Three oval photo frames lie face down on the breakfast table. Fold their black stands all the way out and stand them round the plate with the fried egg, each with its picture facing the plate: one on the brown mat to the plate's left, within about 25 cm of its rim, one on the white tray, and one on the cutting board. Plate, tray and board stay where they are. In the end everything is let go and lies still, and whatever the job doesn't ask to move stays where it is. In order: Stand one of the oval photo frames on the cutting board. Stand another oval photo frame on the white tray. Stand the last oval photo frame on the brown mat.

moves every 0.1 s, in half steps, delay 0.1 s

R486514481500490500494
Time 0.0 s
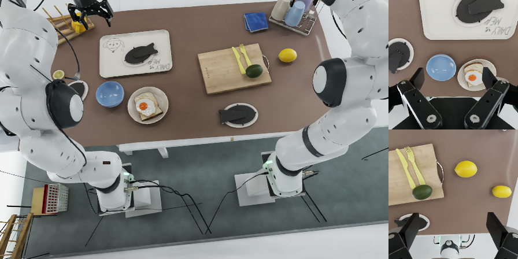C571 R602683440502600492600499505088e602633329 L401692423504599490599497513088e398635311

R471528463502478500494
R459542442502468500494
R454548426504462500500
R459544418506462501500
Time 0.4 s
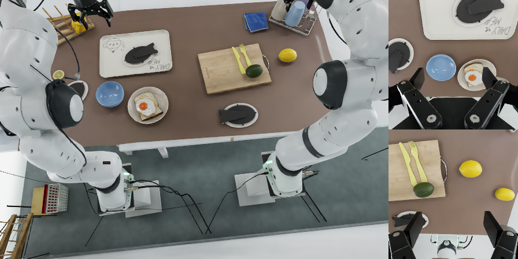C571 R597687438502600491599499514082e602633327 L401692423504599490599497513088e398635311

R461542412506462501500
R462544410508460499500
R465544415508462499500
R463546415508460499500
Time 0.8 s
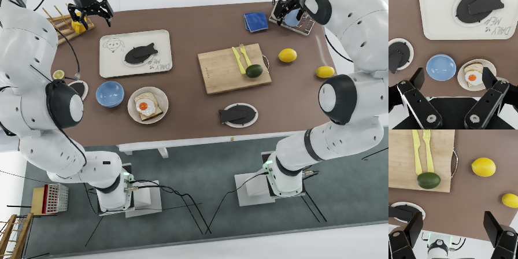C571 R590694428502600492595500532082e603631317 L401692423504599490599497513088e398635311

R463548415506458499500
R467546421506460501500
R467546421508460501500
R465548421508460501500
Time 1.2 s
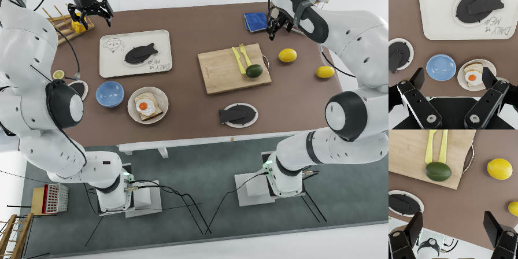C571 R582701418503600493587501549082e604630307 L401692423504599490599497513088e398635311

R466544423508462501500
R465546421508462501500
R465546421508460501500
R466544425508462501500
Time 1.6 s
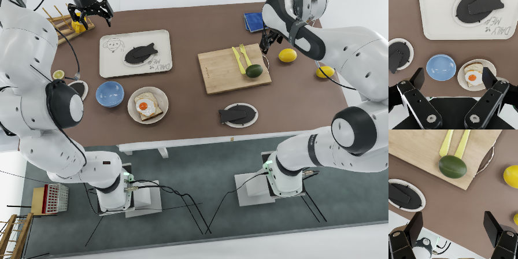C571 R575708408503600494577501564082e607630299 L401692423504599490599497513088e398635311

R464544423508460501500
R462544423508460503500
R464542427508462503500
R464544425508462505500
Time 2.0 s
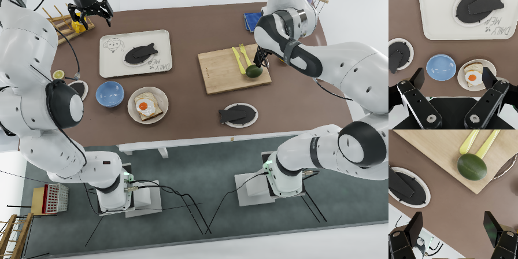C571 R568716397505600496561501579082e610632292 L401692423504599490599497513088e398635311

R462544423508460505500
R462542426505462506500
R458542424505462506500
R457544422505462508500
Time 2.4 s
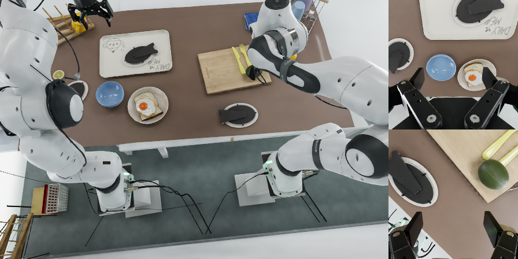C571 R562722389505600497547500588082e613633287 L401692423504599490599497513088e398635311

R458542426505464508500
R458542424505462508500
R458544424505462508500
R460542428503462508500
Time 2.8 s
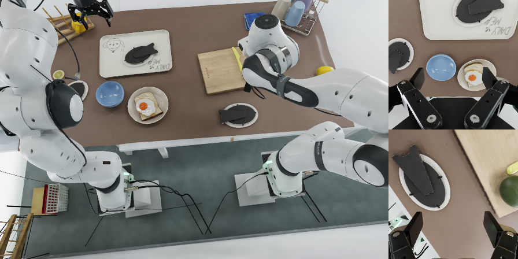C571 R555729380504600498530501595082e616634284 L401692423504599490599497513088e398635311

R460546430503462508500
R462550432503462508500
R465548437503464508500
R471558443503464508500
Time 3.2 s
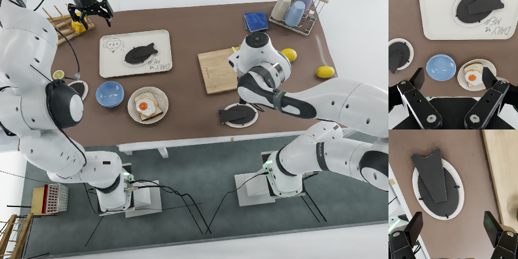C571 R548737370503600499511501599082e619635284 L401692423504599490599497513088e398635311

R474566450503466508500
R478572456501468508500
R485554467501476506500
R490552479500484504500
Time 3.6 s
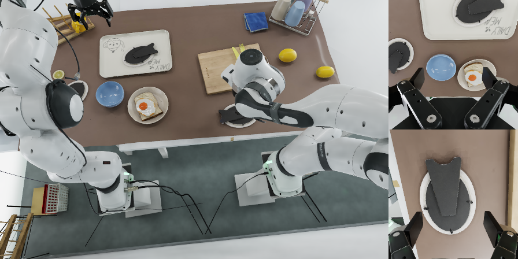C571 R544746363501600500495500600082e620635285 L401692423504599490599497513088e398635311

R493548489500492504500
R493548493500494504500
R494546496
R494542496
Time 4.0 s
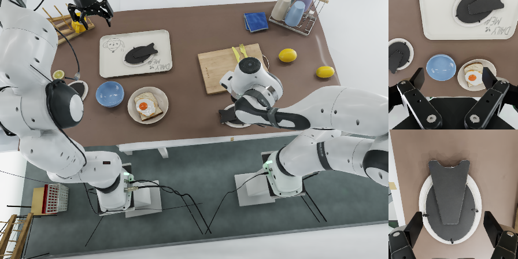C571 R543753362501600501490499600082e619634287 L401692423504599490599497513088e398635311

R494534496
R493528493
R493526493
R495524494
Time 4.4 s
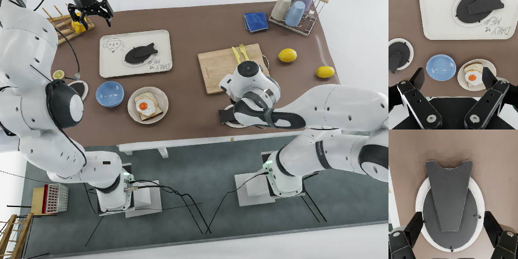C571 R543758362501600500490500599082e616633290 L401692423504599490599497513088e398635311

R495524494
R495520494
R494514496
R494508496
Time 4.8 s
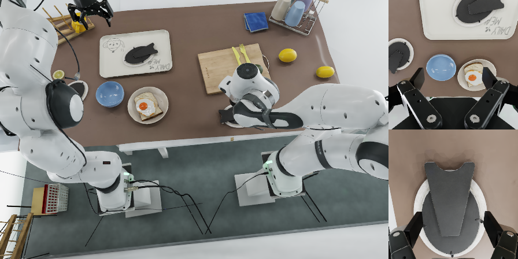C571 R543760362501600500489500599082e615632291 L401692423504599490599497513088e398635311

R494506496
R494504496
R494504496
R498504496
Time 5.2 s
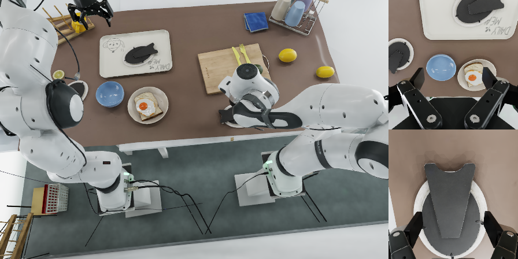C571 R543761361500600500489500599082e614632291 L401692423504599490599497513088e398635311

hold
hold
hold
R502498504
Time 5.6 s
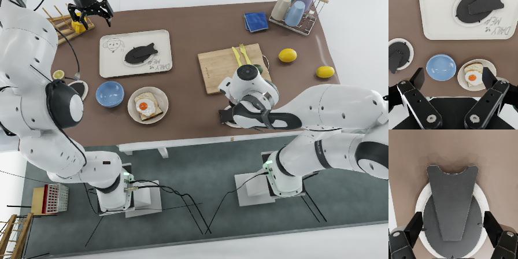C571 R542761361499600500489500599082e614632291 L401692423504599490599497513088e398635311

R502498504
R502498504
R502498504
R502498502
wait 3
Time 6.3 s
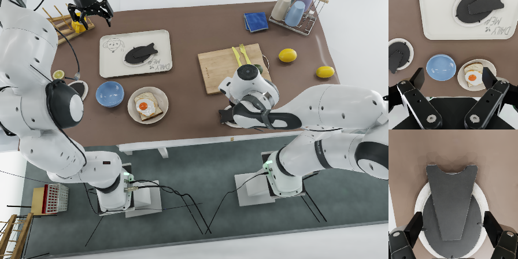C571 R542761361500600500489500599082e614632291 L401692423504599490599497513088e398635311

R502504500
R502510498
R502514498
R502518496500498500500
R502522496
R502524496
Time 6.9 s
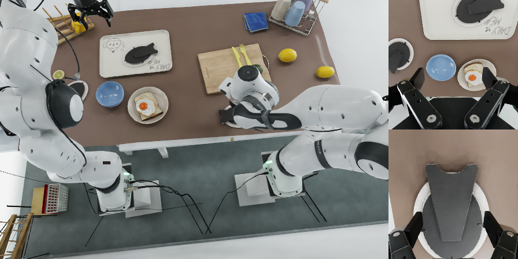C571 R543762361499600501488499599082e614632291 L401692423504599490599497513088e398635311

R502526498
R500526498
R500524498
R500524498
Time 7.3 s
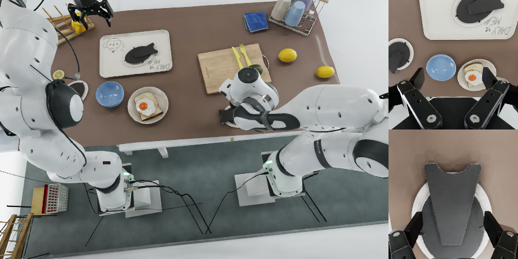C571 R543765361499600501488499599082e613632292 L401692423504599490599497513088e398635311

R500522498
R500522498
R500522498
R500522498
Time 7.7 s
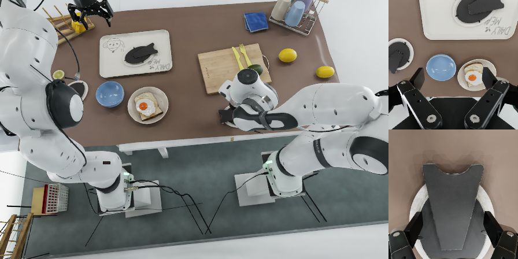C571 R543767361499600501488499599082e611631294 L401692423504599490599497513088e398635311

R500522498
R500522498
R500522498
R500500500
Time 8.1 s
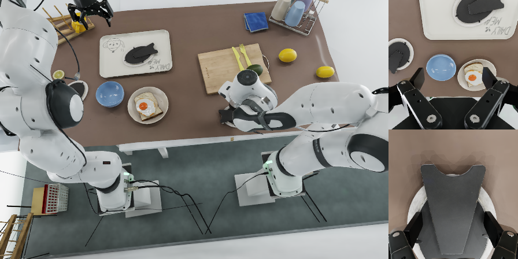C571 R543768361499600501488499599082e610631295 L401692423504599490599497513088e398635311

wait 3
R500492500
R500486500
R500486500500500500490
R500486500500500500490
R500486500500500500491
R504486496
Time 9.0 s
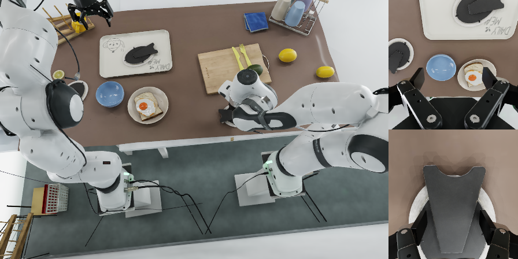C571 R542767361498600501488499599072e610631295 L401692423504599490599497513088e398635311

R506488495
R506488495
R504486496
R504486496
R504486496
R504488496
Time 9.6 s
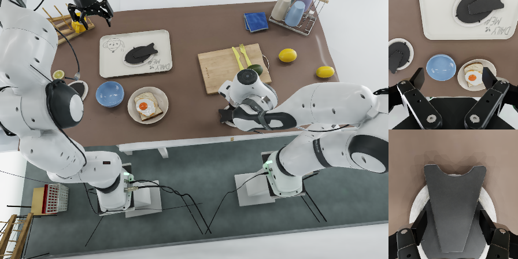C571 R543767361499600501488499599072e611631295 L401692423504599490599497513088e398635311

R502490498500500500460
R500494498500500500460
R500500500500500500460
R500504500500500500460
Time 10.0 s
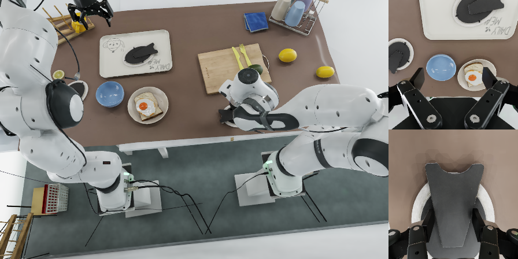C571 R543765361499600501488499599053e612632293 L401692423504599490599497513088e398635311

R500504500500500500460
R500504500500500500460
R500504500500500500460
R500504500
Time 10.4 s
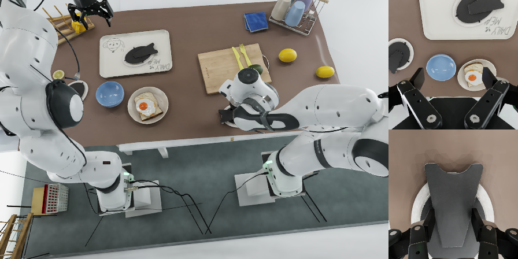C571 R543765361499600501488499599052e613632293 L401692423504599490599497513088e398635311

R500504500
R500504500
R500504500
R500504500
R500504500
R500504500
R500504500
R500504500
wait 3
R494478499
R488454499
R476416496
R464380495
R450354494
R443342491
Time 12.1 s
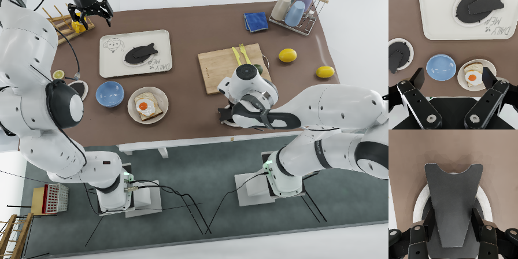C571 R541759361500600500487500599052e614632291 L401692423504599490599497513088e398635311

R445352491502514500490
R451366492502526498490
R464402501501540494490
R477432508499550492490
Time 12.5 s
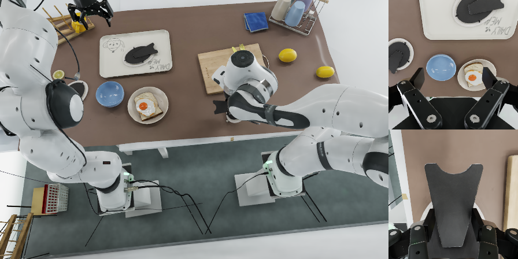C571 R533739361500600501495499600052e618634286 L401692423504599490599497513088e398635311

R488456519499556490490
R492470527497558490490
R491476533497558490490
R487478535495558490490
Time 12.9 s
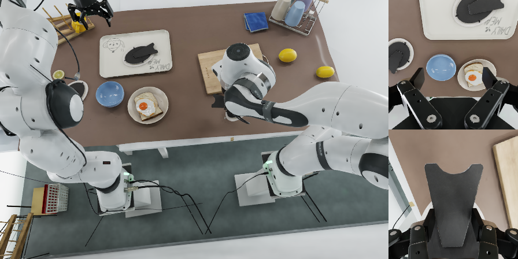C571 R533736364503600501523499597052e615633287 L401692423504599490599497513088e398635311

R485478535493558489490
R485476533493558489490
R483476533493558489490
R483476533493558489490
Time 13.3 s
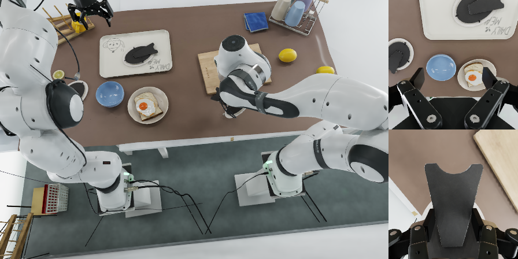C571 R533736368506600498546499589052e610632290 L401692423504599490599497513088e398635311

R483476533493558489490
R483476533491558491490
R483476533491558491490
R483476531491558493490
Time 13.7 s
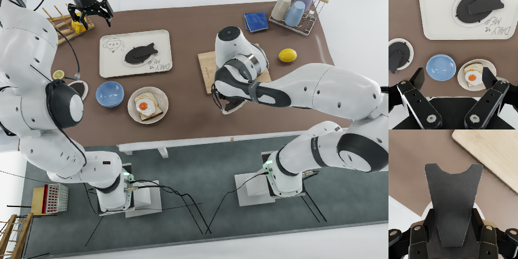C571 R532735373509599493569499572052e604631296 L401692423504599490599497513088e398635311

R481476531489558493490
R481474531489558493490
R481474531488558495490
R479474530488558495490
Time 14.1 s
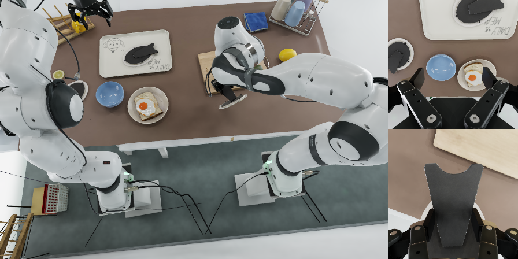C571 R532735378508599487586499550052e600630301 L401692423504599490599497513088e398635311

R481476531488558495490
R481476531488558497490
R481474531488558497490
R483474531486558499490
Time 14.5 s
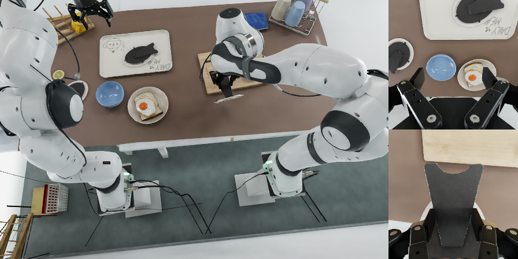C571 R531735382505598481597500524052e598630307 L401692423504599490599497513088e398635311

R483474531486558499490
R485474531486558499490
R485474531486558501490
R483472531486558501490
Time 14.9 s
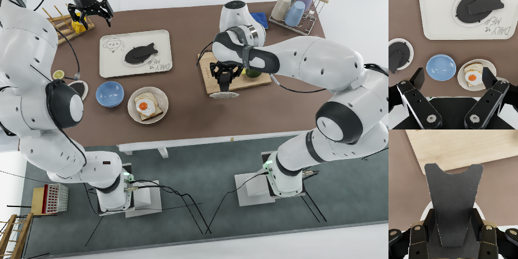C571 R530735387499597476600500496052e596630311 L401692423504599490599497513088e398635311

R483472531486558501490
R483472533488558503490
R483474533488558503490
R483476535488558505490
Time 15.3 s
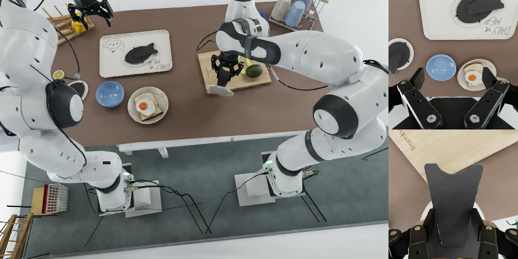C571 R529734391491596473595500467052e596631314 L401692423504599490599497513088e398635311

R483478537490558505490
R481478538490558505490
R481480538491558507490
R481480536491558507490
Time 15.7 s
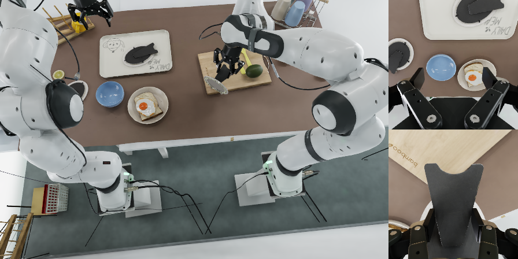C571 R528734396481594473581500442052e596631315 L401692423504599490599497513088e398635311

R483484535491558509490
R487486533491558509490
R489492531491556509490
R491496529491556511490
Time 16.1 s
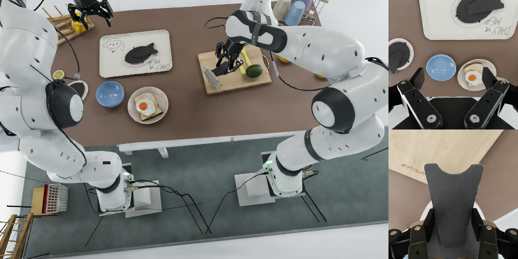C571 R527734402470593477562501421052e596631316 L401692423504599490599497513088e398635311

R494514526491550513490
R498532522488544517490
R511542517488530517490
R519544514491516515490
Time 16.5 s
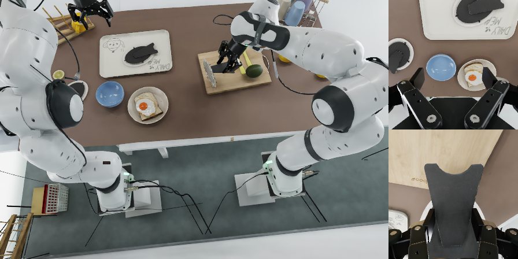C571 R527738407459589482541501409052e597631317 L401692423504599490599497513088e398635311

R527536516493506513490
R532528521497502512490
R525520516497500508490
R521520514497500508490
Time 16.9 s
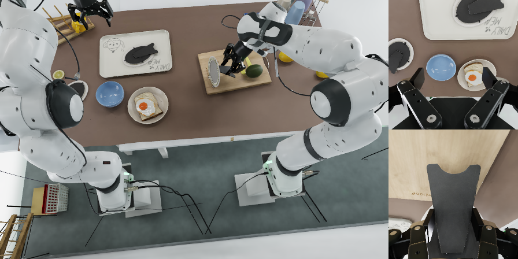C571 R532744409453586481536499407052e597631321 L401692423504599490599497513088e398635311

R515516511497498508490
R511514509497498508490
R507512507497498508490
R505508506497498506490
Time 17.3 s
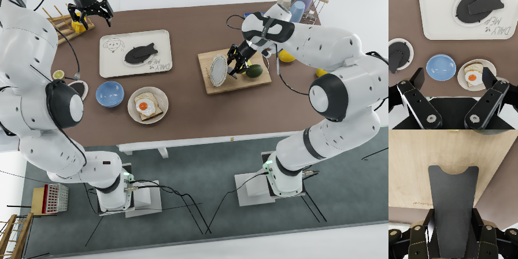C571 R536748410451585481536499407052e597632323 L401692423504599490599497513088e398635311

R503506506499498506490
R503504506499498506490
R505504506499498506490
R507504507499498506490
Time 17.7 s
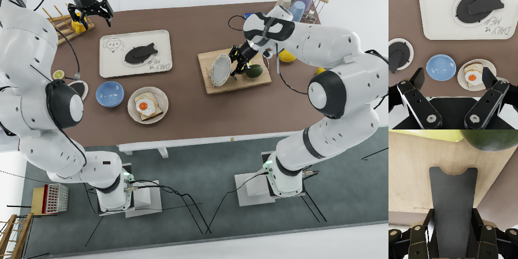C571 R538750411450585480536499407052e597632325 L401692423504599490599497513088e398635311

R503502506499498506490
R502500504
hold
hold
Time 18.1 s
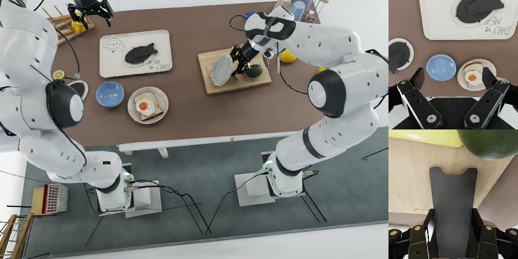C571 R539750412450584480535500406052e597633326 L401692423504599490599497513088e398635311

hold
R498500502500498504530 L509518509502512500493
R498500502498498504530 L520536520502524500493
R498500502498498504530 L531560533504538500494
R496500502498498504521 L537578541504548502500
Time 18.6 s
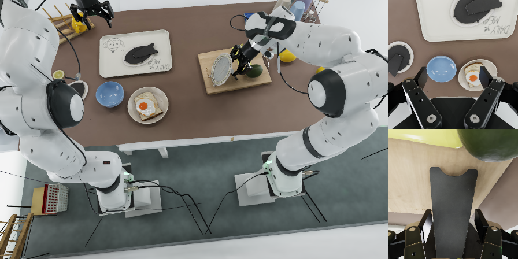C571 R540751412449584480536500407073e597633326 L404695424504599490600496504080e399636312

R494494501498500502509 L538586543504552504500
R492488501 L538586543506554504500
R498472504500500500500 L536584543506554504500
R505458506502500496500 L534580543506556504500
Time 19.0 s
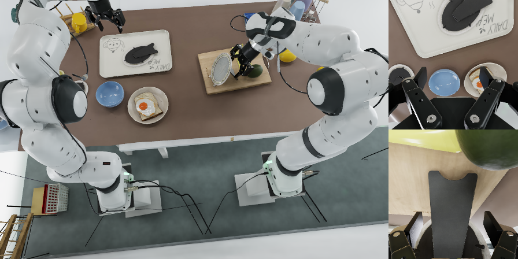C571 R540752412448583480537500407082e597633327 L410706430503600491598496481081e400637316

R521438510503500492500 L531576541506554504500
R537420509503502486500 L531574541506552504500
R540426503503502486500 L521556532506540504500
R546418502506504482500 L520552530506536504500
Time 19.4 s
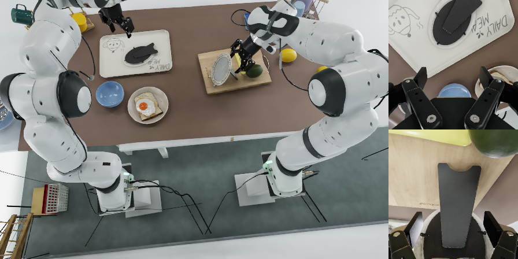C571 R541745415449584480538501407082e598632325 L416718436501600493590496456081e401639322

R550416500506502476500 L519552532506538504500
R548422500506504476500 L518548530506536504500
R548416504508504473500 L520554530506538503500
R550416504511504471500 L523558532506540503500
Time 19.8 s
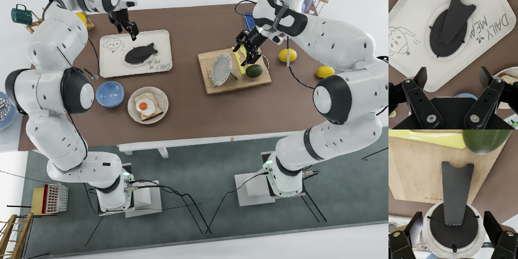C571 R546733417455588482538501407082e599631319 L420725440500600495580497440081e402641326

R548422504509504471500 L520554530506536503500
R536446499506504478500 L523562534506542503500
R524470496503504484500 L527570538506546503500
R518490496503504488500 L520554530506536504500
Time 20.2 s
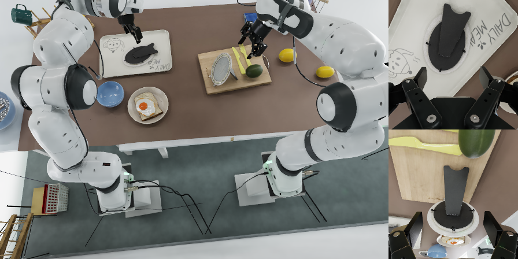C571 R550723418464592486538501407082e600630315 L425734445501600497565497424081e402644331

R516498495501504490500 L520562530504534502500
R514498495501504490500 L520566530506536503500
R514498495501504490500 L516562529506534503500
R510496495501504492500 L510562523504526502500
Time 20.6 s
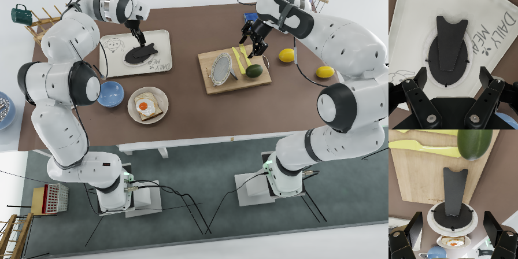C571 R551723418466593486537500407082e600630314 L428743448501600498553498415081e403647335

R504494494 L505558514504516504500
R503494494 L499550510504510504500
R502496496 L497542508504508504500
R502500496 L497534506504506504500
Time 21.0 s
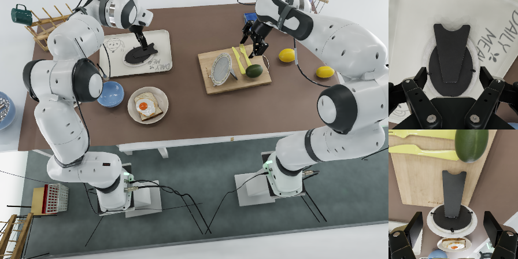C571 R552722418468594487536499407082e600630313 L430751450501600499547498412081e403650339

R502502496 L498528504504506504500
R500504496 L498524504504506504500
R500504498 L498524504504506504500
R500504498 L498524504502504504500
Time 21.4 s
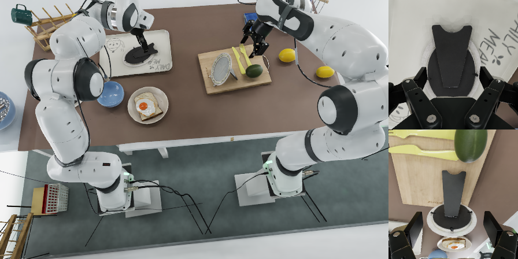C571 R552722418468594487536499407082e600630313 L430755450501600499545498411081e403651340

L496524504502504504500
L496518504504504504500
L496512506504504504500
L496508504504504504500
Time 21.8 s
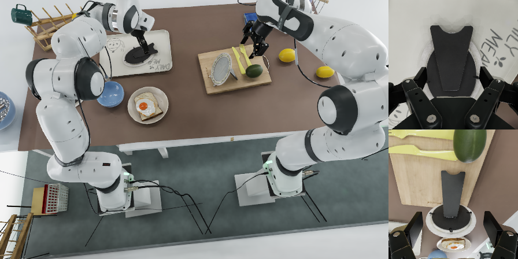C571 R552722417468594487536499407082e600630313 L430758450501600498545498411081e403652341

L496504504504504504500
L496504504504504504500
L496504504504504504500
L498504502
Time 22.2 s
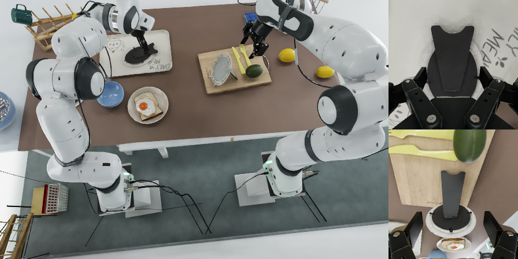C571 R552722417468594487536499407082e600630313 L430758451501600499545499410081e403652341

hold
hold
hold
hold
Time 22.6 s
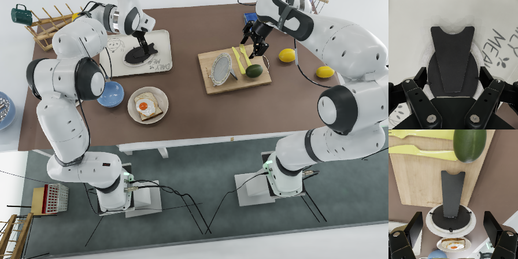C571 R552722417468594487536499407082e600630313 L430759451499600500543500410081e403652341

hold
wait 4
L500504498
L500510498
L500514498
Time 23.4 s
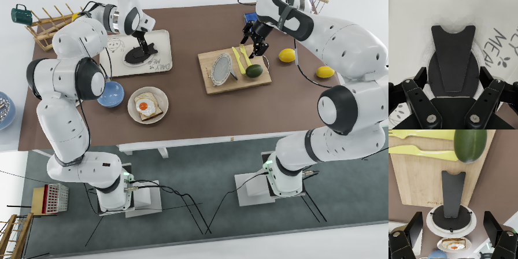C571 R552722417468594487536499407082e600630313 L429759451499600500544500410081e403652341

L500518498
L502520500
L502520500
L502522502
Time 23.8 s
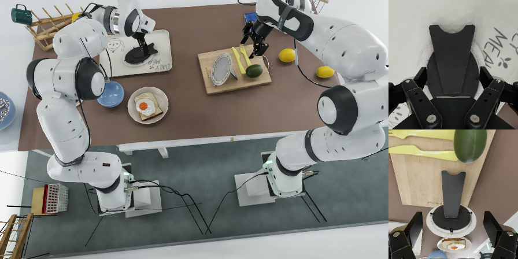C571 R552722417468594487536499407082e600630313 L429761450499600500543500410081e403652341

L502524504
L502524504
L502524504
L502524504
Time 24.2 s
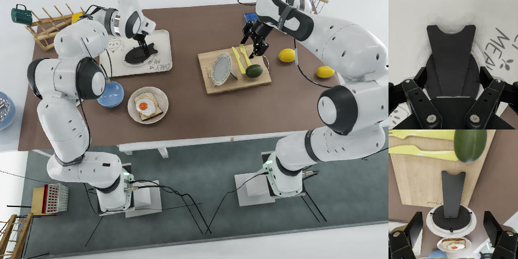C571 R552722417468594487536499407082e600630313 L429763450499600500543500410081e403652342

L502520504
L502518504
L502518504
L502520504
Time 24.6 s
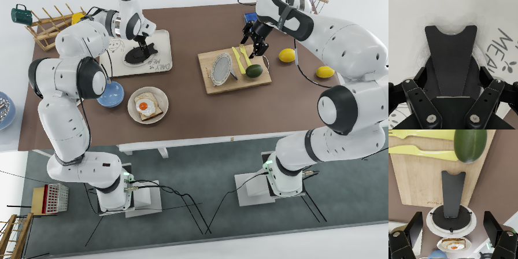C571 R552722417468594487536499407082e600630313 L430766450499600500543500410081e404653343

L500520504
L500522504
L502520504
L502520504
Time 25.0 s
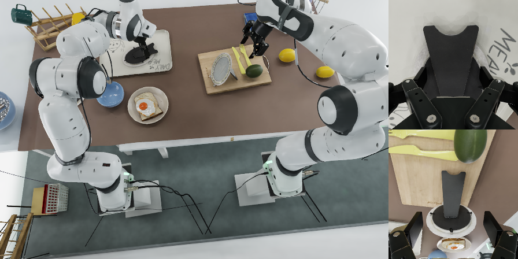C571 R552722417468594487536499407082e600630313 L429767450499600500543500410081e404654343

L502520504
L502524502
L502528504
L500500500
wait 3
L500494500
L500486500
L500486500500500500490
L500486500500500500490
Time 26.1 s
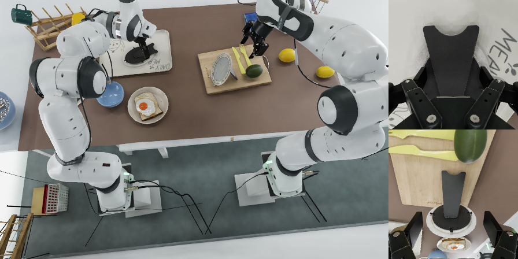C571 R552722417468594487536499407082e600630313 L429767450499600500543501410081e404654343

L500488500500500500490
L500494498
L500496496
L500496496
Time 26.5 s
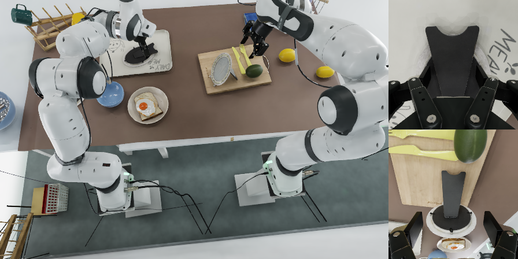C571 R552722417468594487536499407082e600630313 L429766451499600501543501410071e404653343

L500496496
L500496496
L500496496
L500496496
L500496498498500500460
L498496498498500500460
L498498500500500500460
L498500500500500500460
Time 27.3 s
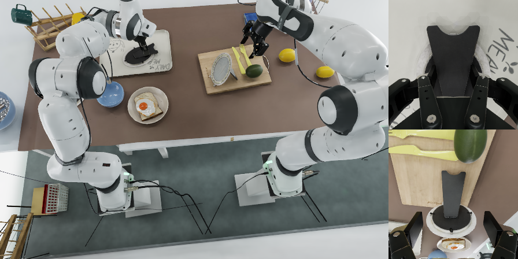C571 R552722417468594487536499407082e600630313 L429766450499600500543501410053e404653343

L500502500500500500460
L500502500500500500460
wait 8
L502476502
L504452504
L507414507
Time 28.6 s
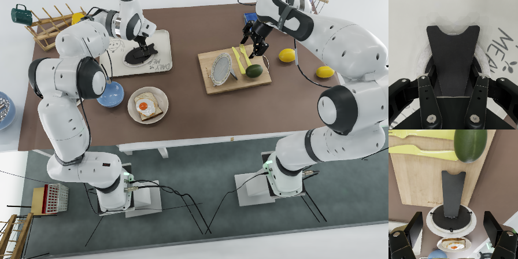C571 R552722417468594487536499407082e600630313 L430765450499600500543500410053e403653342

L513380509
L513362509500494500490
L515358507500488500490
L504388500498474504490
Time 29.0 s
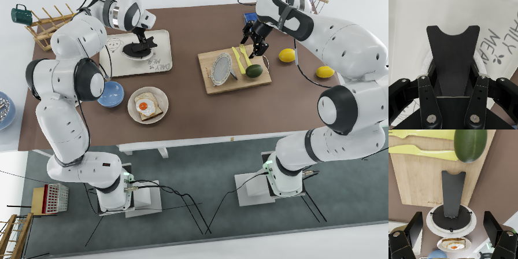C571 R552722417468594487536499407082e600630313 L430751451498600500543501410053e404651339

L494418496496462506490
L487450493493452507490
L481470492493450509490
L477478492491448511490
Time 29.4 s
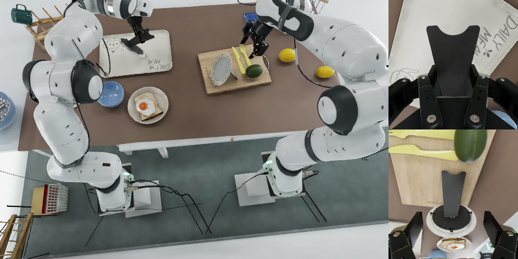C571 R552722417468594487536499407082e600630313 L429739450496600496559500420053e404649337

L476482494491448511490
L476484496491448509490
L478488498491448509490
L478492498489448507490
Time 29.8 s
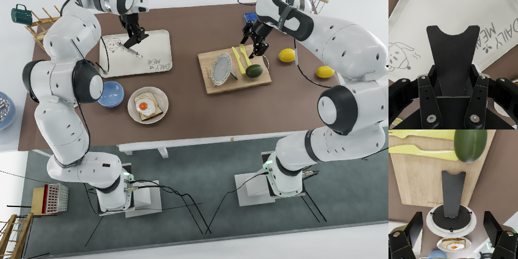C571 R552722417468594487536499407082e600630313 L423736446492599490579500439053e404649337

L480496498487448507490
L484496501488448505490
L488498501488448503490
L492498499488446499490
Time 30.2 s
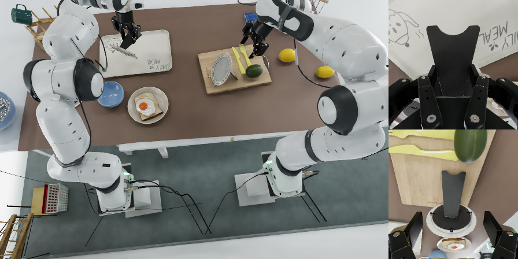C571 R552722417468594487536499407082e600630313 L416736444490598482593502462053e403650339

L494498497486446497490
L494498496486446495490
L494496497487446493490
L494498497487446491490
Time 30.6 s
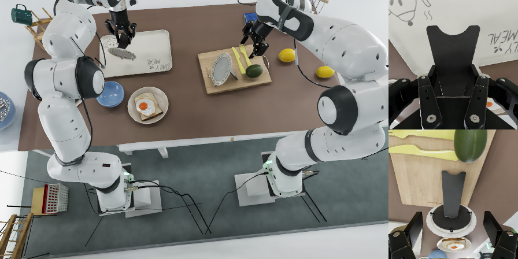C571 R552722417468594487536499407082e600630313 L411736441493596473599504489053e402653342

L494498497485446491490
L492500499485446489490
L492502499485446489490
L492506501485446487490
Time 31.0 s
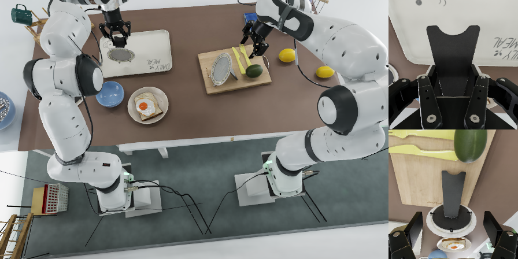C571 R552722417468594487536499407082e600630313 L406736439502594466599504516053e400654344

L492508501485446487490
L494524505483452485490
L495540508481456482490
L500552520483470483490
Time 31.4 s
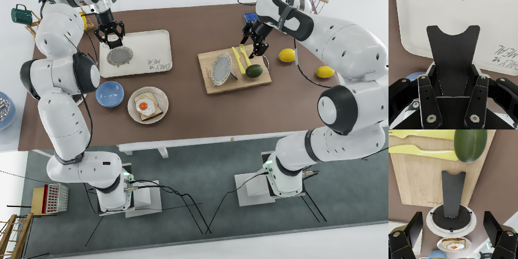C571 R552722417468594487536499407082e600630313 L401740437516590460590503543053e396658347

L505560531487482485490
L508554547497492490490
L509542555503494494490
L512528549504496494490
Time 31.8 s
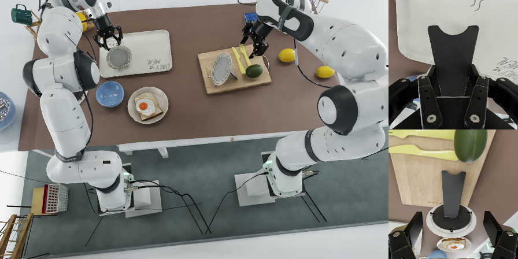C571 R552722417468594487536499407082e600630313 L398748438521588457588503548053e393663351

L510528547506496497490
L510528545506498497490
L508530545508498497490
L510530543508498497490
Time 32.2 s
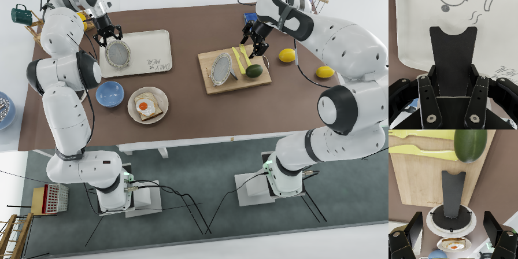C571 R552722417468594487536499407082e600630313 L396750442520588458587503549053e393667354

L511530541508498497490
L511530539508498497490
L509530539508498497490
L509530537508500497490
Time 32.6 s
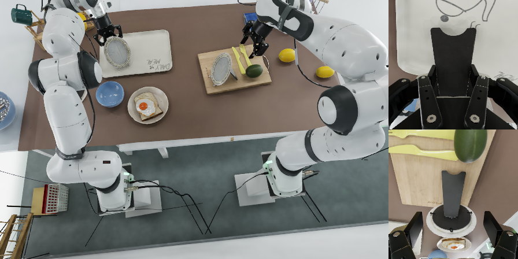C571 R552722417468594487536499407082e600630313 L396753444520589460587503549053e393668356

L509528537508500497490
L511524531506500497490
L512520529506500497490
L512514527506500497490
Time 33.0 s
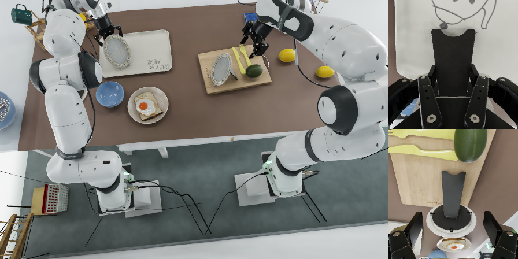C571 R552722417468594487536499407082e600630313 L395755446520590461587502550053e392670356

L512512525506500497490
L514510525504500496490
L514510525504500496490
L514510523
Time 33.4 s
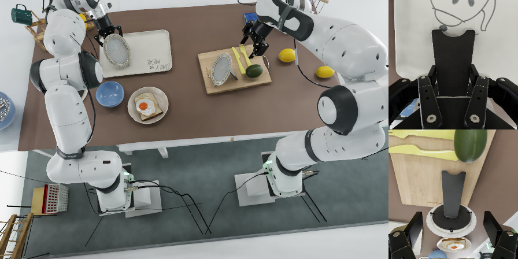C571 R552722417468594487536499407082e600630313 L395756447520590461587502550053e392670357

L513508517
L511504511
L510504505
L508504503
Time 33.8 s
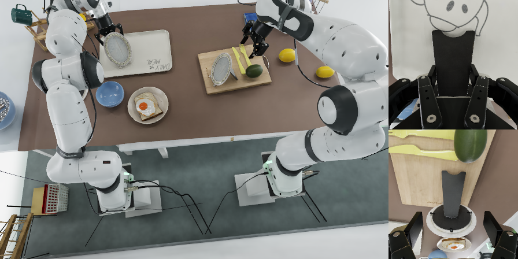C571 R552722417468594487536499407082e600630313 L396756449521590463586501550053e392672358

L506504501
L504504498
L504504498
L504504498
L504504498500502500528
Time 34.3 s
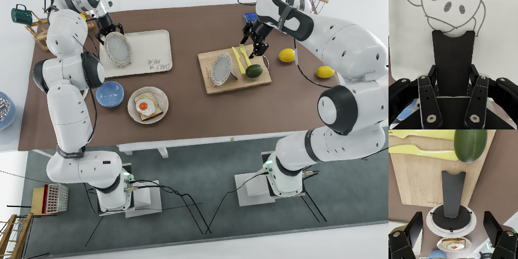C571 R552722417468594487536499407082e600630313 L396756450521590463587500550053e393672358

L504504498500502500528
L502504496500500500528
L500502496500500500521
L496496496500500500508
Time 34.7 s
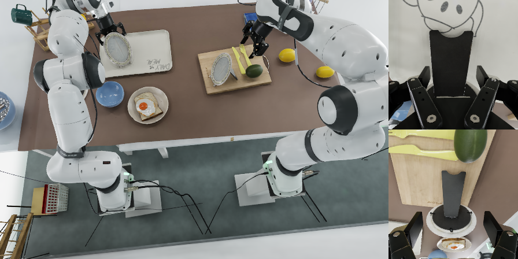C571 R552722417468594487536499407082e600630313 L397757450521590463587500550077e393673358

L494492496
L494492496
L496492496
L498492496
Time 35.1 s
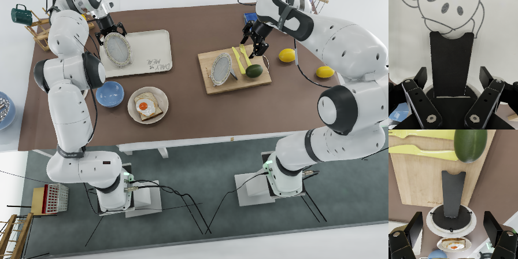C571 R552722417468594487536499407082e600630313 L397758450521590463587500550081e393673358

L500492496
L500492496
L501494494
L494476503502500502500
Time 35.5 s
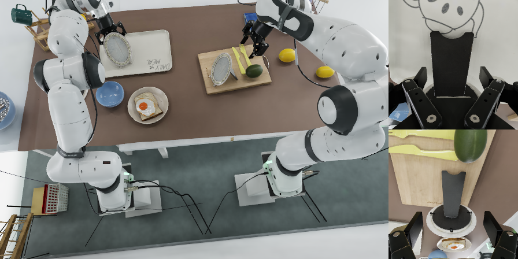C571 R552722417468594487536499407082e600630313 L397757450521591463587500550081e393673358

L489458511504500502500
L479420528511500507500
L470388542517500512500
L462364547525500518500
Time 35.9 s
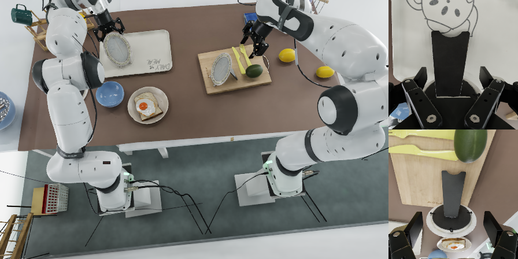C571 R552722417468594487536499407082e600630313 L396750453521592468587498550081e393671357

L458354551532502525500
L452356522528510524500
L452360500524520522500
L447402465517526517500
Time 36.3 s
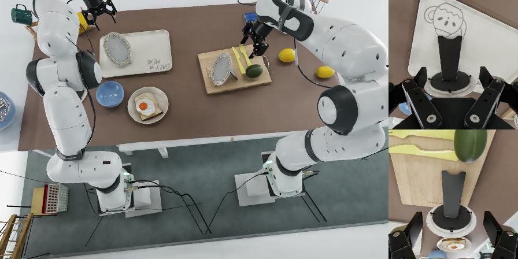C571 R552722417468594487536499407082e600630313 L391728459514597483588496548081e393664352

L441444437509528515500
L439478416503528512500
L452500426501522510500
L453508422501522508500
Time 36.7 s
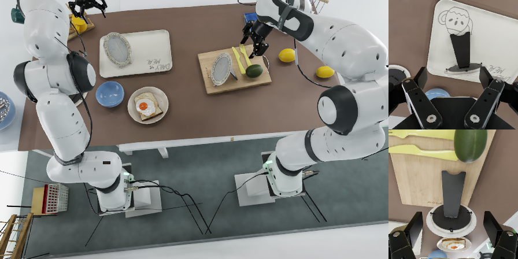C571 R552722417468594487536499407082e600630313 L384715453508599488594496535081e393654343

L449510417501524508500
L444510409503526508500
L450508423503520508500
L451504419503522508500
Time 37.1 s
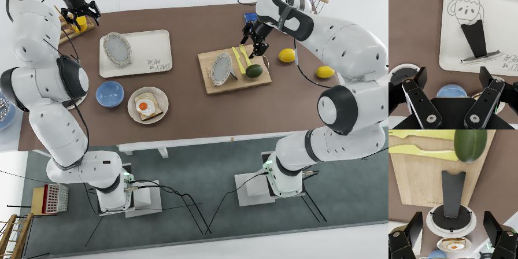C571 R552722417468594487536499407082e600630313 L377716443507599488597496524081e393646333

L449504415503524510500
L445504411503526510500
L454504428503520510500
L454502426503522508500
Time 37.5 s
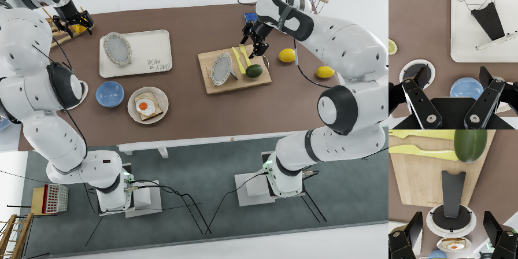C571 R552722417468594487536499407082e600630313 L371716432505599489599496514081e393640323

L450502423505524508500
L443504417505526508500
L452502430503520510500
L452500426503522510500
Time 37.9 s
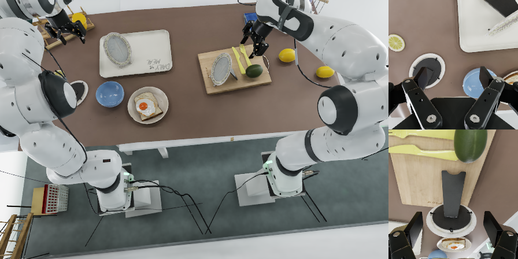C571 R552722417468594487536499407082e601630313 L365717422505599491600496503081e393636313

L450498423505524510500
L445500419505528510500
L452498432505522508500
L450502429505522508500
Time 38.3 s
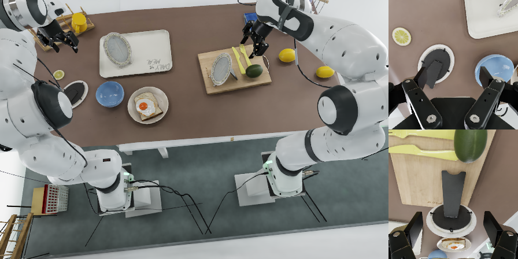C571 R552722417468594487536499407082e601630313 L358717411504600492600496492081e393634303

L448504427505524510500
L443508421505528510500
L453506434503522510500
L457520438505524508500
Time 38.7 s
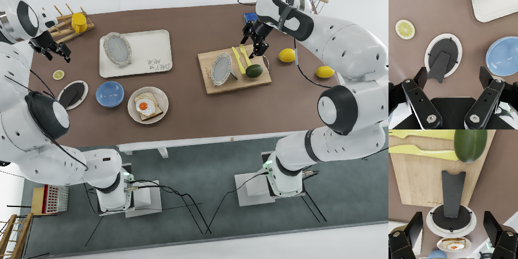C571 R552722417468594487536499407082e601630313 L352718401503600494598495481081e393632295

L457536440505528508500
L453550438505532510500
L460542448503524510500
L466548455503524510500
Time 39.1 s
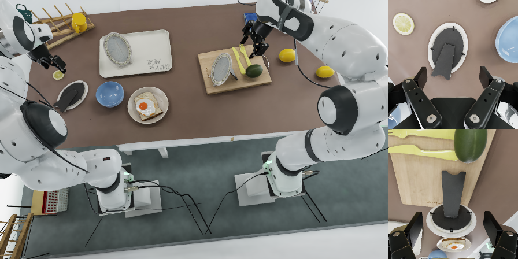C571 R552722417468594487536499407082e601630313 L346725391504600496594495467081e394632288

L469556463505524510500
L469568465505528508500
L473556470503522508500
L472560472503522508500
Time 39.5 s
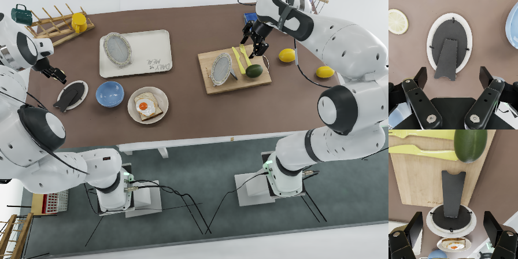C571 R552722417468594487536499407082e601630313 L344734387504600498591496458081e393632286

L472562476503522508500
L470570477503522510500
L471560481501518510500
L473556488499514510500
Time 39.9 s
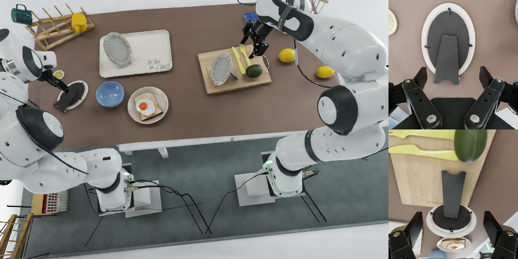C571 R552722417468594487536499407082e601630313 L343745383504600500586497450081e393632285

L474550496499510510500
L474548502497508510500
L473544506497508510500
L475538508497506508500
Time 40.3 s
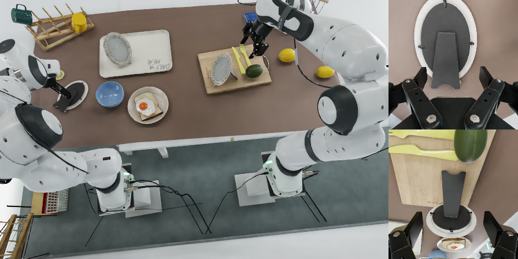C571 R552722417468594487536499407082e601630313 L343752381504600501585498447081e392632287

L475530508497506508500
L477524508497506508500
L479522510497504508500
L479522510499504506500
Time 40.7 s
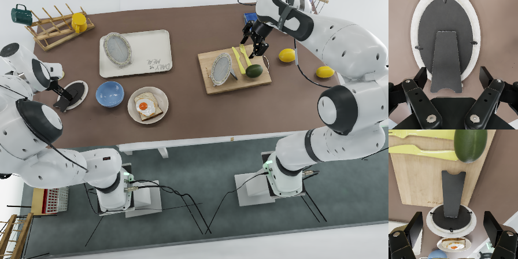C571 R552722417468594487536499407082e601630313 L342757380503600500584498446081e391632290

L481522510499504506500
L481518510499504506500
L483512511499504506500
L483506513499504506500
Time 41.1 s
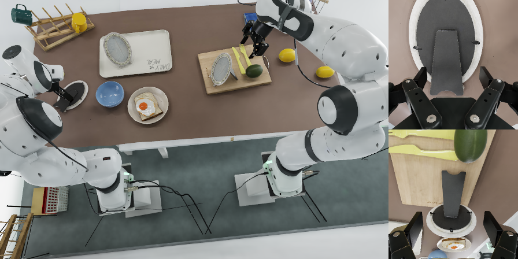C571 R552722417468594487536499407082e601630313 L341760380502600500584498445081e391632291

L485504513499504506500
L485502513499504506500
L485502513499504506500
L485502511
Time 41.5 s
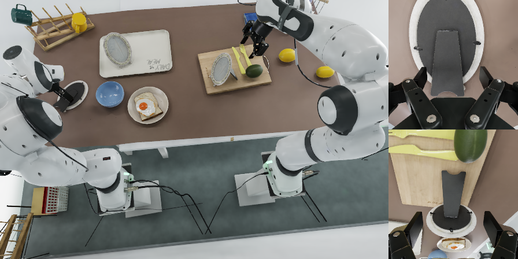C571 R552722417468594487536499407082e601630313 L341760380502600501584499445081e391632291

L487502507
L490500505
L492498505
L496496504
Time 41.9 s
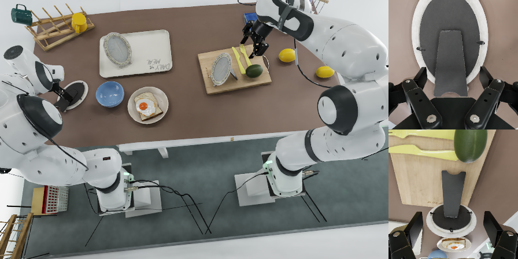C571 R552722417468594487536499407082e601630313 L340760381500600501583500444081e390633293

L498498502
hold
hold
hold
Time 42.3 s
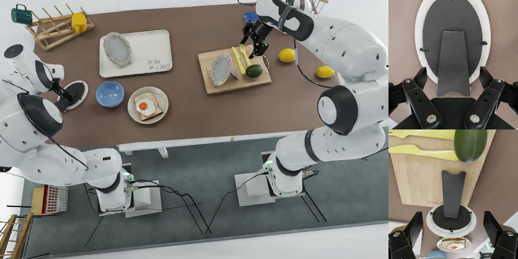C571 R552722417468594487536499407082e601630313 L339760382499600500582501443081e390633293

hold
hold
hold
hold
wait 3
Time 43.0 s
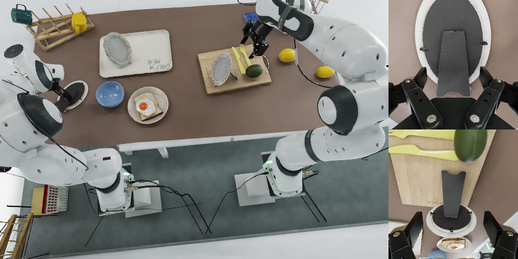C571 R552722417468594487536499407082e601630313 L339760381500600500583500444081e390633294

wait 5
L502504500
L502510500
L502514500
L502520498
L502524500
L502524500
L502526504
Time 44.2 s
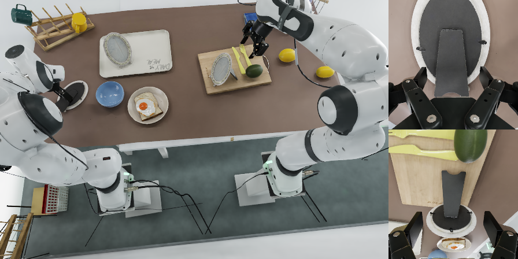C571 R552722417468594487536499407082e601630313 L340762381500600499583499444081e390633294

L499526506
L501526506
L501526506
L501528508
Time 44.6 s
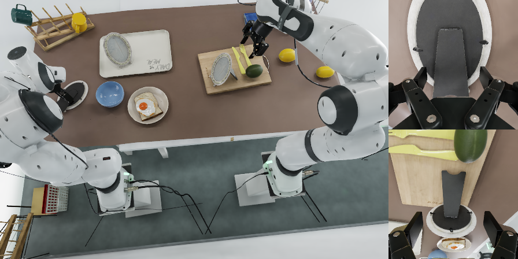C571 R552722417468594487536499407082e601630313 L339765380500600498583499444081e390633297

L501524508
L501524508
L503522508
L503522508
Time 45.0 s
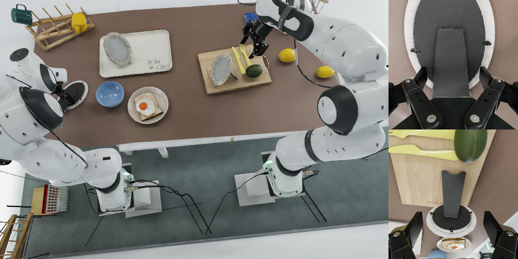C571 R552722417468594487536499407082e601630313 L339767380499600497583499444081e389633298

L503522508506498499500
L503524510506498499500
L505524510506498497500
L505526510506498497500
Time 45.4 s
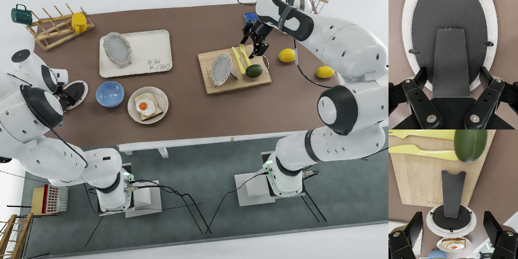C571 R552722417468594487536499407082e601630313 L339768380499600497583500444081e389633299

L500500500500500500500
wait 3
L500492500
L500486500
L500486500500500500490
L500486500500500500490
L502488502502500500491
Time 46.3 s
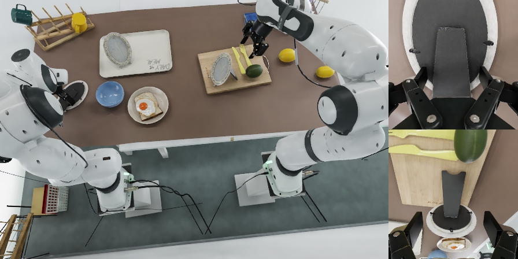C571 R552722417468594487536499407082e601630313 L339768380498600497583500444075e389633299

L504492498
L504494498
L504494498
L504494498
L504494498
L504494498
L504494498
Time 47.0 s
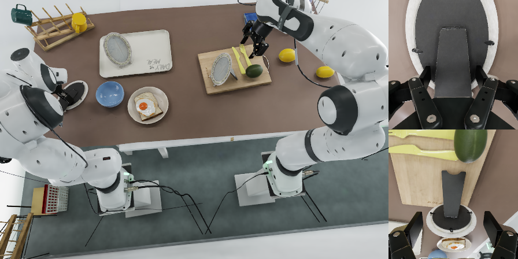C571 R552722417468594487536499407082e601630313 L338767380498600497583500444071e389633299

L504496496500500498460
L504500496500500498460
L504502496500500500460
L502502498500500500460
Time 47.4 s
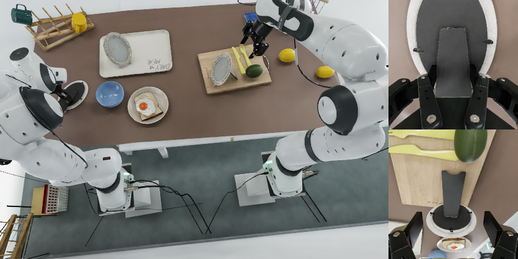C571 R552722417468594487536499407082e601630313 L339766380499600497583500444054e389633298

L502504500500500500460
L500502500500500500460
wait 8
L498480496
L495456492
L487420483
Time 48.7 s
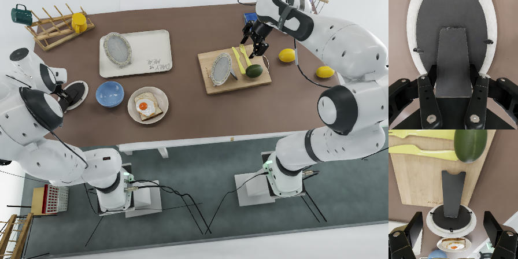C571 R552722417468594487536499407082e601630313 L339766380499600497583499444054e389633297

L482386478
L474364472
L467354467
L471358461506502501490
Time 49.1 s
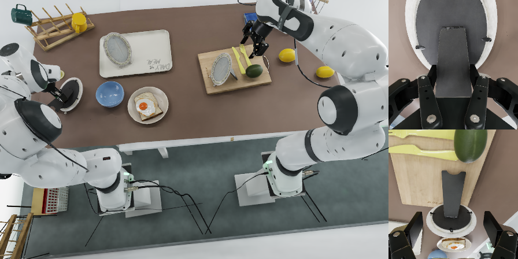C571 R552722417468594487536499407082e601630313 L337752375500600496583498444054e392633285

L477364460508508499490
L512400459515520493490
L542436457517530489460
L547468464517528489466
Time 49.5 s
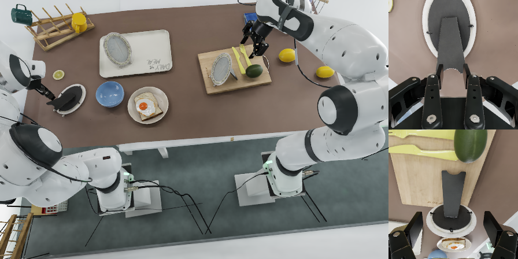C571 R552722417468594487536499407082e601630313 L336737370501600500580499441029e395634272

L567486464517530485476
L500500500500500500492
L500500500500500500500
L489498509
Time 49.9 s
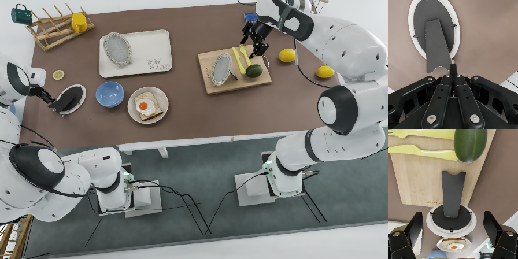C571 R552722417468594487536499407082e601630313 L341736365505600504575499434000e397636262

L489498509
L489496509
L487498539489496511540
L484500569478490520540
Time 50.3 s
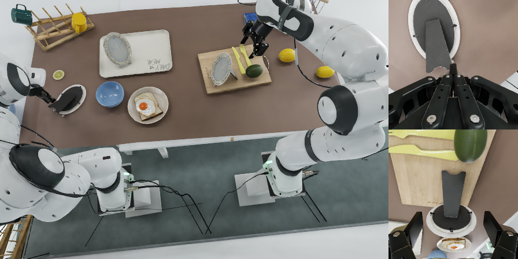C571 R552722417468594487536499407082e601630313 L342736365505600504575499434001e397636263

L482502567480490518540
L480526571472488522540
L476548564468486523540
L475568556466484525540
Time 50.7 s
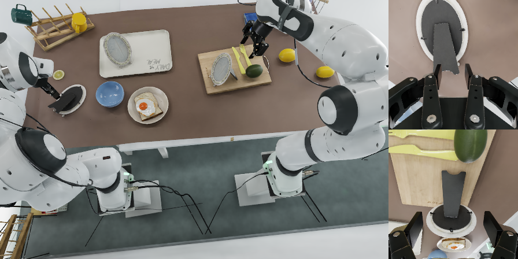C571 R552722417468594487536499407082e601630313 L342738372495600495579500439045e396633274

L477582552468486523535
L480562540477490516523
L479558530485494511511
L478550522491496509500
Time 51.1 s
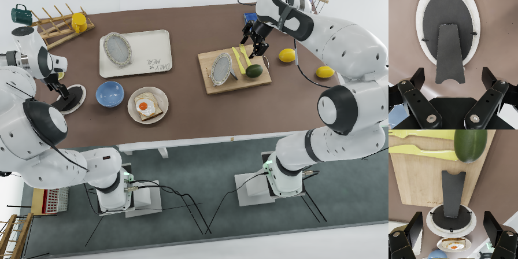C571 R552722417468594487536499407082e601630313 L340749377487597479583499444087e393632291

L483532517495496508500
L485532511497498506500
L485530509
L485532507
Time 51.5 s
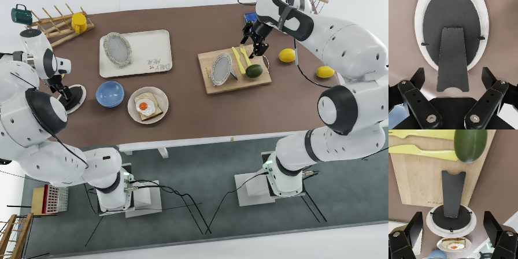C571 R552722417468594487536499407082e601630313 L339755377485596475584499445087e392633298

L486530505
L486530501
L486528501
L488526501
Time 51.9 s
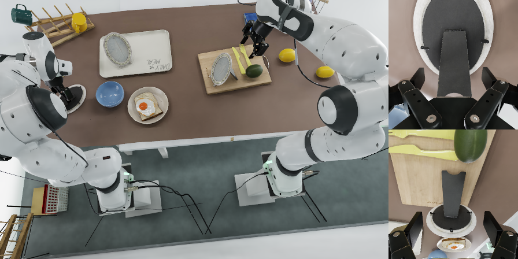C571 R552722417468594487536499407082e601630313 L338758377484596475584499445087e391633300

L488526501
L486524501
L486522501
L486518501
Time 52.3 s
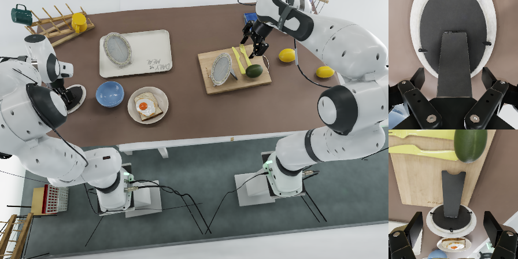C571 R552722417468594487536499407082e601630313 L338761377484596475584499445087e391633301

L488512501
L490508503
L490506503
L490506505502498502460
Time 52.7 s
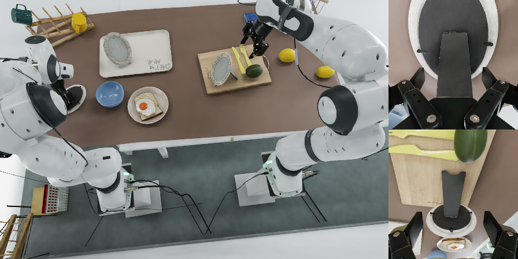C571 R552722417468594487536499407082e601630313 L338762376485596475584499445087e390634302

L490506505502498502460
L490506503502500502460
L494506501500500502460
L496504502500500502460
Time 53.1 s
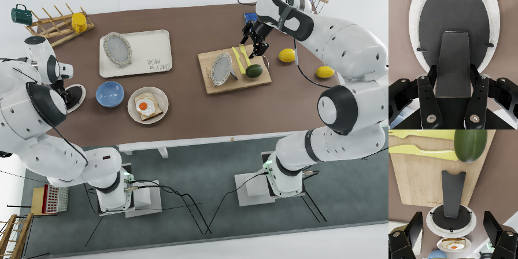C571 R552722417468594487536499407082e601630313 L336763376484596475584500445053e390634302

L498502502500500500460
L500502502500500500460
L500502502500500500460
hold
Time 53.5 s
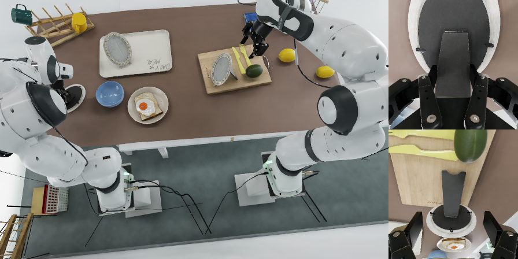C571 R552722417468594487536499407082e601630313 L336763376484596475584500445052e390634302

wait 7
L498476498
L495452494
L489416483
L484382471
L484358454
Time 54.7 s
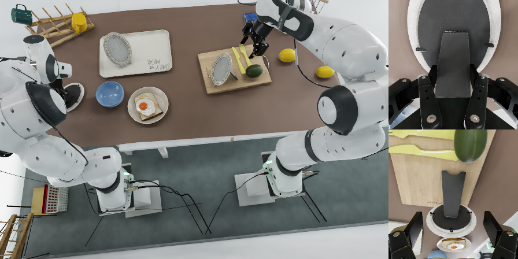C571 R552722417468594487536499407082e601630313 L335760377483595475584501446052e390634301

L485348442502504498490
L512362433511514491490
L540382427519524484490
L573416426526532476490
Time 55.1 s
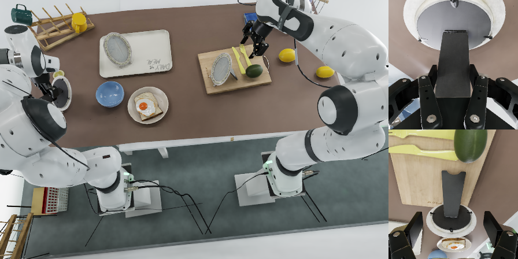C571 R552722417468594487536499407082e601630313 L331743372482596477583502445052e394632289

L601446426531536469490
L620470432533538463490
L630482441535540461490
L635488451536540459490
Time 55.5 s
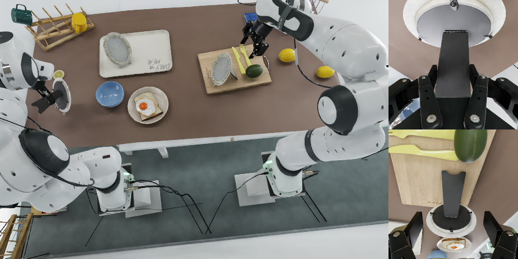C571 R552722417468594487536499407082e601630313 L339735364489599489574501433052e398635269

L636488459536542457490
L636488463536542457490
L636486463534542455490
L638484462532542453490
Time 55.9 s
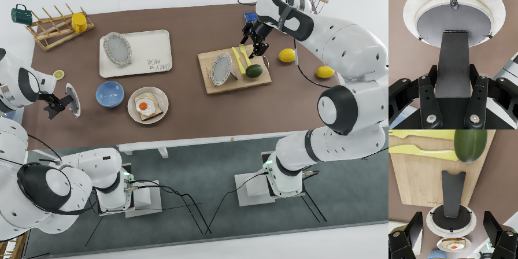C571 R552722417468594487536499407082e601630313 L352736358503600502562500421052e400641251

L638484462530544450490
L631498465531544448490
L623510468531542448490
L596536476528532452490
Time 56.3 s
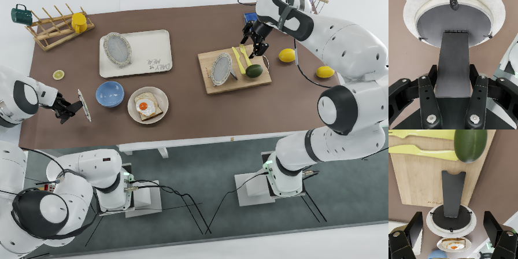C571 R552722417468594487536499407082e601630313 L365737353522597510547498412052e398648239

L572554484524524456490
L555542495521516464490
L534534501519512469490
L518526504516510475490
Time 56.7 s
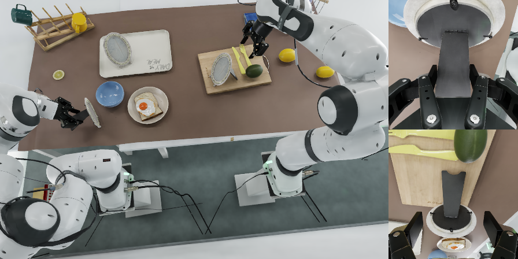C571 R552722417468594487536499407082e601630313 L370746349537592514539498408052e394652235

L502528498514508477490
L492532495510508481490
L496526498507508485490
L494524497505508486490
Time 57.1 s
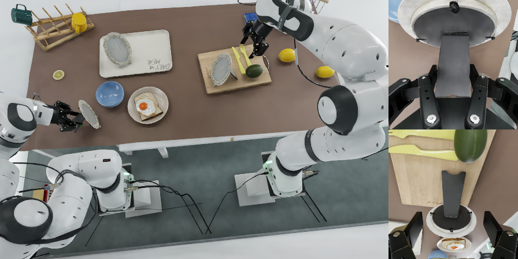C571 R552722417468594487536499407082e601630313 L368750348544588519539500408052e392652235

L492522497505508488490
L494520497505508488490
L498516498505510490490
L502512500505510490490
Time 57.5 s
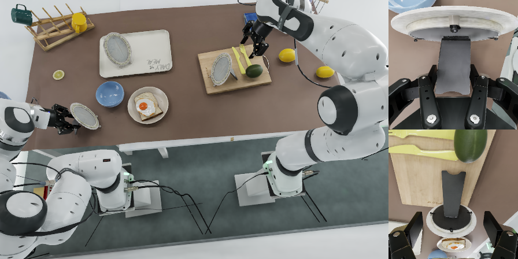C571 R552722417468594487536499407082e601630313 L364754346546586520539500408052e390650238

L504510500505510490490
L504510502505510490490
L502510502505510490490
L502510502505510490490
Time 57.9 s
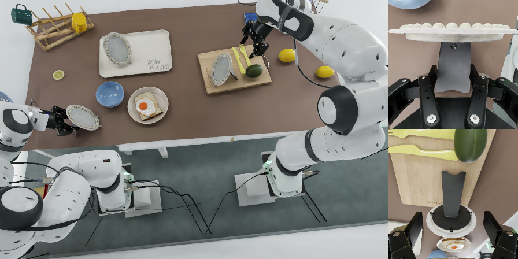C571 R552722417468594487536499407082e601630313 L362756345548586520539500408052e388649239

L504508500505510492490
L506508501504510494490
L508508499503510494490
L508508499503510494490
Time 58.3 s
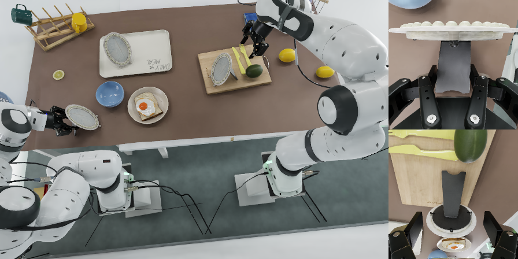C571 R552722417468594487536499407082e601630313 L362756346548585520539500408052e387649240

L508508499503510494490
L508508499503510494490
L508508499503510494490
L508508499503510494490
L508508499503510494529
L508508499503508494529
L508508499503508494528
L510506501504510494521
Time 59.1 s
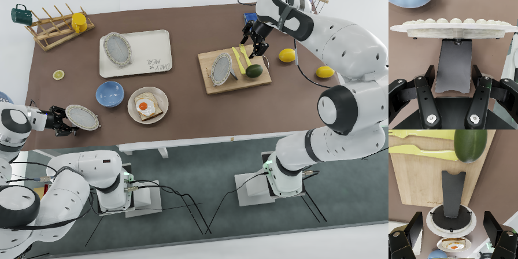C571 R552722417468594487536499407082e601630313 L361756345549585520539499408066e387648240

L510502505504508494509
L509496507504504496500
L507492507
L506492504
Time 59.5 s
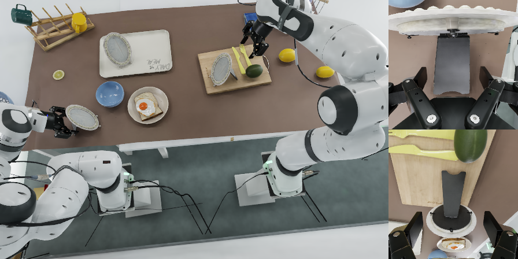C571 R552722417468594487536499407082e601630313 L362758345550584519535500406081e385648242

L506492504
L506492503
L506492503
L506492503
L496472500502500500500
L486452495500500502500
L471416487497500508500
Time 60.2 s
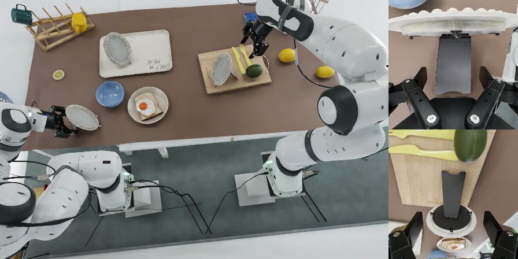C571 R552722417468594487536499407082e601630313 L361756345550584519535500406081e386648241

L458388480495498514500
L448368473492496521500
L443360467489494529500
L449360465487494531500
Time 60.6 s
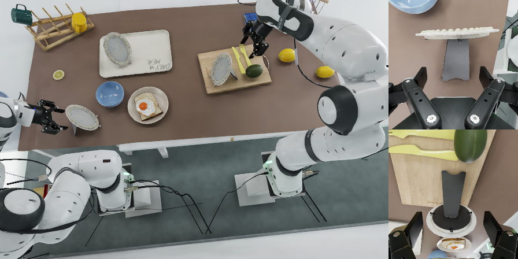C571 R552722417468594487536499407082e601630313 L355742345545588517533501406081e390649239

L455362464487496531500
L469408469488496523500
L478454474491496515500
L486492479491496509500
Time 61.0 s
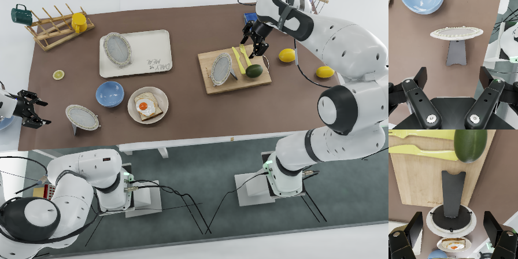C571 R552722417468594487536499407082e601630313 L350721343535592515534503406081e395651235

L492510479491496507500
L494512479492496505500
L494510479492496505500
L495508484494498505500
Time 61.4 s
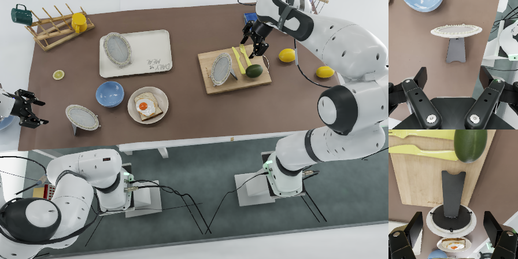C571 R552722417468594487536499407082e601630313 L349721342533593514534502406081e396651235

L499506488
L503504494
L504502496
L504500498
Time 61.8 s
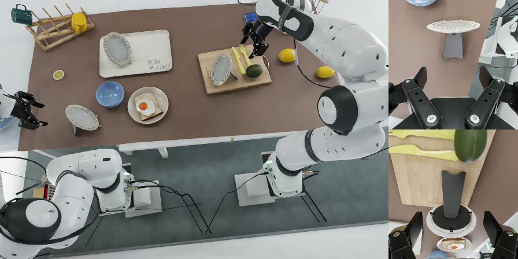C571 R552722417468594487536499407082e601630313 L348722340532594512535500406081e396652235

hold
hold
hold
hold
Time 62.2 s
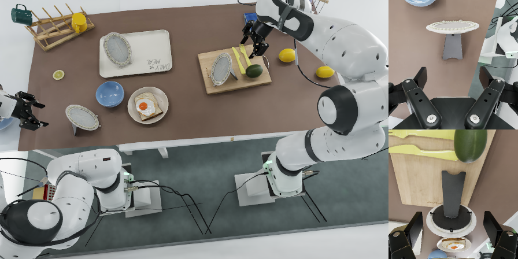C571 R552722417468594487536499407082e601630313 L349721340531594512535500406081e396652234

hold
hold
hold
hold
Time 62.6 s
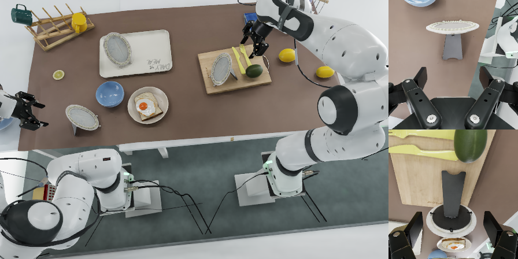C571 R552722417468594487536499407082e601630313 L349721340531594512535500406081e396652234

hold
hold
hold
hold
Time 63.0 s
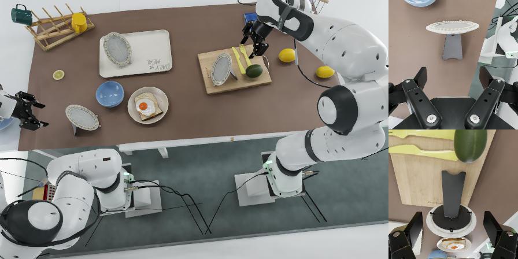C571 R552722417468594487536499407082e601630313 L349721340531594512535500406081e396652234

hold
hold
hold
hold
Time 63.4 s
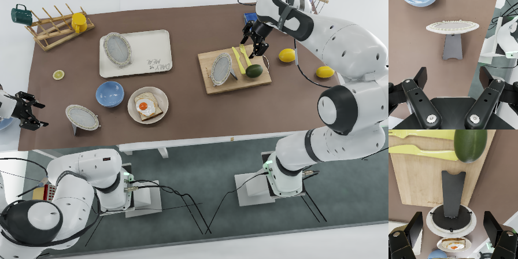C571 R552722417468594487536499407082e601630313 L349721340531594512535500406081e396652234

done
